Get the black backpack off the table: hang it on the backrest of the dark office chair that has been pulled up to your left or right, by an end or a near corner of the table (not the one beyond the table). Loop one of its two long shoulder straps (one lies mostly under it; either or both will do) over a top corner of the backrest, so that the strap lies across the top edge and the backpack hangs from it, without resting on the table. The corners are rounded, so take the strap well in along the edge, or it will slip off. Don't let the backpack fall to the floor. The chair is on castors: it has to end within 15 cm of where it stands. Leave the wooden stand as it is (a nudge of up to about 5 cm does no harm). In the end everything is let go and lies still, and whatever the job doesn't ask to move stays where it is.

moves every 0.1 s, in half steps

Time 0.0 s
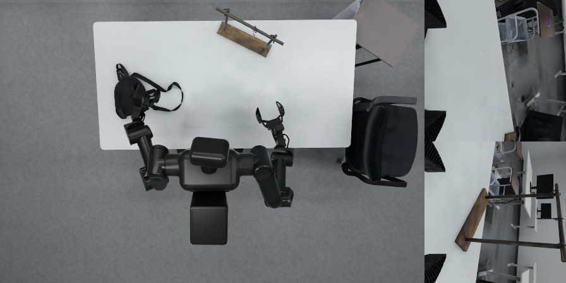C597 R580931254471529591595499531106e583863131 L414933280519558579597500477105e429885151

L504506498498508502500
L508510498496514504500
L510518494494522508493e428478500
L514522493492528508493e414472502
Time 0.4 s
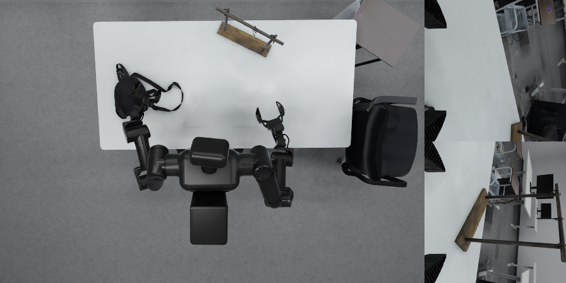C597 R580931254471529591595499531106e583863131 L415934279526561575594502465103e421883151

L513530487491534510487
L517530489491536510490
L516530491491534510487
L516526493493534510491
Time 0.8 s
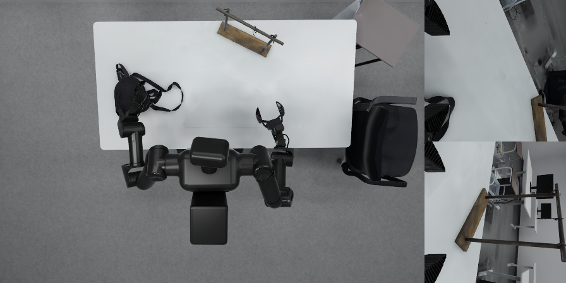C597 R580931254471529591595499531106e583863131 L419940277539568563582506443089e408879155

L516528493493534510487
L516528491493534510491
L516528493493536510487
L516528493491536512491
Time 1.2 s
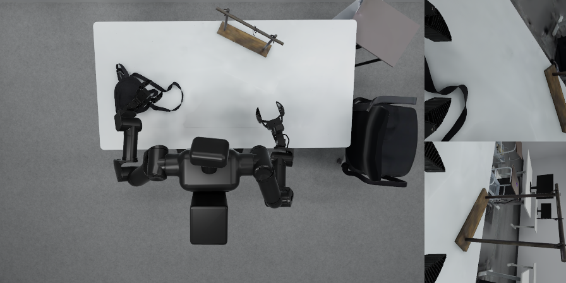C597 R580931254471529591595499531106e583863131 L422945275548574548565508424076e398876162

L514526493491534512487
L518524493493534510491
L516526493493534510487
L516528493493534510491
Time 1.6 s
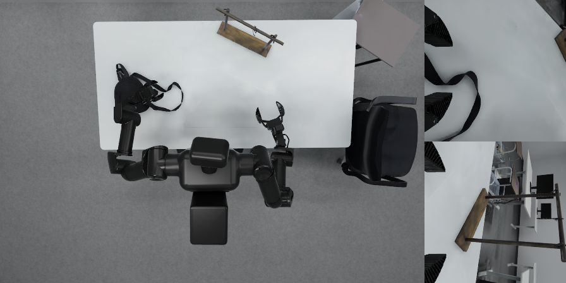C597 R580931254471529591595499531106e583863131 L426951273551580531543507410063e392873172

L516532493493536510487
L516536493491536510491
L516542493493532510494
L514542495494528508500
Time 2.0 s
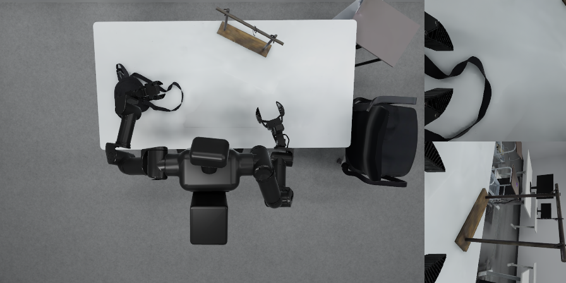C597 R580931254471529591595499531106e583863131 L429958272551585514520504402053e390873182

L512536493494522506500
L508528498496516506500
L510524498496512504500
L508520498496510502500
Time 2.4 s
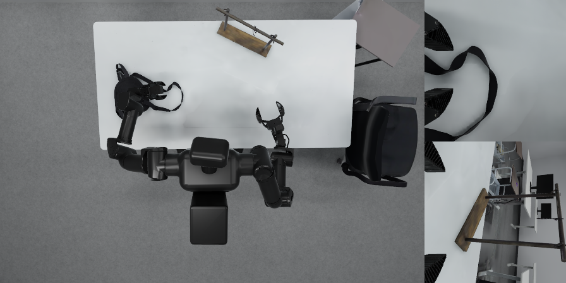C597 R580931254471529591595499531106e583863131 L431963271549587506510502400053e391874187

L506516500498508502500
L504514500498508502500
L506514498498508502500
L504514500498508502500
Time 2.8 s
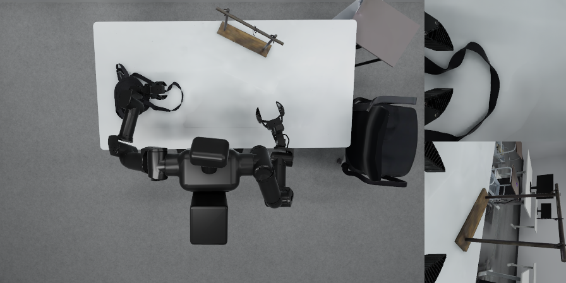C597 R580931254471529591595499531106e583863131 L432967270548588502503500400053e393875191

L504514498498506502500
L502508500
hold
hold
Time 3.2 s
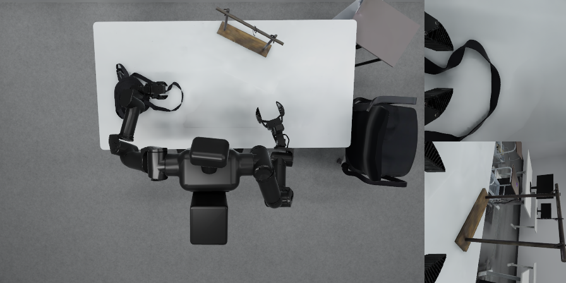C597 R580931254471529591595499531106e583863131 L432968270547588501501500400053e393876192

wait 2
L500506500
L498512502
L498512502
L498512504
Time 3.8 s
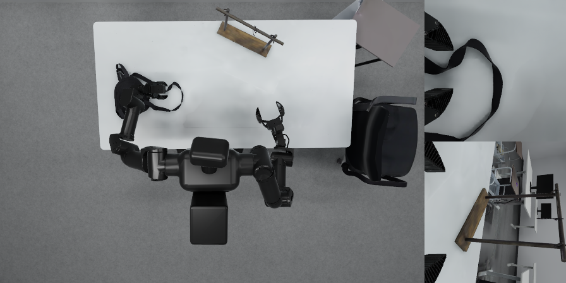C597 R580931254471529591595499531106e583863131 L432970270547588500501500400053e394876193

L498514504
L498512502
L496512502
L498514504
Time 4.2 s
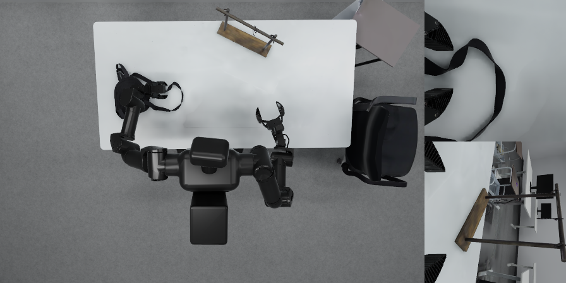C597 R580931254471529591595499531106e583863131 L431972271547588500501500400053e395877194

L498512504500502500500
L498512502
L498514502
L500512500
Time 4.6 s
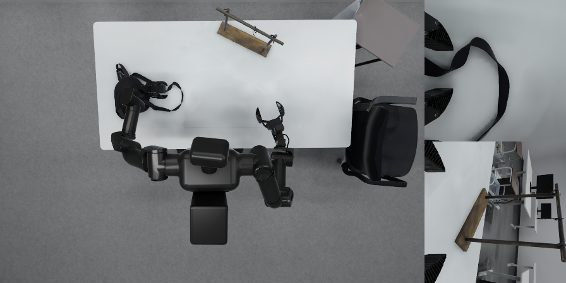C597 R580931254471529591595499531106e583863131 L431975271547588500500500400053e397878196

L500508500
L500508502
L500508502
L500508502
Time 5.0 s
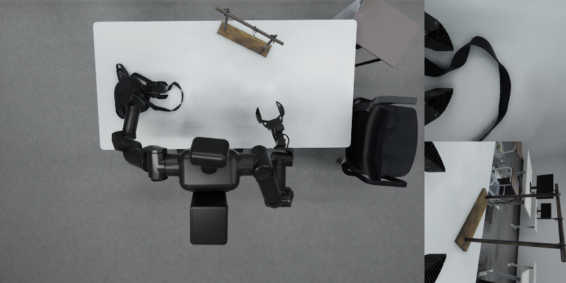C597 R580931254471529591595499531106e583863131 L431977271547588500500500400053e397878197

L500508500
L500508500
L500504500
hold
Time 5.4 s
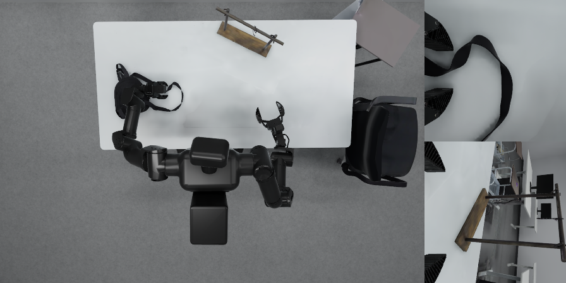C597 R580931254471529591595499531106e583863131 L431978271547588500500500400053e398879197

L500496502
L500492502
L500492502500500500460
L498496500500498500460
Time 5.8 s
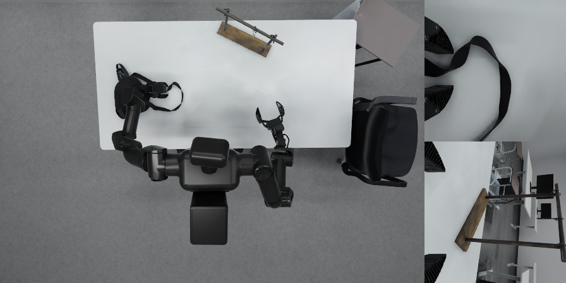C597 R580931254471529591595499531106e583863131 L431977271547588500500500400035e398878197

L498498500500498500460
L498500502502500500474
L498498502502500500486
L498500500500500500490
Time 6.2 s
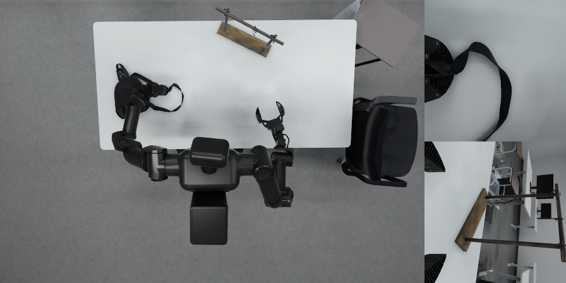C597 R580931254471529591595499531106e583863131 L431977271547588500500500400010e397878196

L500500500500500500490
L500500502500500500490
hold
hold
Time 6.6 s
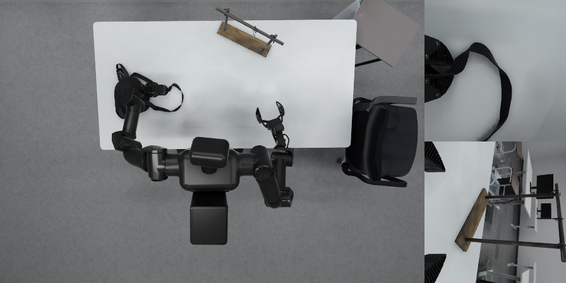C597 R580931254471529591595499531106e583863131 L431977271547588500500500400010e397878196

hold
hold
L494478498500500498490
L488454497
L478436499502500496490
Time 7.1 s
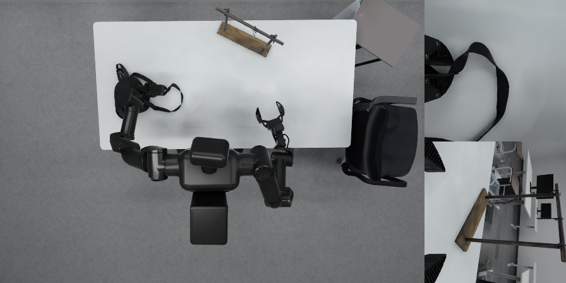C597 R580931254471529591595499531106e584862131 L430971270548587500500500400010e395876194

Re520492503 L480430497502500494490
Re524490505 L480444497
R498502496 L482444497500500496490
L482436495
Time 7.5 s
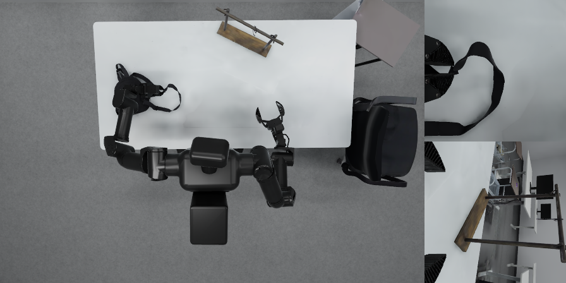C597 R579931254470529591595499531106e586862131 L426959270552586500500499400010e389872191

L476428499502500496490
L486450499
L484452497500500496490
L484438493
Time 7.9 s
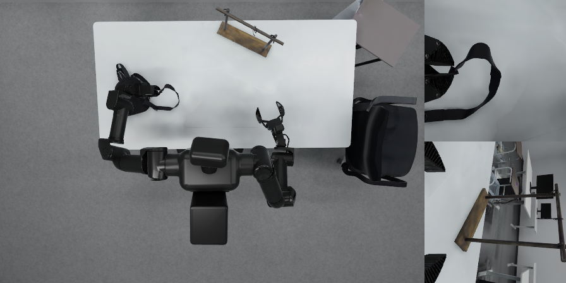C597 R580931254471529591595499531106e586861131 L423948269554584499500499400010e384867188

Re514494503 L476426499502500496490
Re514494503 L484450499
L484452497502500496490
L484438495500500494490
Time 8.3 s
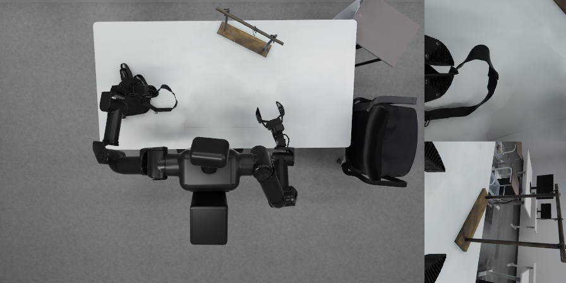C597 R580931254470529591595499531106e588861131 L420936268557582500500500400010e380862185

L478426497500502496490
L484450499
L486450499502500496490
L484438495500500494490
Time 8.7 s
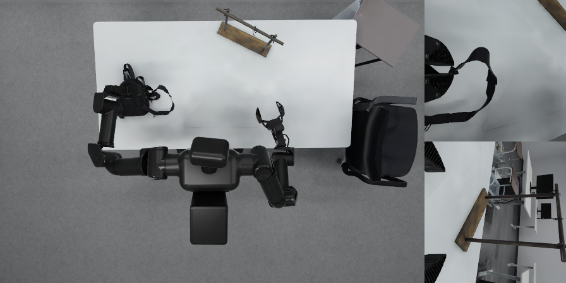C597 R580931254471529591595499531106e588861131 L417924267560580499500499400010e377857183

L476426497502500494490
L484450499
L486452499502500496490
L486438495500502494490
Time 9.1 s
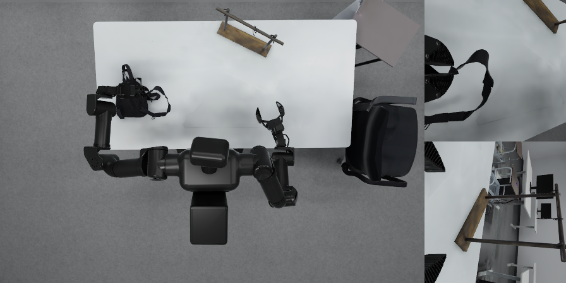C597 R580931254471529591595499531106e588861132 L413913266563577499499499400010e375853181

L478426499502502496490
L484448501
L486448501500500496490e486466499
L484438497500500494490e484460497
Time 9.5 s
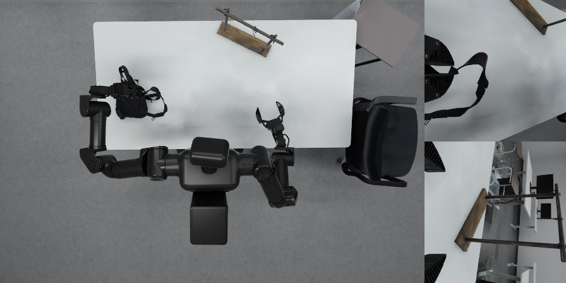C597 R580931254471529591595499531106e588861132 L410901266566575499499499400010e373849181

L474428497502500496490
L484452497
R496492506498498500489 L486450501502500496490
R495482512498494498489 L486438497500502494490e488468501
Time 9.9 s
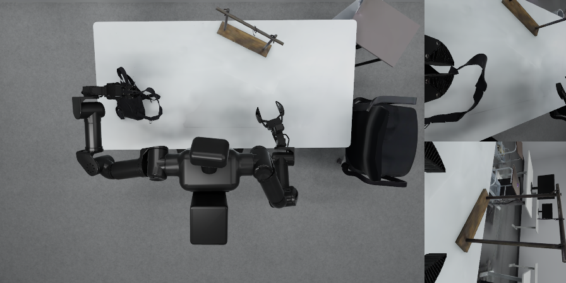C597 R579931254470530591595500531105e588860131 L407891265568573498498499400010e372845180

R493472516498492496490 L478426499502500494490e486460501
R497480512498496498495 L482450499
R493468518496492498500 L488440497500500494490
R487454527494486496500 L490414495499502490490
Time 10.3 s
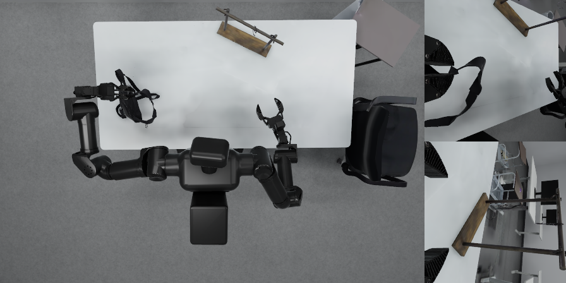C597 R578926258466533588593500537094e594856132 L404877264572569497497499400010e370840180

R482428541494480492500 L508408502502500492490e492470502
R478420545492478492500 L530422502502500494490e492468500
R478420543494478492500 L554450497
R480430539494480492500 L566468499502504498490
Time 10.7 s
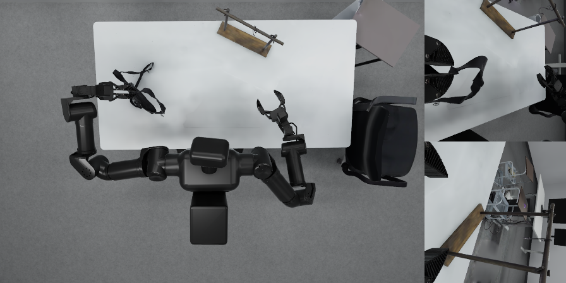C597 R574912266455540580587499549094e606849137 L411864264575566498498499400010e369835181

R484444533494484494500 L564476499
R486446531496484494500 L564482499500504498490
R487448529494486494500 L570484500
R488444531494486494500 L576486498500504498490
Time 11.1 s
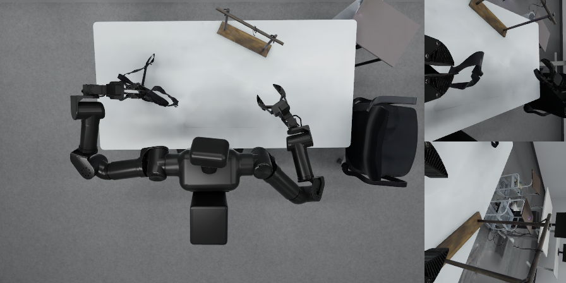C597 R571902272449546573582500558094e614844144 L424860265576565497496499400010e369834182

R489458523498488496500 L552490497
R491458524500488496500 L552492497
R489456525496488496500 L564490501500502498490
R486444531498486494500 L576488496
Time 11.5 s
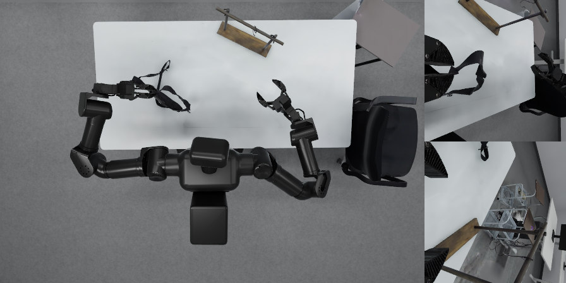C597 R569894276444550566577500564094e619842151 L437858265577564496495499400010e368831185

R489458523498488496500 L550492497
R491460514500488496500 L552492495500504498490
R489458511498486496500 L564490499
R487450511498484496500 L574488496
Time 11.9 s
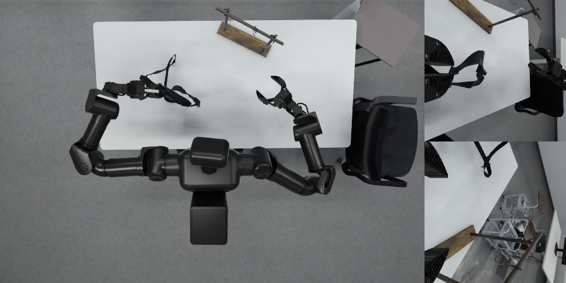C597 R567888278440552561571501570094e623840157 L447857265578562495495499400010e368827188

R491464510500488496500 L550492497
R490466502500488498500 L550494497502504500490
R486464493498484498500 L564492499500502498490
R486456493500482496500 L574488494500504498490
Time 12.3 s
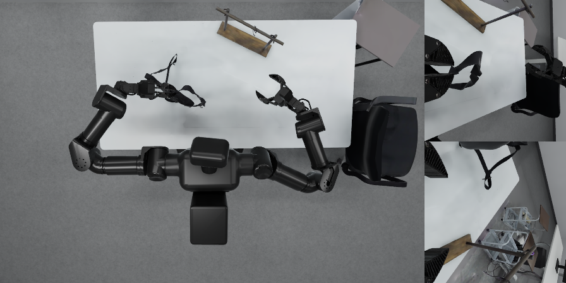C597 R564880277434554552562501578094e625837162 L460855265579562495494500400010e368818195

R492468496502488498500 L550492496
R489470489502488500500 L550494496500504498490
R483468475500484500500 L564492499
R483464473502482498500 L574492496
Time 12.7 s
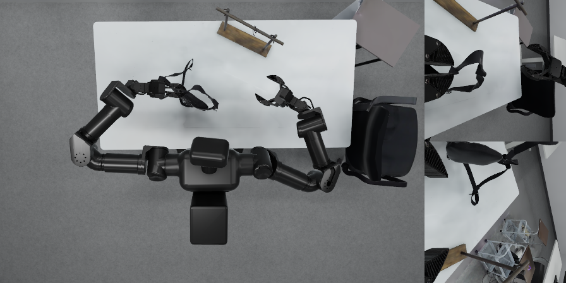C597 R561874274429554544553501585094e626836163 L472853265579560494493500400010e370809201

R489474483502486498500 L550494496500504500490
R489476481502486500500 L550492496
R485472473500482500500 L564490499500502498490
R482466469500482500500 L574486498502504498490
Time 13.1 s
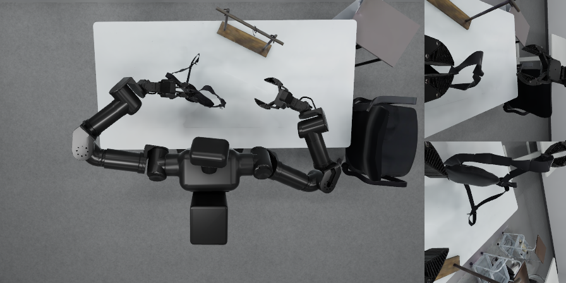C597 R558869268424554536543501590094e627835163 L484851265580560493492500400010e374800210

R487476481502488498500 L552492497
R487474481502486498500 L552492497500504498490
R485470471502482500500 L564490501e530476547
R483466471502482500500 L570488498500504498490e535474550
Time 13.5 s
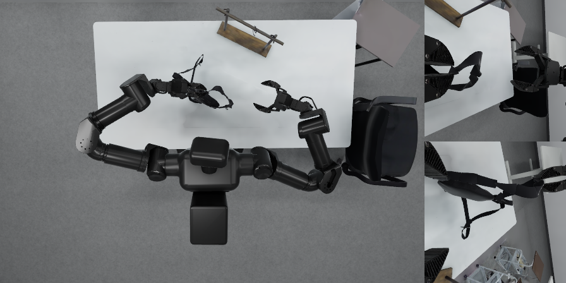C597 R555864263420554527533501595094e627834164 L496850265580559492490499400010e380794218

R487474481502486500500 L552490499
R489478485502488498500 L542490500
R491480484502490500500 L540490502502500498490
R491480484500490500500 L540490500
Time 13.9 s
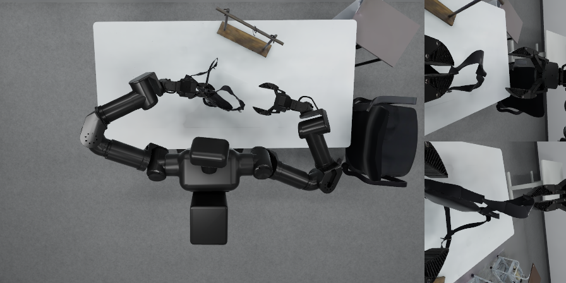C597 R552860259419554520525501597094e627833165 L505849265581559491489499401010e385790224

R491484486500492500500 L532494500
R494486490502494498500 L526494501500502498490
R496490492502494500500 L520494501
R496490494 L518494501
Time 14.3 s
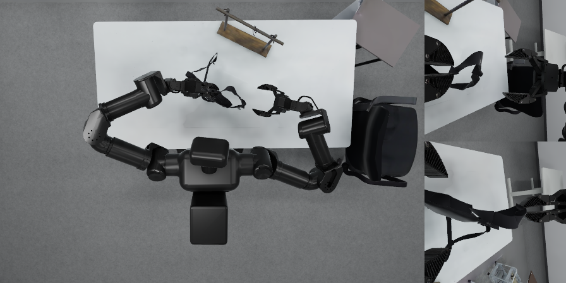C597 R551857257418554517520500598094e628833166 L509848265581558490489499401010e388788227

R498492494500496500500 L518492499
R498492494 L518492499
R496490494502496500500 L516494501
R496492496 L514494501
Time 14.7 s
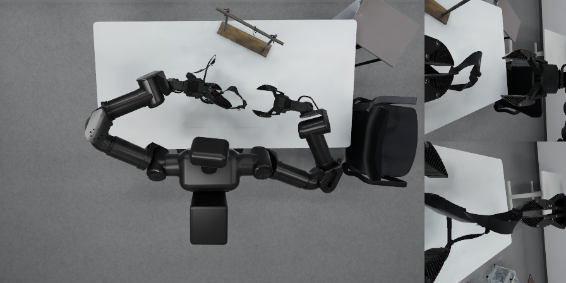C597 R551856256417554515518501598094e628833166 L512848265581558490489499401010e390787229

R498496498 L508496500
L504496500
L502496500
L502496500
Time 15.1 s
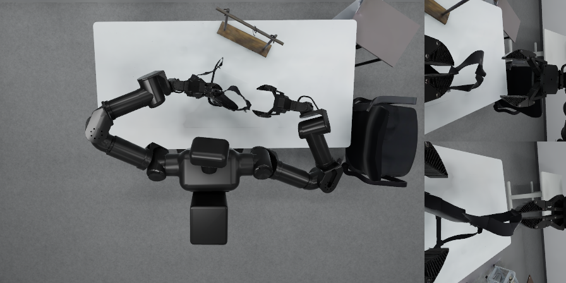C597 R550856256417554515518500598094e628833166 L512848265581558490489499401010e390787229

L502496500
L502496500
hold
hold
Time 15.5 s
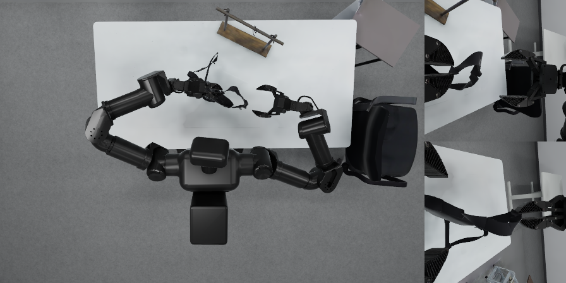C597 R550856256417554515518500598094e628833166 L512847265581558490489500401010e390787229

hold
hold
hold
hold
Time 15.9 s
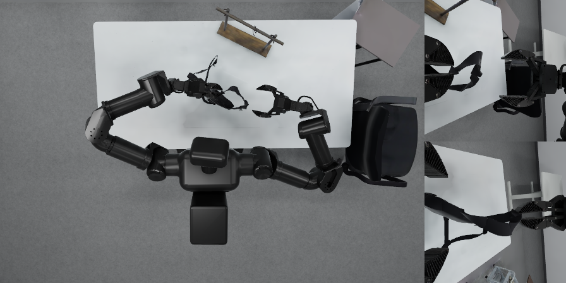C597 R550856256417554515518500598094e628833166 L512847265581558490489500401010e390787229

hold
hold
hold
hold
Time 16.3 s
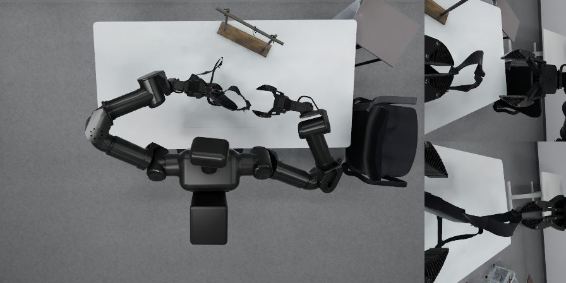C597 R550856256417554515518500598094e628833166 L512847265581558490489500401010e390787229

hold
hold
hold
hold
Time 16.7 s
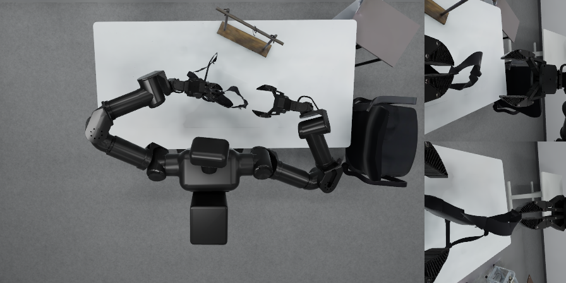C597 R550856256417554515518500598094e628833166 L512847265581558490489500401010e390787229

hold
hold
hold
hold
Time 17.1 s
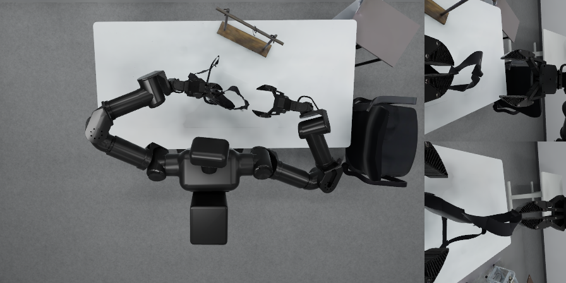C597 R550856256417554515518500598094e628833166 L512847265581558490489500401010e390787229

hold
hold
hold
hold
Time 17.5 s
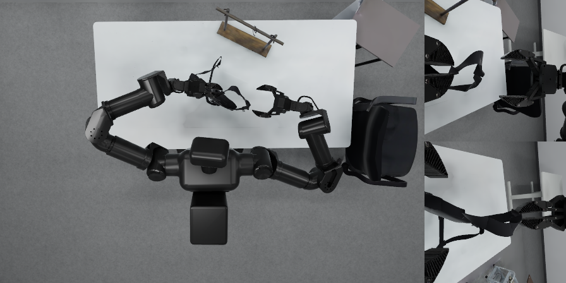C597 R550856256417554515518500598094e628833166 L512847265581558490489500401010e390787229

hold
hold
hold
hold
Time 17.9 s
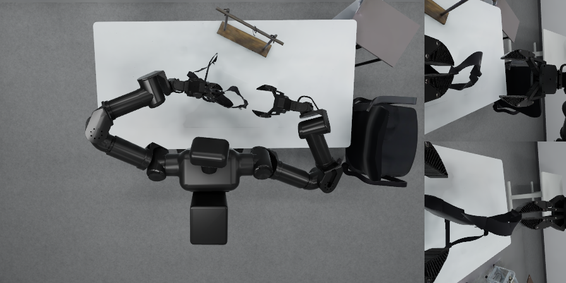C597 R550856256417554515518500598094e628833166 L512847265581558490489500401010e390787229

hold
hold
hold
hold
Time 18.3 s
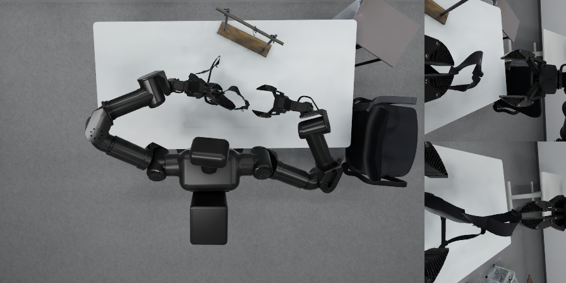C597 R550856256417554515518500598094e628833166 L512847265581558490489500401010e390787229

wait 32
R486512501
R474524503
R480520499498498500492e503502514 Le498504500
R472526499498498498492
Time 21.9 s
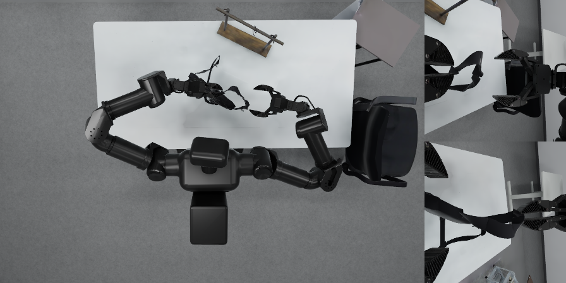C597 R547859257417554515518499598092e628833168 L513847265581558490489500401010e390787229

R458534506498498498493
R468526500498498500489e503502518 Le500500500
R472522497498498500491
R466524504500500500493
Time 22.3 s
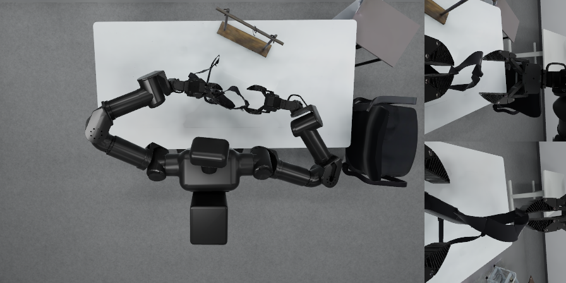C597 R540864258418555515518499598081e629833171 L512847265581558490489499401010e390787229

R468522502498498500476
R478516499498498500478
R488508501498500500460
R494504498498500500460
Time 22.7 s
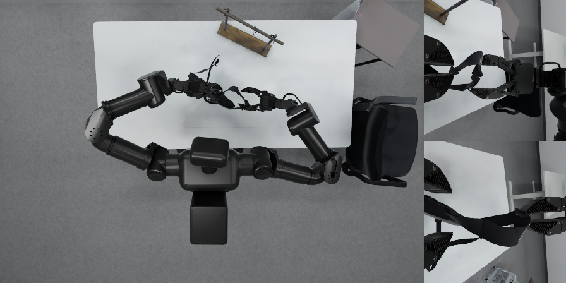C597 R537866258417555515517500598048e630832174 L512847265581558490489500401010e390787229

R498504498500500500460
R500502498500500500460
R500502498500500500473
R500502500498500500486
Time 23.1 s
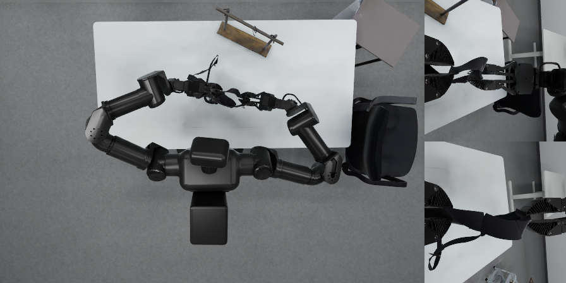C597 R536867258417554515517500598010e630832174 L512847265581558490489500401010e390787229

R500502500500500500491
R500502500500500500490
R500500500500500500490
R496474500
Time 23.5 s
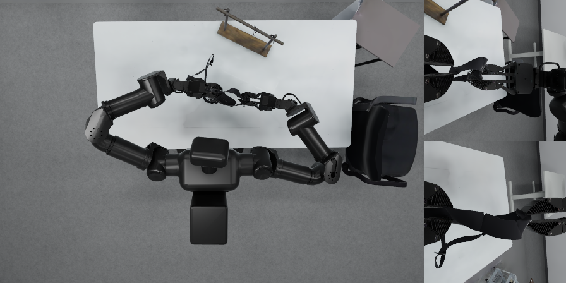C597 R536867258417555515517500598010e630832174 L512847265581558490489500401010e390787229

R492450500
R488420507
R486404507
R486396509
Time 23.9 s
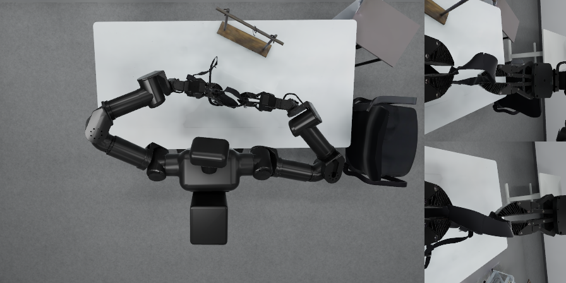C597 R534854257417554513517503598010e631828179 L512847265581558490489500401010e390787229

R487398511
R491420510
R494442508
R498470506
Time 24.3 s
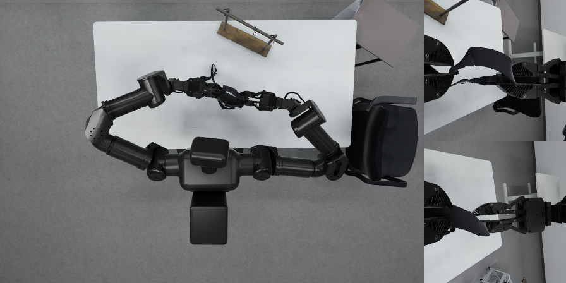C597 R532838258417555514517501599010e632822186 L512847265581558490489500401010e390787229

R498488504
R500496502
hold
hold
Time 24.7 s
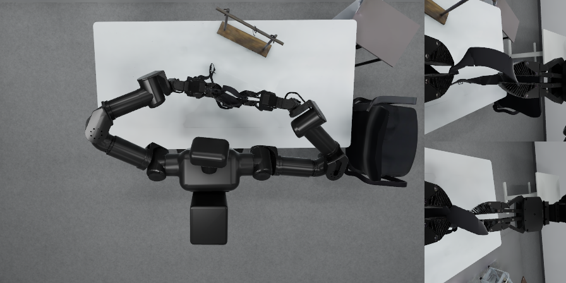C597 R532837259418555514517500598010e632821187 L512847265581558490489500401010e390787229

hold
hold
hold
hold
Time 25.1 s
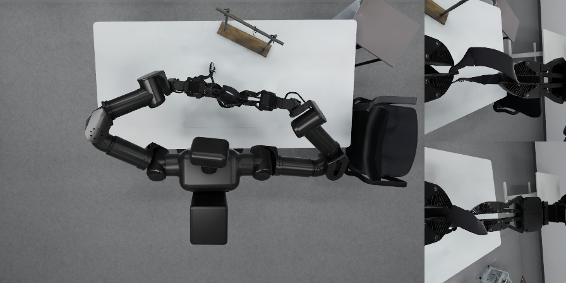C597 R532837259418555514517500598010e632821187 L512847265581558490489500401010e390787229

hold
hold
hold
hold
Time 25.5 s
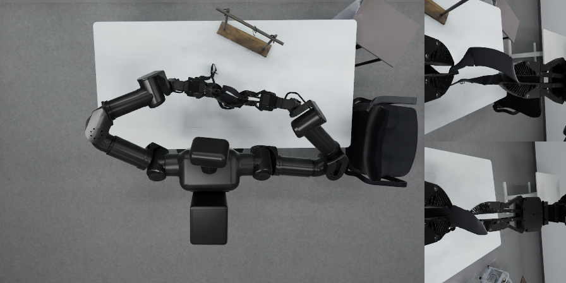C597 R532837259418555514517500598010e632821187 L512847265581558490489500401010e390787229

hold
hold
hold
hold
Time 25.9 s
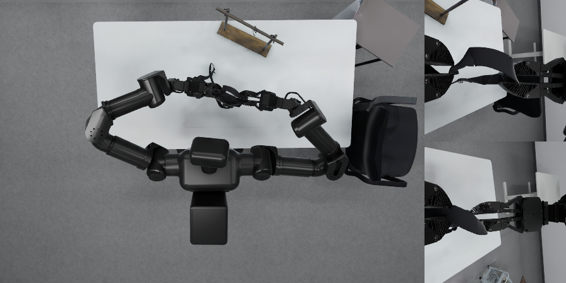C597 R532837259418555514517500598010e632821187 L512847265581558490489500401010e390787229

hold
hold
hold
hold
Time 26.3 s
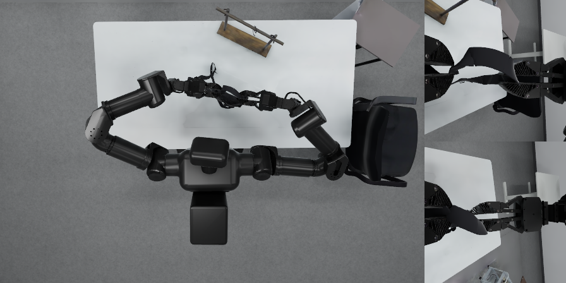C597 R532837259418555514517500598010e632821187 L512847265581558490489500401010e390787229

hold
hold
hold
hold
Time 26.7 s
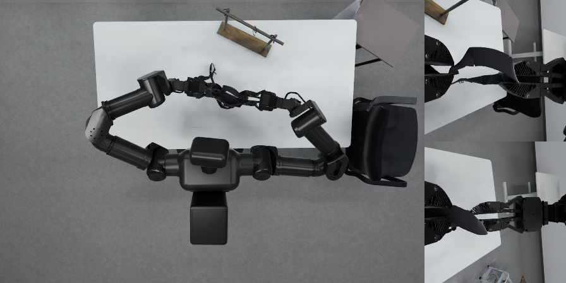C597 R532837259418555514517500598010e632821187 L512847265581558490489500401010e390787229

L500500500500502498540
L500500500500502498540
L500500502500500500540
L500502500500500500524
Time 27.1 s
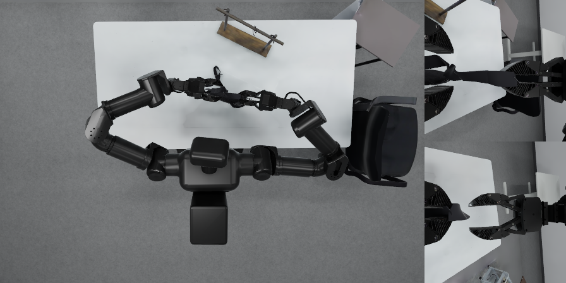C597 R532837259418555514517500598010e632821187 L513847265581557490488500401049e390788229

L500502500500500500512
L500500500500500500505
hold
hold
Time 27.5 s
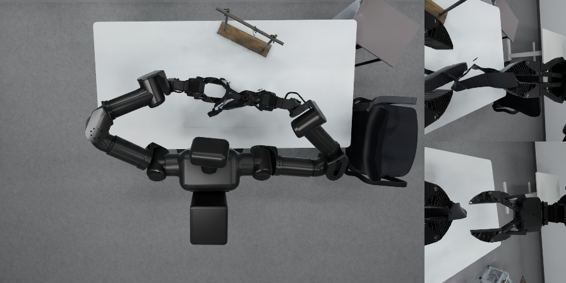C597 R532837259418555514517500598010e632821187 L513847265581557490488500401057e390788229

hold
hold
R524502499500508502490
R550504499500516502490
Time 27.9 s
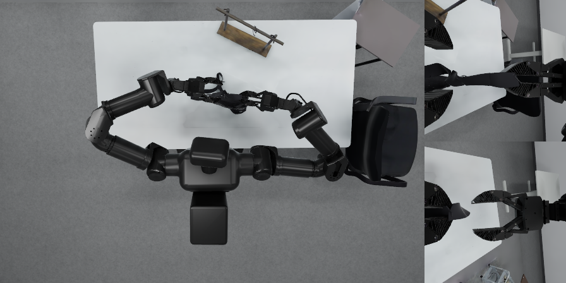C597 R535837259418554517521500598010e631824184 L513847265581557490488500401057e390788229

R568502501502522502490 L488492501
R572500498502522502490 L478486503
R568500499502522502490 L474482505
R568502501502524502490 L466484506
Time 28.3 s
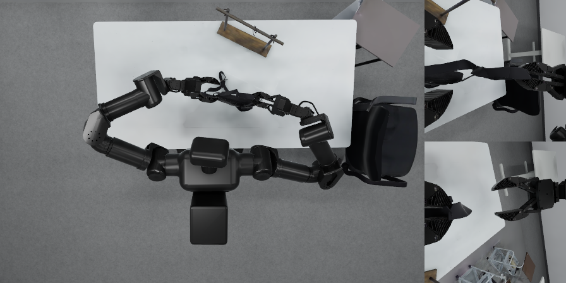C597 R549838259421553530535500594010e629834173 L508844265581557490488499401057e387788226

R572504498502524502490 L458486506
R574504498502524502490 L456488508
R550504497500516502490 L470492505
R550504497500516502490 L466500506
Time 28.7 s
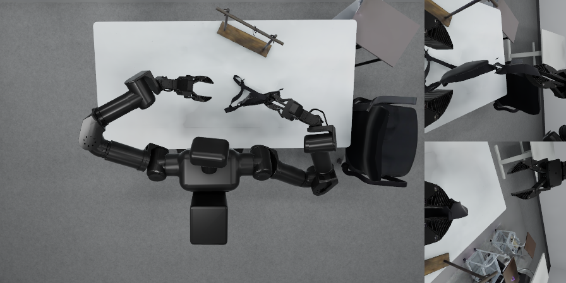C597 R561838258425552541548499588010e625840164 L501842266581557490488500401057e383791221

R564506497500520500490 L456506506
R576504498500524502490 L450510506
R554504499500518502490 L466508504
R554504499500518502490 L464510504
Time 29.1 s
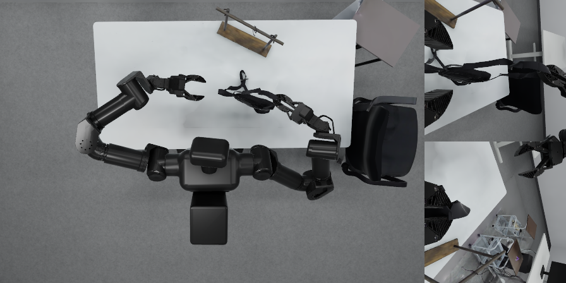C597 R574839258431551551559499581010e621844157 L493844267581557490488500401057e379795217

R564506497500520502490 L456514504
R576506498500524502490 L450516506
R554504497500518502490 L464510506
R554504495500518502490 L468508506
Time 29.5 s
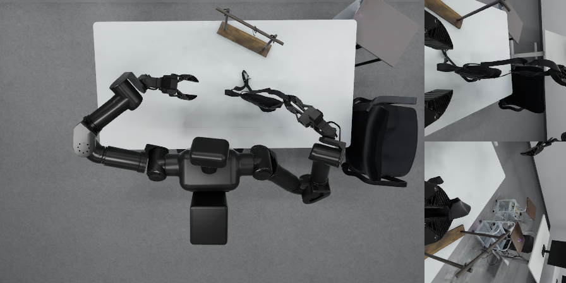C597 R586839258438550561570499572010e617846151 L484847268581557490488500401057e375800212

R566506493498522500490 L462512506
R576506490498526502490 L456514508
R550504492500516502490 L470508505
R549504484500516500490 L482504503
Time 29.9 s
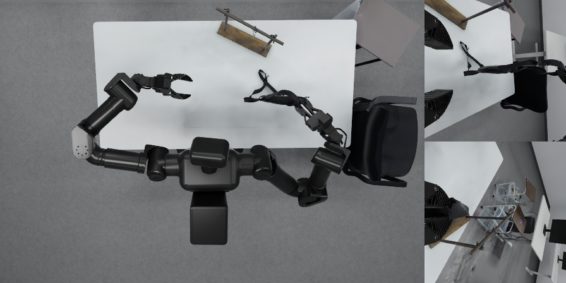C597 R598840256447550568579500561010e614848147 L478849269581557490488500401057e373803209

R559504475498522500490 L484504503
R571504468498526500490 L482504503
R543502480498516500490 L490502502
R539502472498516500490
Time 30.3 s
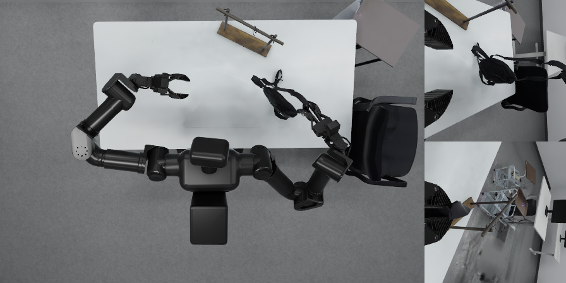C597 R609840251457551575587500550010e610848142 L475850269581557490488500401057e372805208

R546504460498520500490
R558504449498524500490
R540502466498516500490
R540502464498518500490
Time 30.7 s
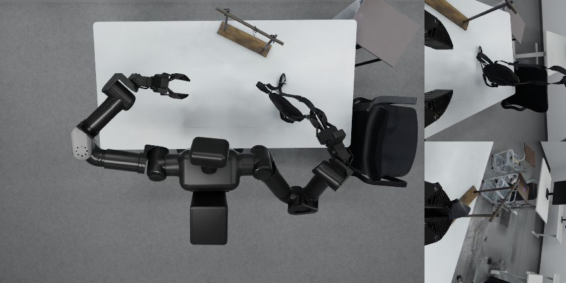C597 R618841244467551579592500538010e604849136 L475850269581557490488500401057e372805208

R548504456496522500490
R557502447496524500490
R540502462498516500490
R540502462498518500490
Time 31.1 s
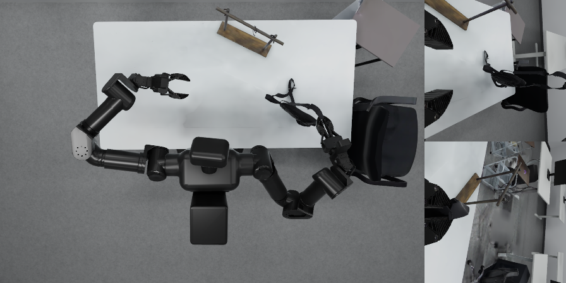C597 R627841235478553582597501525010e599848131 L475850269581557490488500401057e372805208

R546502454498520498490
R555502445496524498490
R540502462498518500490
R540502462498518500490
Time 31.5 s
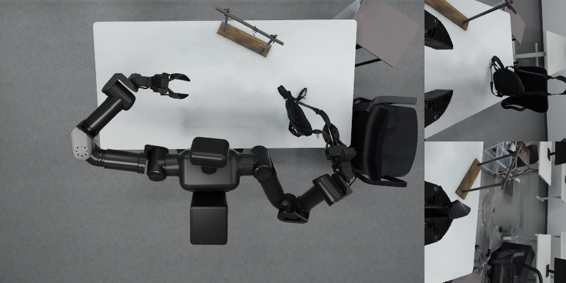C597 R635841228488554584599501514010e595848128 L475850269581557490488500401057e372805208

R548502454496520500490
R557502445496524500490
R540502462498518500490
R540502462498518500490
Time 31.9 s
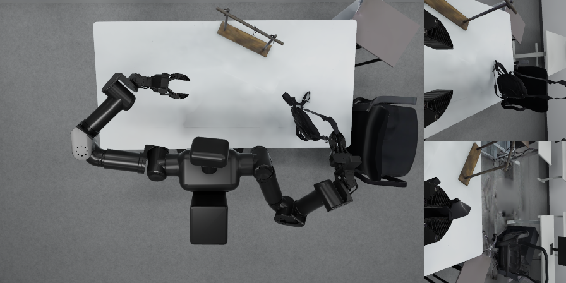C597 R645841218501555584600501499010e591846125 L475850269581557490488500401057e372805208

R548502454496520500490
R557502445496524500490
R538502460498518500490
R534502456498518500490
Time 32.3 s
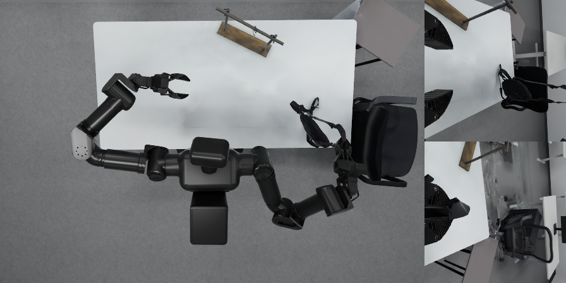C597 R654841210512556582599501485010e589845123 L475850269581557490488500401057e372805208

R539502446498522498490
R547502438498526498490
R530502458498516500490
R526502455498516500490
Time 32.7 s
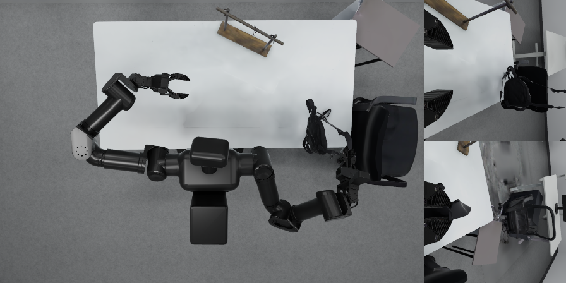C597 R660842201522557579596500473010e586845121 L475850269581557490488500401057e372805208

R527502439498522500490
R532502426500526500490
R520500451500516500490
R517502449500516500490
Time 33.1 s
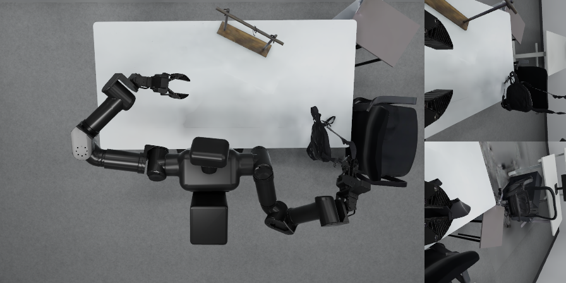C597 R666842189533557575591500460010e581845119 L475850269581557490488500401057e372805208

R519502437498520500490
R524504423500526500490
R515502447500518500490e484508499
R515502447500518500490
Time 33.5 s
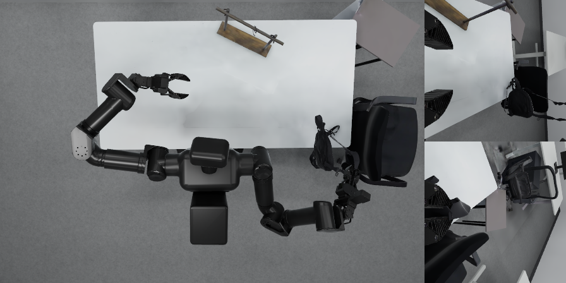C597 R669843177544557570585500447010e577845118 L475850269581557490488500401057e372805208

R517500439500520500490
R522502425500524498490
R515502447500518498490
R515502447500516500490
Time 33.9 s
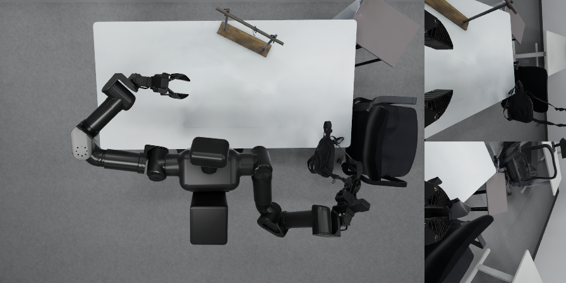C597 R673843166552556564578499437010e574846118 L475850269581557490488500401057e372805208

R519502437500520500490
R522502423500526500490
R513500447500518500490
R515502447500516500490
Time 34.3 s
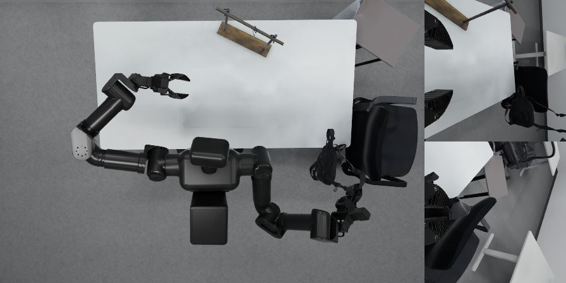C597 R676843155560556557569500427010e572846117 L475850269581557490488500401057e372805208

R521502437500520500490e502510504
R524502425500524500490e504512506
R516500455502516498490
R524502457502516498490
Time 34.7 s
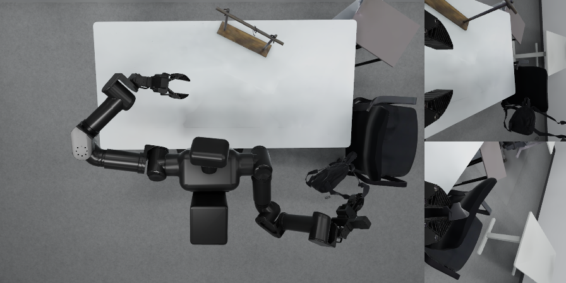C597 R681844141568556547557500418010e573848118 L475850269581557490488500401057e372805208

R533504446502522498490
R539506438502524498490
R524502463500514498490
R532504464500514498490
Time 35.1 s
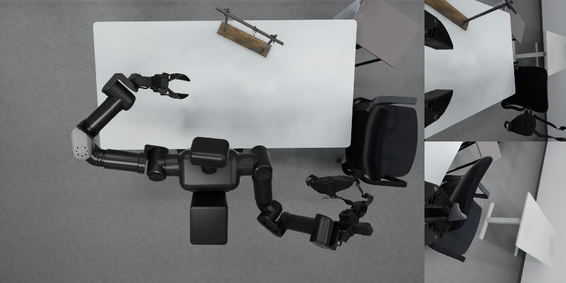C597 R687846131575555537545500411010e576849119 L475850269581557490488500401057e372805208

R546506458500520496490
R554508451502524496490
R537506470502514498490
R541506474502514496490
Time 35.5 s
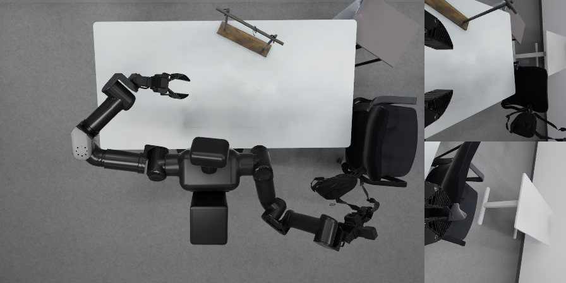C597 R696847123580553527533499405010e581851122 L475850269581557490488500401057e372805208

R554508467502522496490
R563510469504524496490
R539504484502514496490
R544506492502514496490
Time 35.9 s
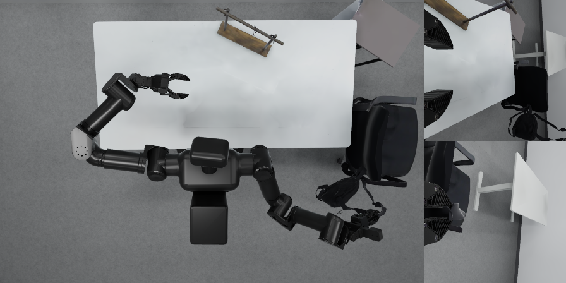C597 R706849117585551516519500402010e589853127 L475850269581557490488500401057e372805208

R562510489500520496490
R570512498502520496490
R544508504502512498490
R536506508502510498490
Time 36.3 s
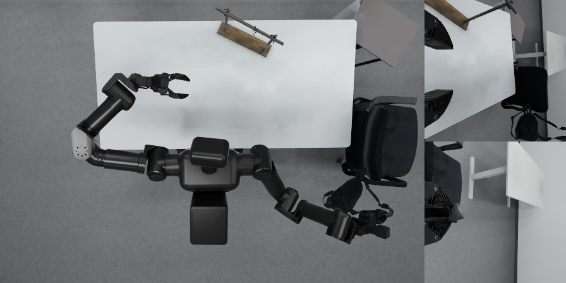C597 R716851115587549505506500400010e597855134 L475850269581557490488500401057e372805208

R536504506500512498490
R537504514500510498490
R531504510500508498490
R524504509500506498490
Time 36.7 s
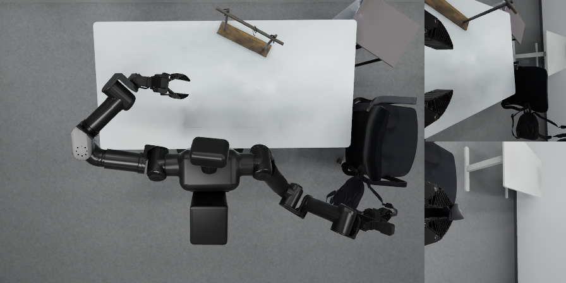C597 R722853116588548499499500400010e602856138 L475850269581557490488500401057e372805208

R520500507500506498490
R518498507
R516498507500504498490e506494502
R516498503
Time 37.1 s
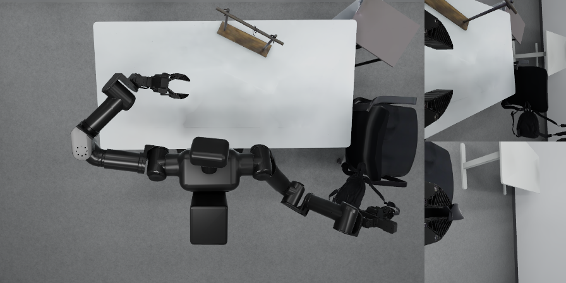C597 R726854117588547496495501400010e604856141 L475850269581557490488500401057e372805208

R514498501498504500490
R512496501
R508494506
R502496502
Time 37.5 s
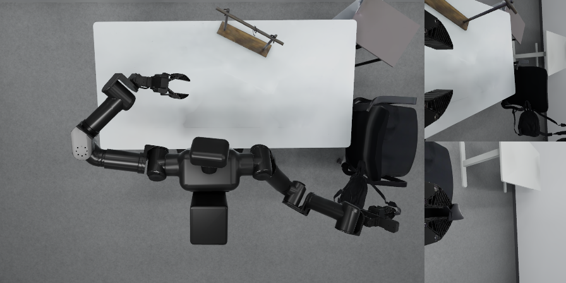C597 R727854117588548495494501400010e605855141 L475850269581557490488500401057e372805208

R502494502
R502494502
R502494502
R502496502
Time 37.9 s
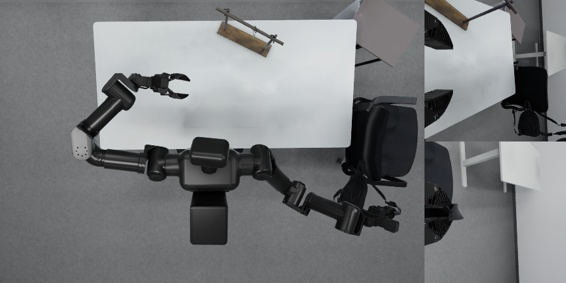C597 R728854117588548495494500400010e605855142 L475850269581557490488500401057e372805208

R502496500
hold
hold
hold
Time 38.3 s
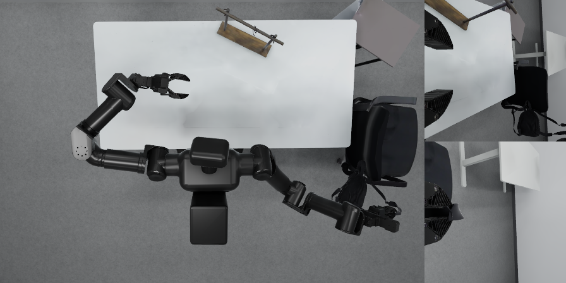C597 R728854117588547495494500400010e605855142 L475850269581557490488500401057e372805208

hold
hold
hold
hold
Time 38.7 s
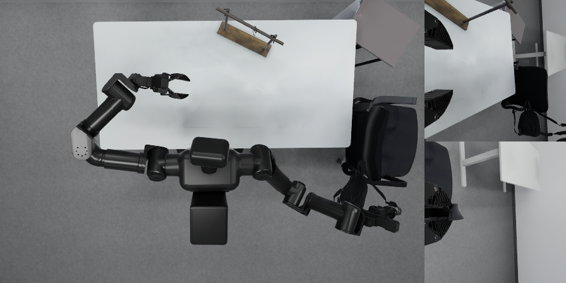C597 R728854117588547494494500400010e605855141 L475850269581557490488500401057e372805208

hold
hold
hold
hold
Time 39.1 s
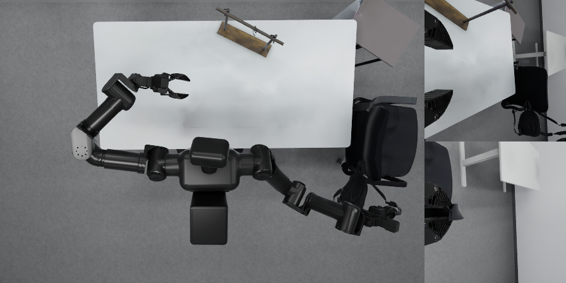C597 R728854117588547494494500400010e605855141 L475850269581557490488500401057e372805208

hold
hold
hold
hold
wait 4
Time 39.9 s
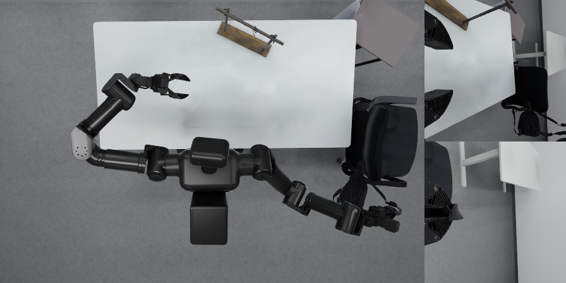C597 R728854117588547495494500400010e605855141 L475850269581557490488500401057e372805208

R497498480500502498490
R496498460500504498490
R491500434500508500490
R490500424500508502490
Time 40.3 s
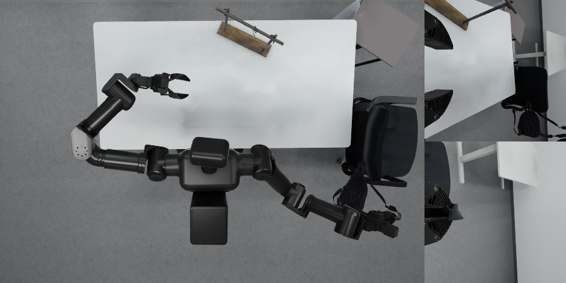C597 R727853111588546493492500400010e605854140 L475850269581557490488500401057e372805208

R493498440498506502490
R493498442498508500490
R493498442500506500490
R491502440500506500490
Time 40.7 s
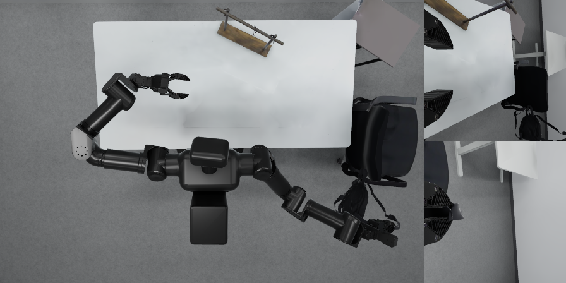C597 R726852098588546488487500401010e604850136 L475850269581557490488500401057e372805208

R492502462
R495502472500504502490
R497500472
R497498472
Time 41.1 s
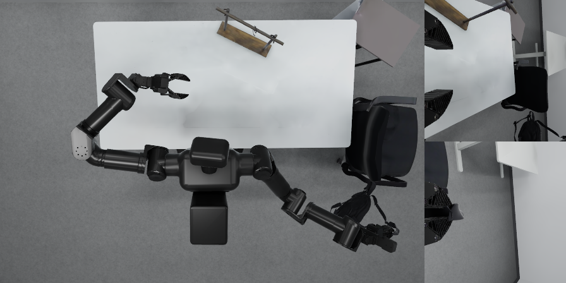C597 R726852092587547487485500401010e603847134 L475850269581557490488500401057e372805208

R497500476500504500490
R497500478
R497500482
R497500484
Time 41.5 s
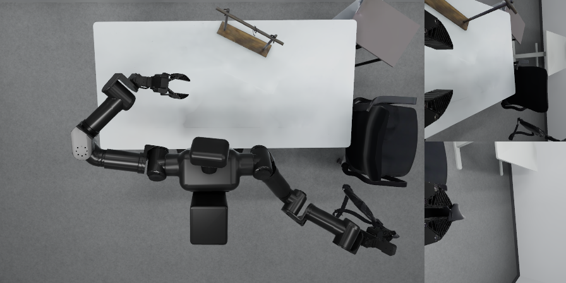C597 R725851088587546485484500401010e603846133 L475850269581557490488500401057e372805208

R497500484
R497502482
R495502488
R496502494
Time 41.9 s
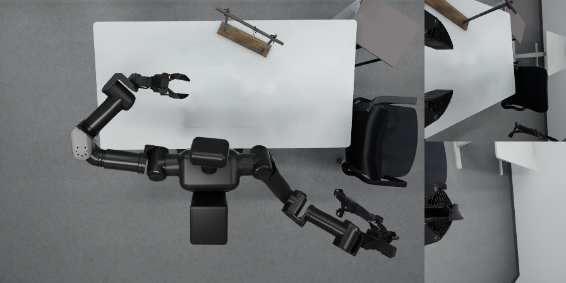C597 R725851086587546485484500401010e603845133 L475850269581557490488500401057e372805208

R498502496
R498504496
R498502498
hold
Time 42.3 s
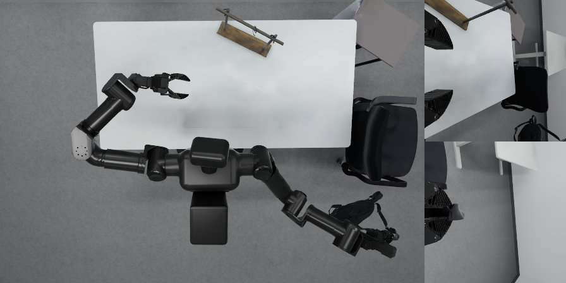C597 R725851086587547485484499401010e603845132 L475850269581557490488500401057e372805208

hold
R498502498
hold
hold
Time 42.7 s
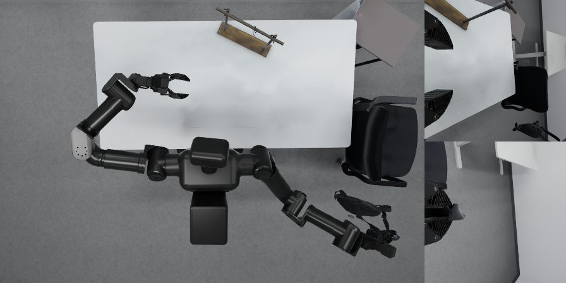C597 R725851086587547485483499401010e603845132 L475850269581557490488500401057e372805208

hold
hold
hold
hold
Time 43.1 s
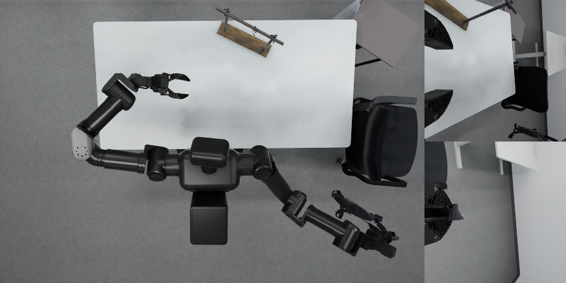C597 R725851086587547485483499401010e603845132 L475850269581557490488500401057e372805208

hold
hold
hold
hold
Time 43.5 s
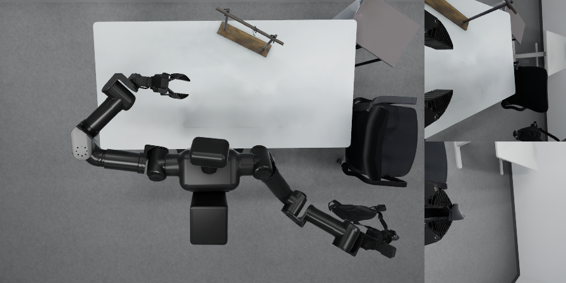C597 R725851086587547485483499401010e603845132 L475850269581557490488500401057e372805208

hold
hold
hold
hold
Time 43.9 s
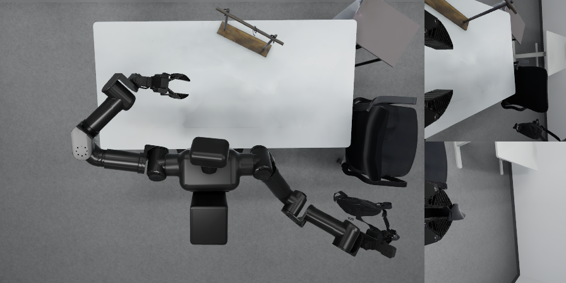C597 R725851086587547485483499401010e603845132 L475850269581557490488500401057e372805208

hold
hold
hold
hold
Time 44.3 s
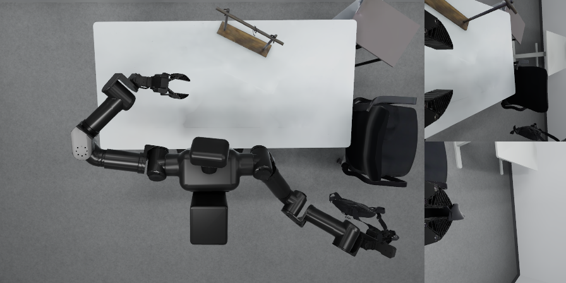C597 R725851086587547485483499401010e603845132 L475850269581557490488500401057e372805208

hold
hold
hold
hold
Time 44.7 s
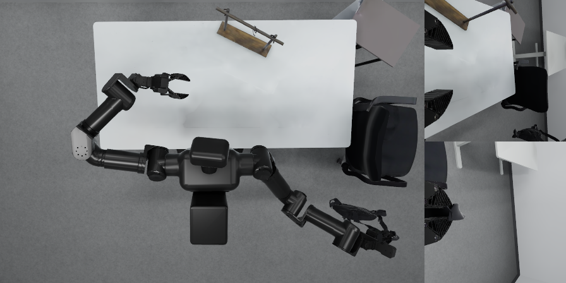C597 R725851086587547485483499401010e603845132 L475850269581557490488500401057e372805208

hold
hold
hold
hold
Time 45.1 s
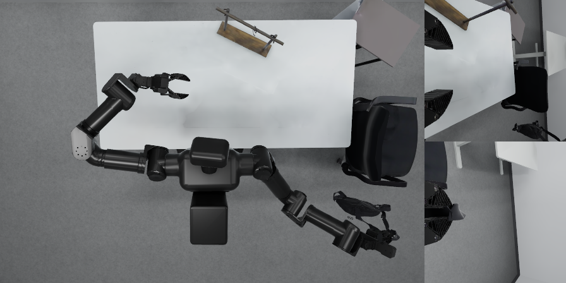C597 R725851086587547485483499401010e603845133 L475850269581557490488500401057e372805208

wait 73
R501502522500502500490
R504504542
R509504568
R510502578
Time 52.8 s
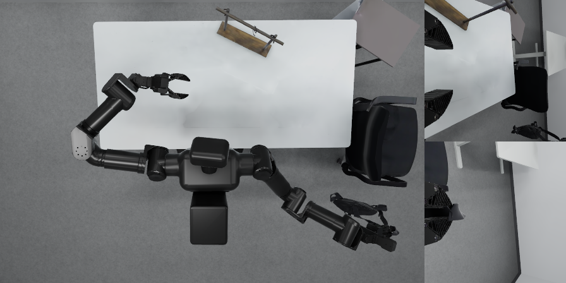C597 R725853094587547483482499402010e604849136 L475850269581557490488500401057e372805208

R509502566
R509502566
R508504572
R509502570
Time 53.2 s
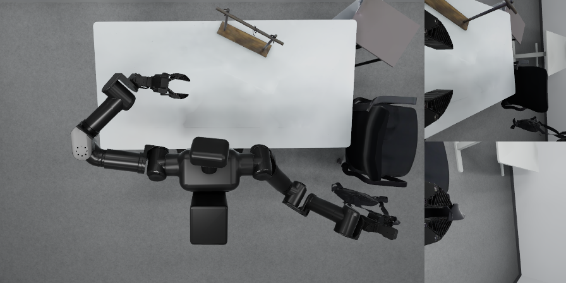C597 R726854107587547484482499402010e606855142 L475850269581557490488500401057e372805208

R511504568
R513510569502500498490
R513508565
R515514563
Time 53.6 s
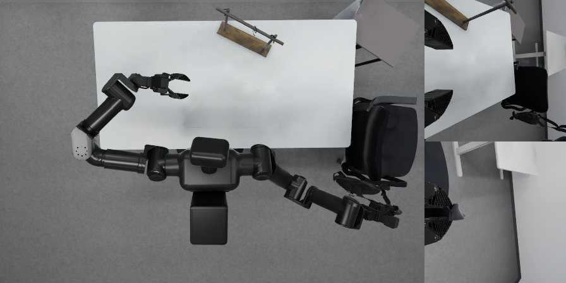C597 R728856118587546484482500402010e608859149 L475850269581557490488500401057e372805208

R519520565500500496490
R519518563e497524526
R515520563e497520522
R509522562498498500490
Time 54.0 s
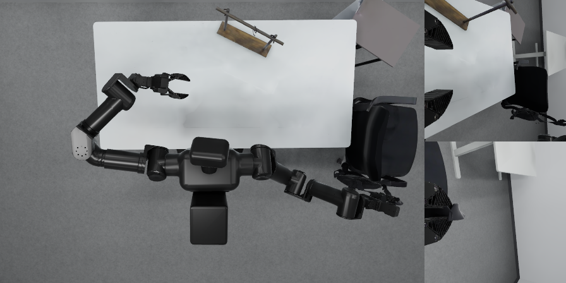C597 R731859128588545483481500402010e608863154 L475850269581557490488500401057e372805208

R509520562
R507518564500496500490
R506520570502496500490
R505518566
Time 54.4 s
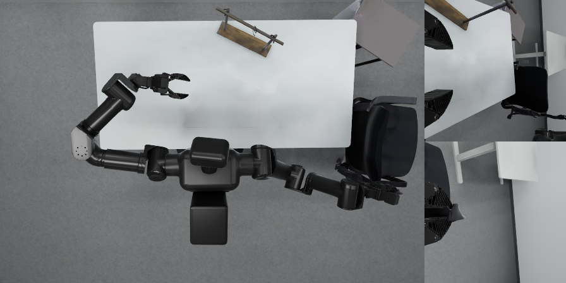C597 R732863141588545485483500401010e608867160 L475850269581557490488500401057e372805208

R503522564502496502490
R501524568500496504490
R501522562
R497528558
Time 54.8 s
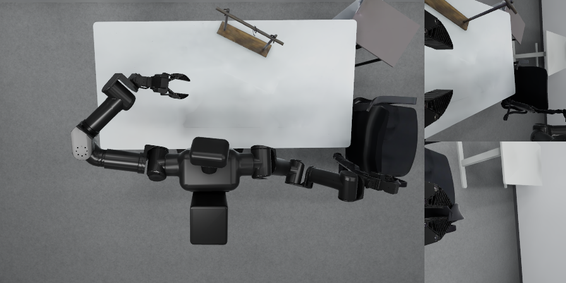C597 R733868153587547486485500401010e608870167 L475850269581557490488500401057e372805208

R493540558502496502490
R493538550
R490538545500498502490
R486546547500498502490
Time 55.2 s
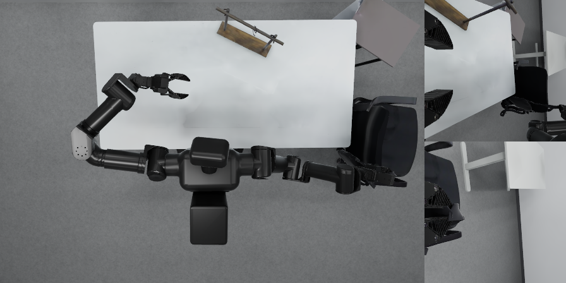C597 R731875161587548487486500401010e605874171 L475850269581557490488500401057e372805208

R486548545e476522509
R482550537e470524503
R480556531500498502490
R479552529
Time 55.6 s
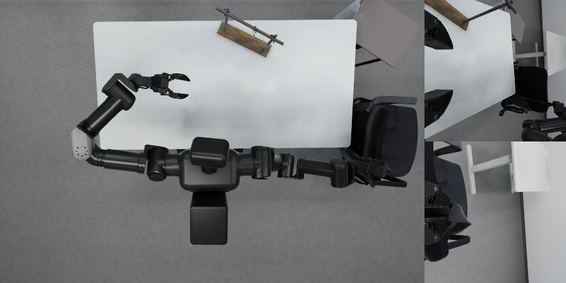C597 R727887169586550489487500401010e598880173 L475850269581557490488500401057e372805208

R479550525
R479552521
R477556517
R487532513
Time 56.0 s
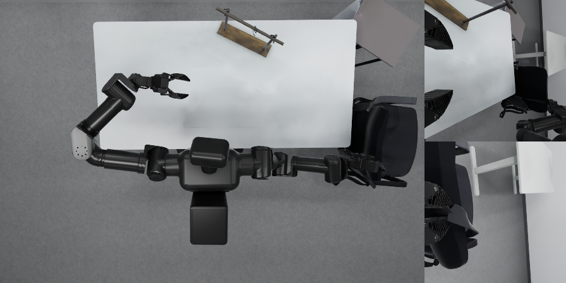C597 R723897172586550489487500401010e592884174 L475850269581557490488500401057e372805208

R489524511
R491524510500498500490
R487530511
R490522508
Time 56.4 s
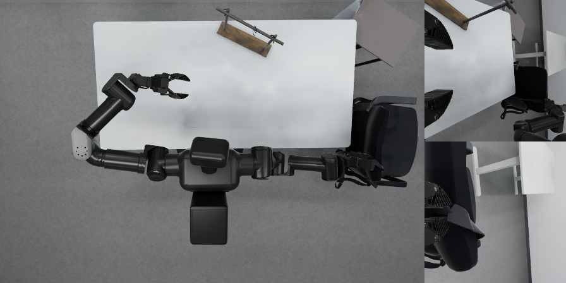C597 R721901173586550489487500401010e588886174 L475850269581557490488500401057e372805208

R492518508
R495516510
R493516510
R492518508
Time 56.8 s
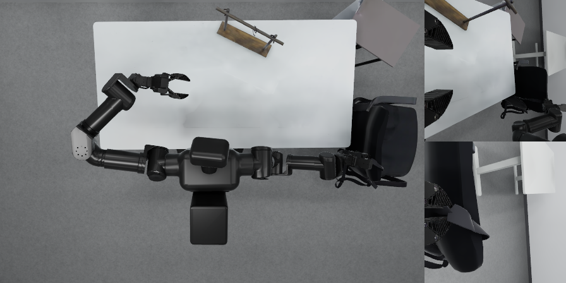C597 R720904174586550489487500401010e586887175 L475850269581557490488500401057e372805208

R492518508
R497512510
R499508510
R498504508
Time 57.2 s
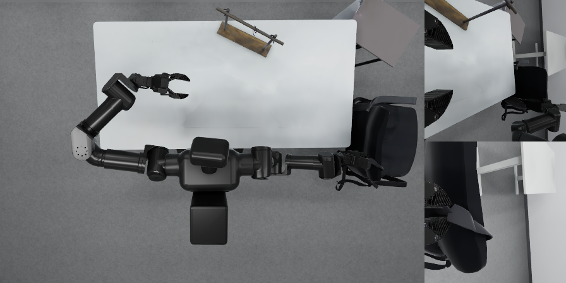C597 R719905174586550489487500401010e585888175 L475850269581557490488500401057e372805208

R498504506
R498504506
R498504506
R500502504
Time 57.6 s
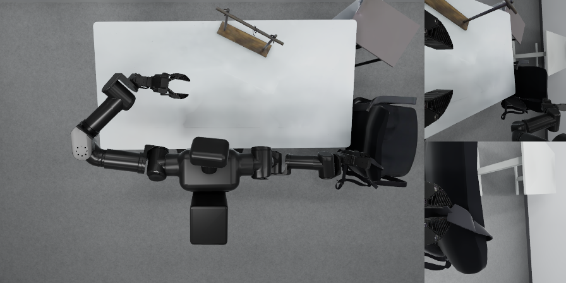C597 R719906175586550489488500401010e585888175 L475850269581557490488500401057e372805208

hold
hold
hold
hold
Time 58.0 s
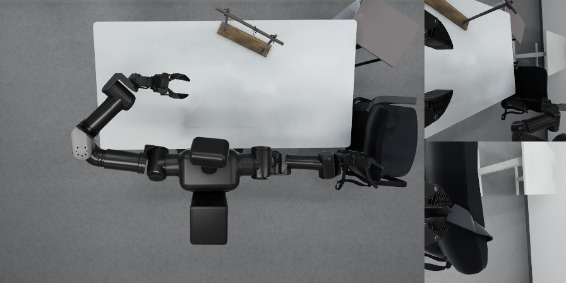C597 R719906175586550489488500401010e585888175 L475850269581557490488500401057e372805208

hold
hold
hold
hold
hold
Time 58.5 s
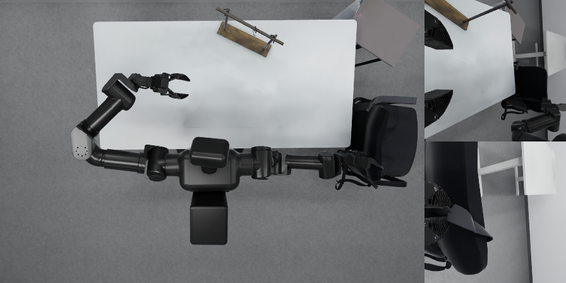C597 R719906175586550490488500401010e585888175 L475850269581557490488500401057e372805208

hold
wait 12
R500500500500498500540
R500500500500498500540
R500500496498500500540
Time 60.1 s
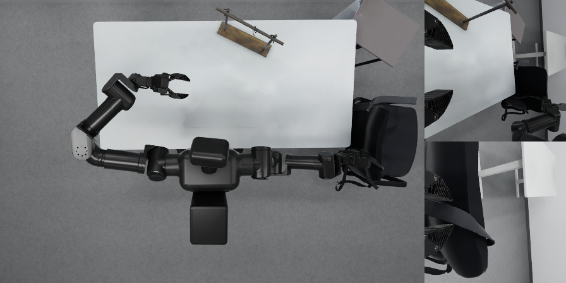C597 R719906176586550491489501401034e585888175 L475850269581557490488500401057e372805208

R500500494498502500530
R500500496498502500517
R500500498500500500509
hold
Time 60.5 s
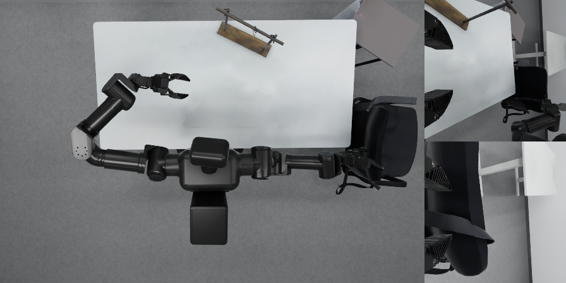C597 R719906175586550490489500401062e585888175 L475850269581557490488500401057e372805208

hold
hold
hold
hold
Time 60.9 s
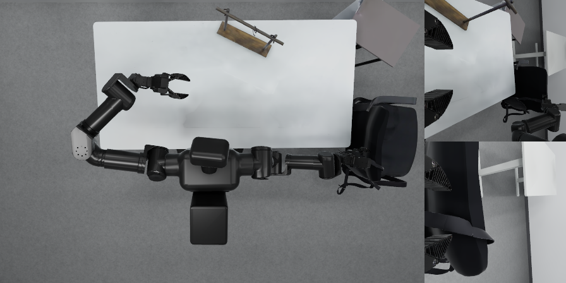C597 R719906175586550490489500401062e585888175 L475850269581557490488500401057e372805208

hold
R484492501
R466482504
R448468507
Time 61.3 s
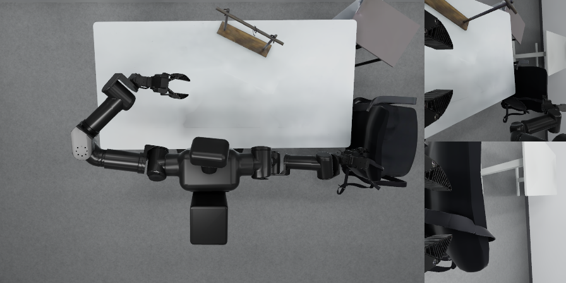C597 R715904175586551490489500401062e583889175 L475850269581557490488500401057e372805208

R438460509
R440448509
R446442509
R454436508
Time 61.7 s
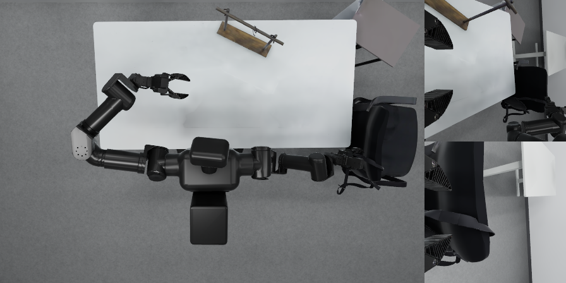C597 R703894177586551490489499401062e578890177 L475850269581557490488500401057e372805208

R460438506
R472450503
R484462503
R492482502
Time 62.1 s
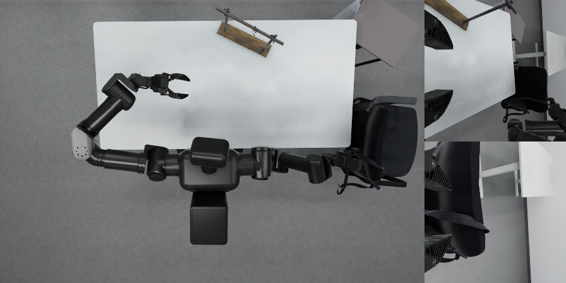C597 R698886177586551490489500401062e580890180 L475850269581557490488500401057e372805208

R498492502
hold
hold
hold
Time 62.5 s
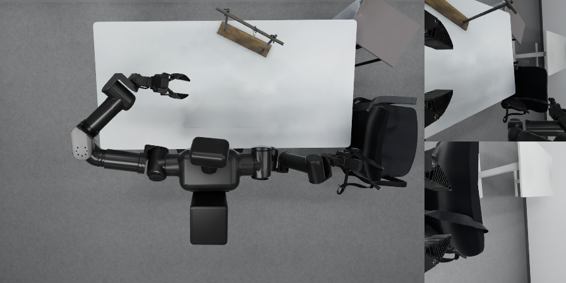C597 R698885177586550490489500401062e580890180 L475850269581557490488500401057e372805208

hold
hold
hold
hold
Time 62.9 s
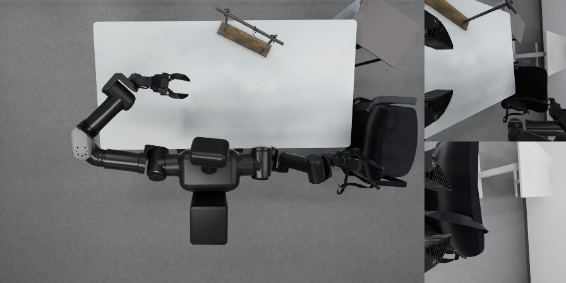C597 R698885177586550490489500401062e580890180 L475850269581557490488500401057e372805208

hold
hold
hold
hold
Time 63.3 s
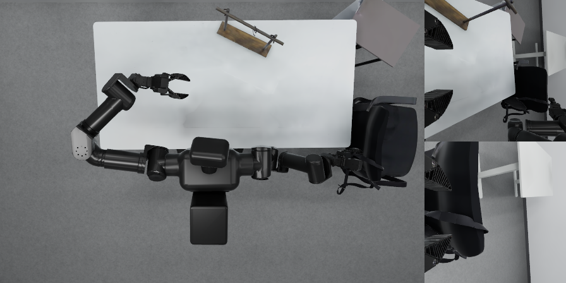C597 R698885177586550490489500401062e580890180 L475850269581557490488500401057e372805208

hold
hold
hold
hold
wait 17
done
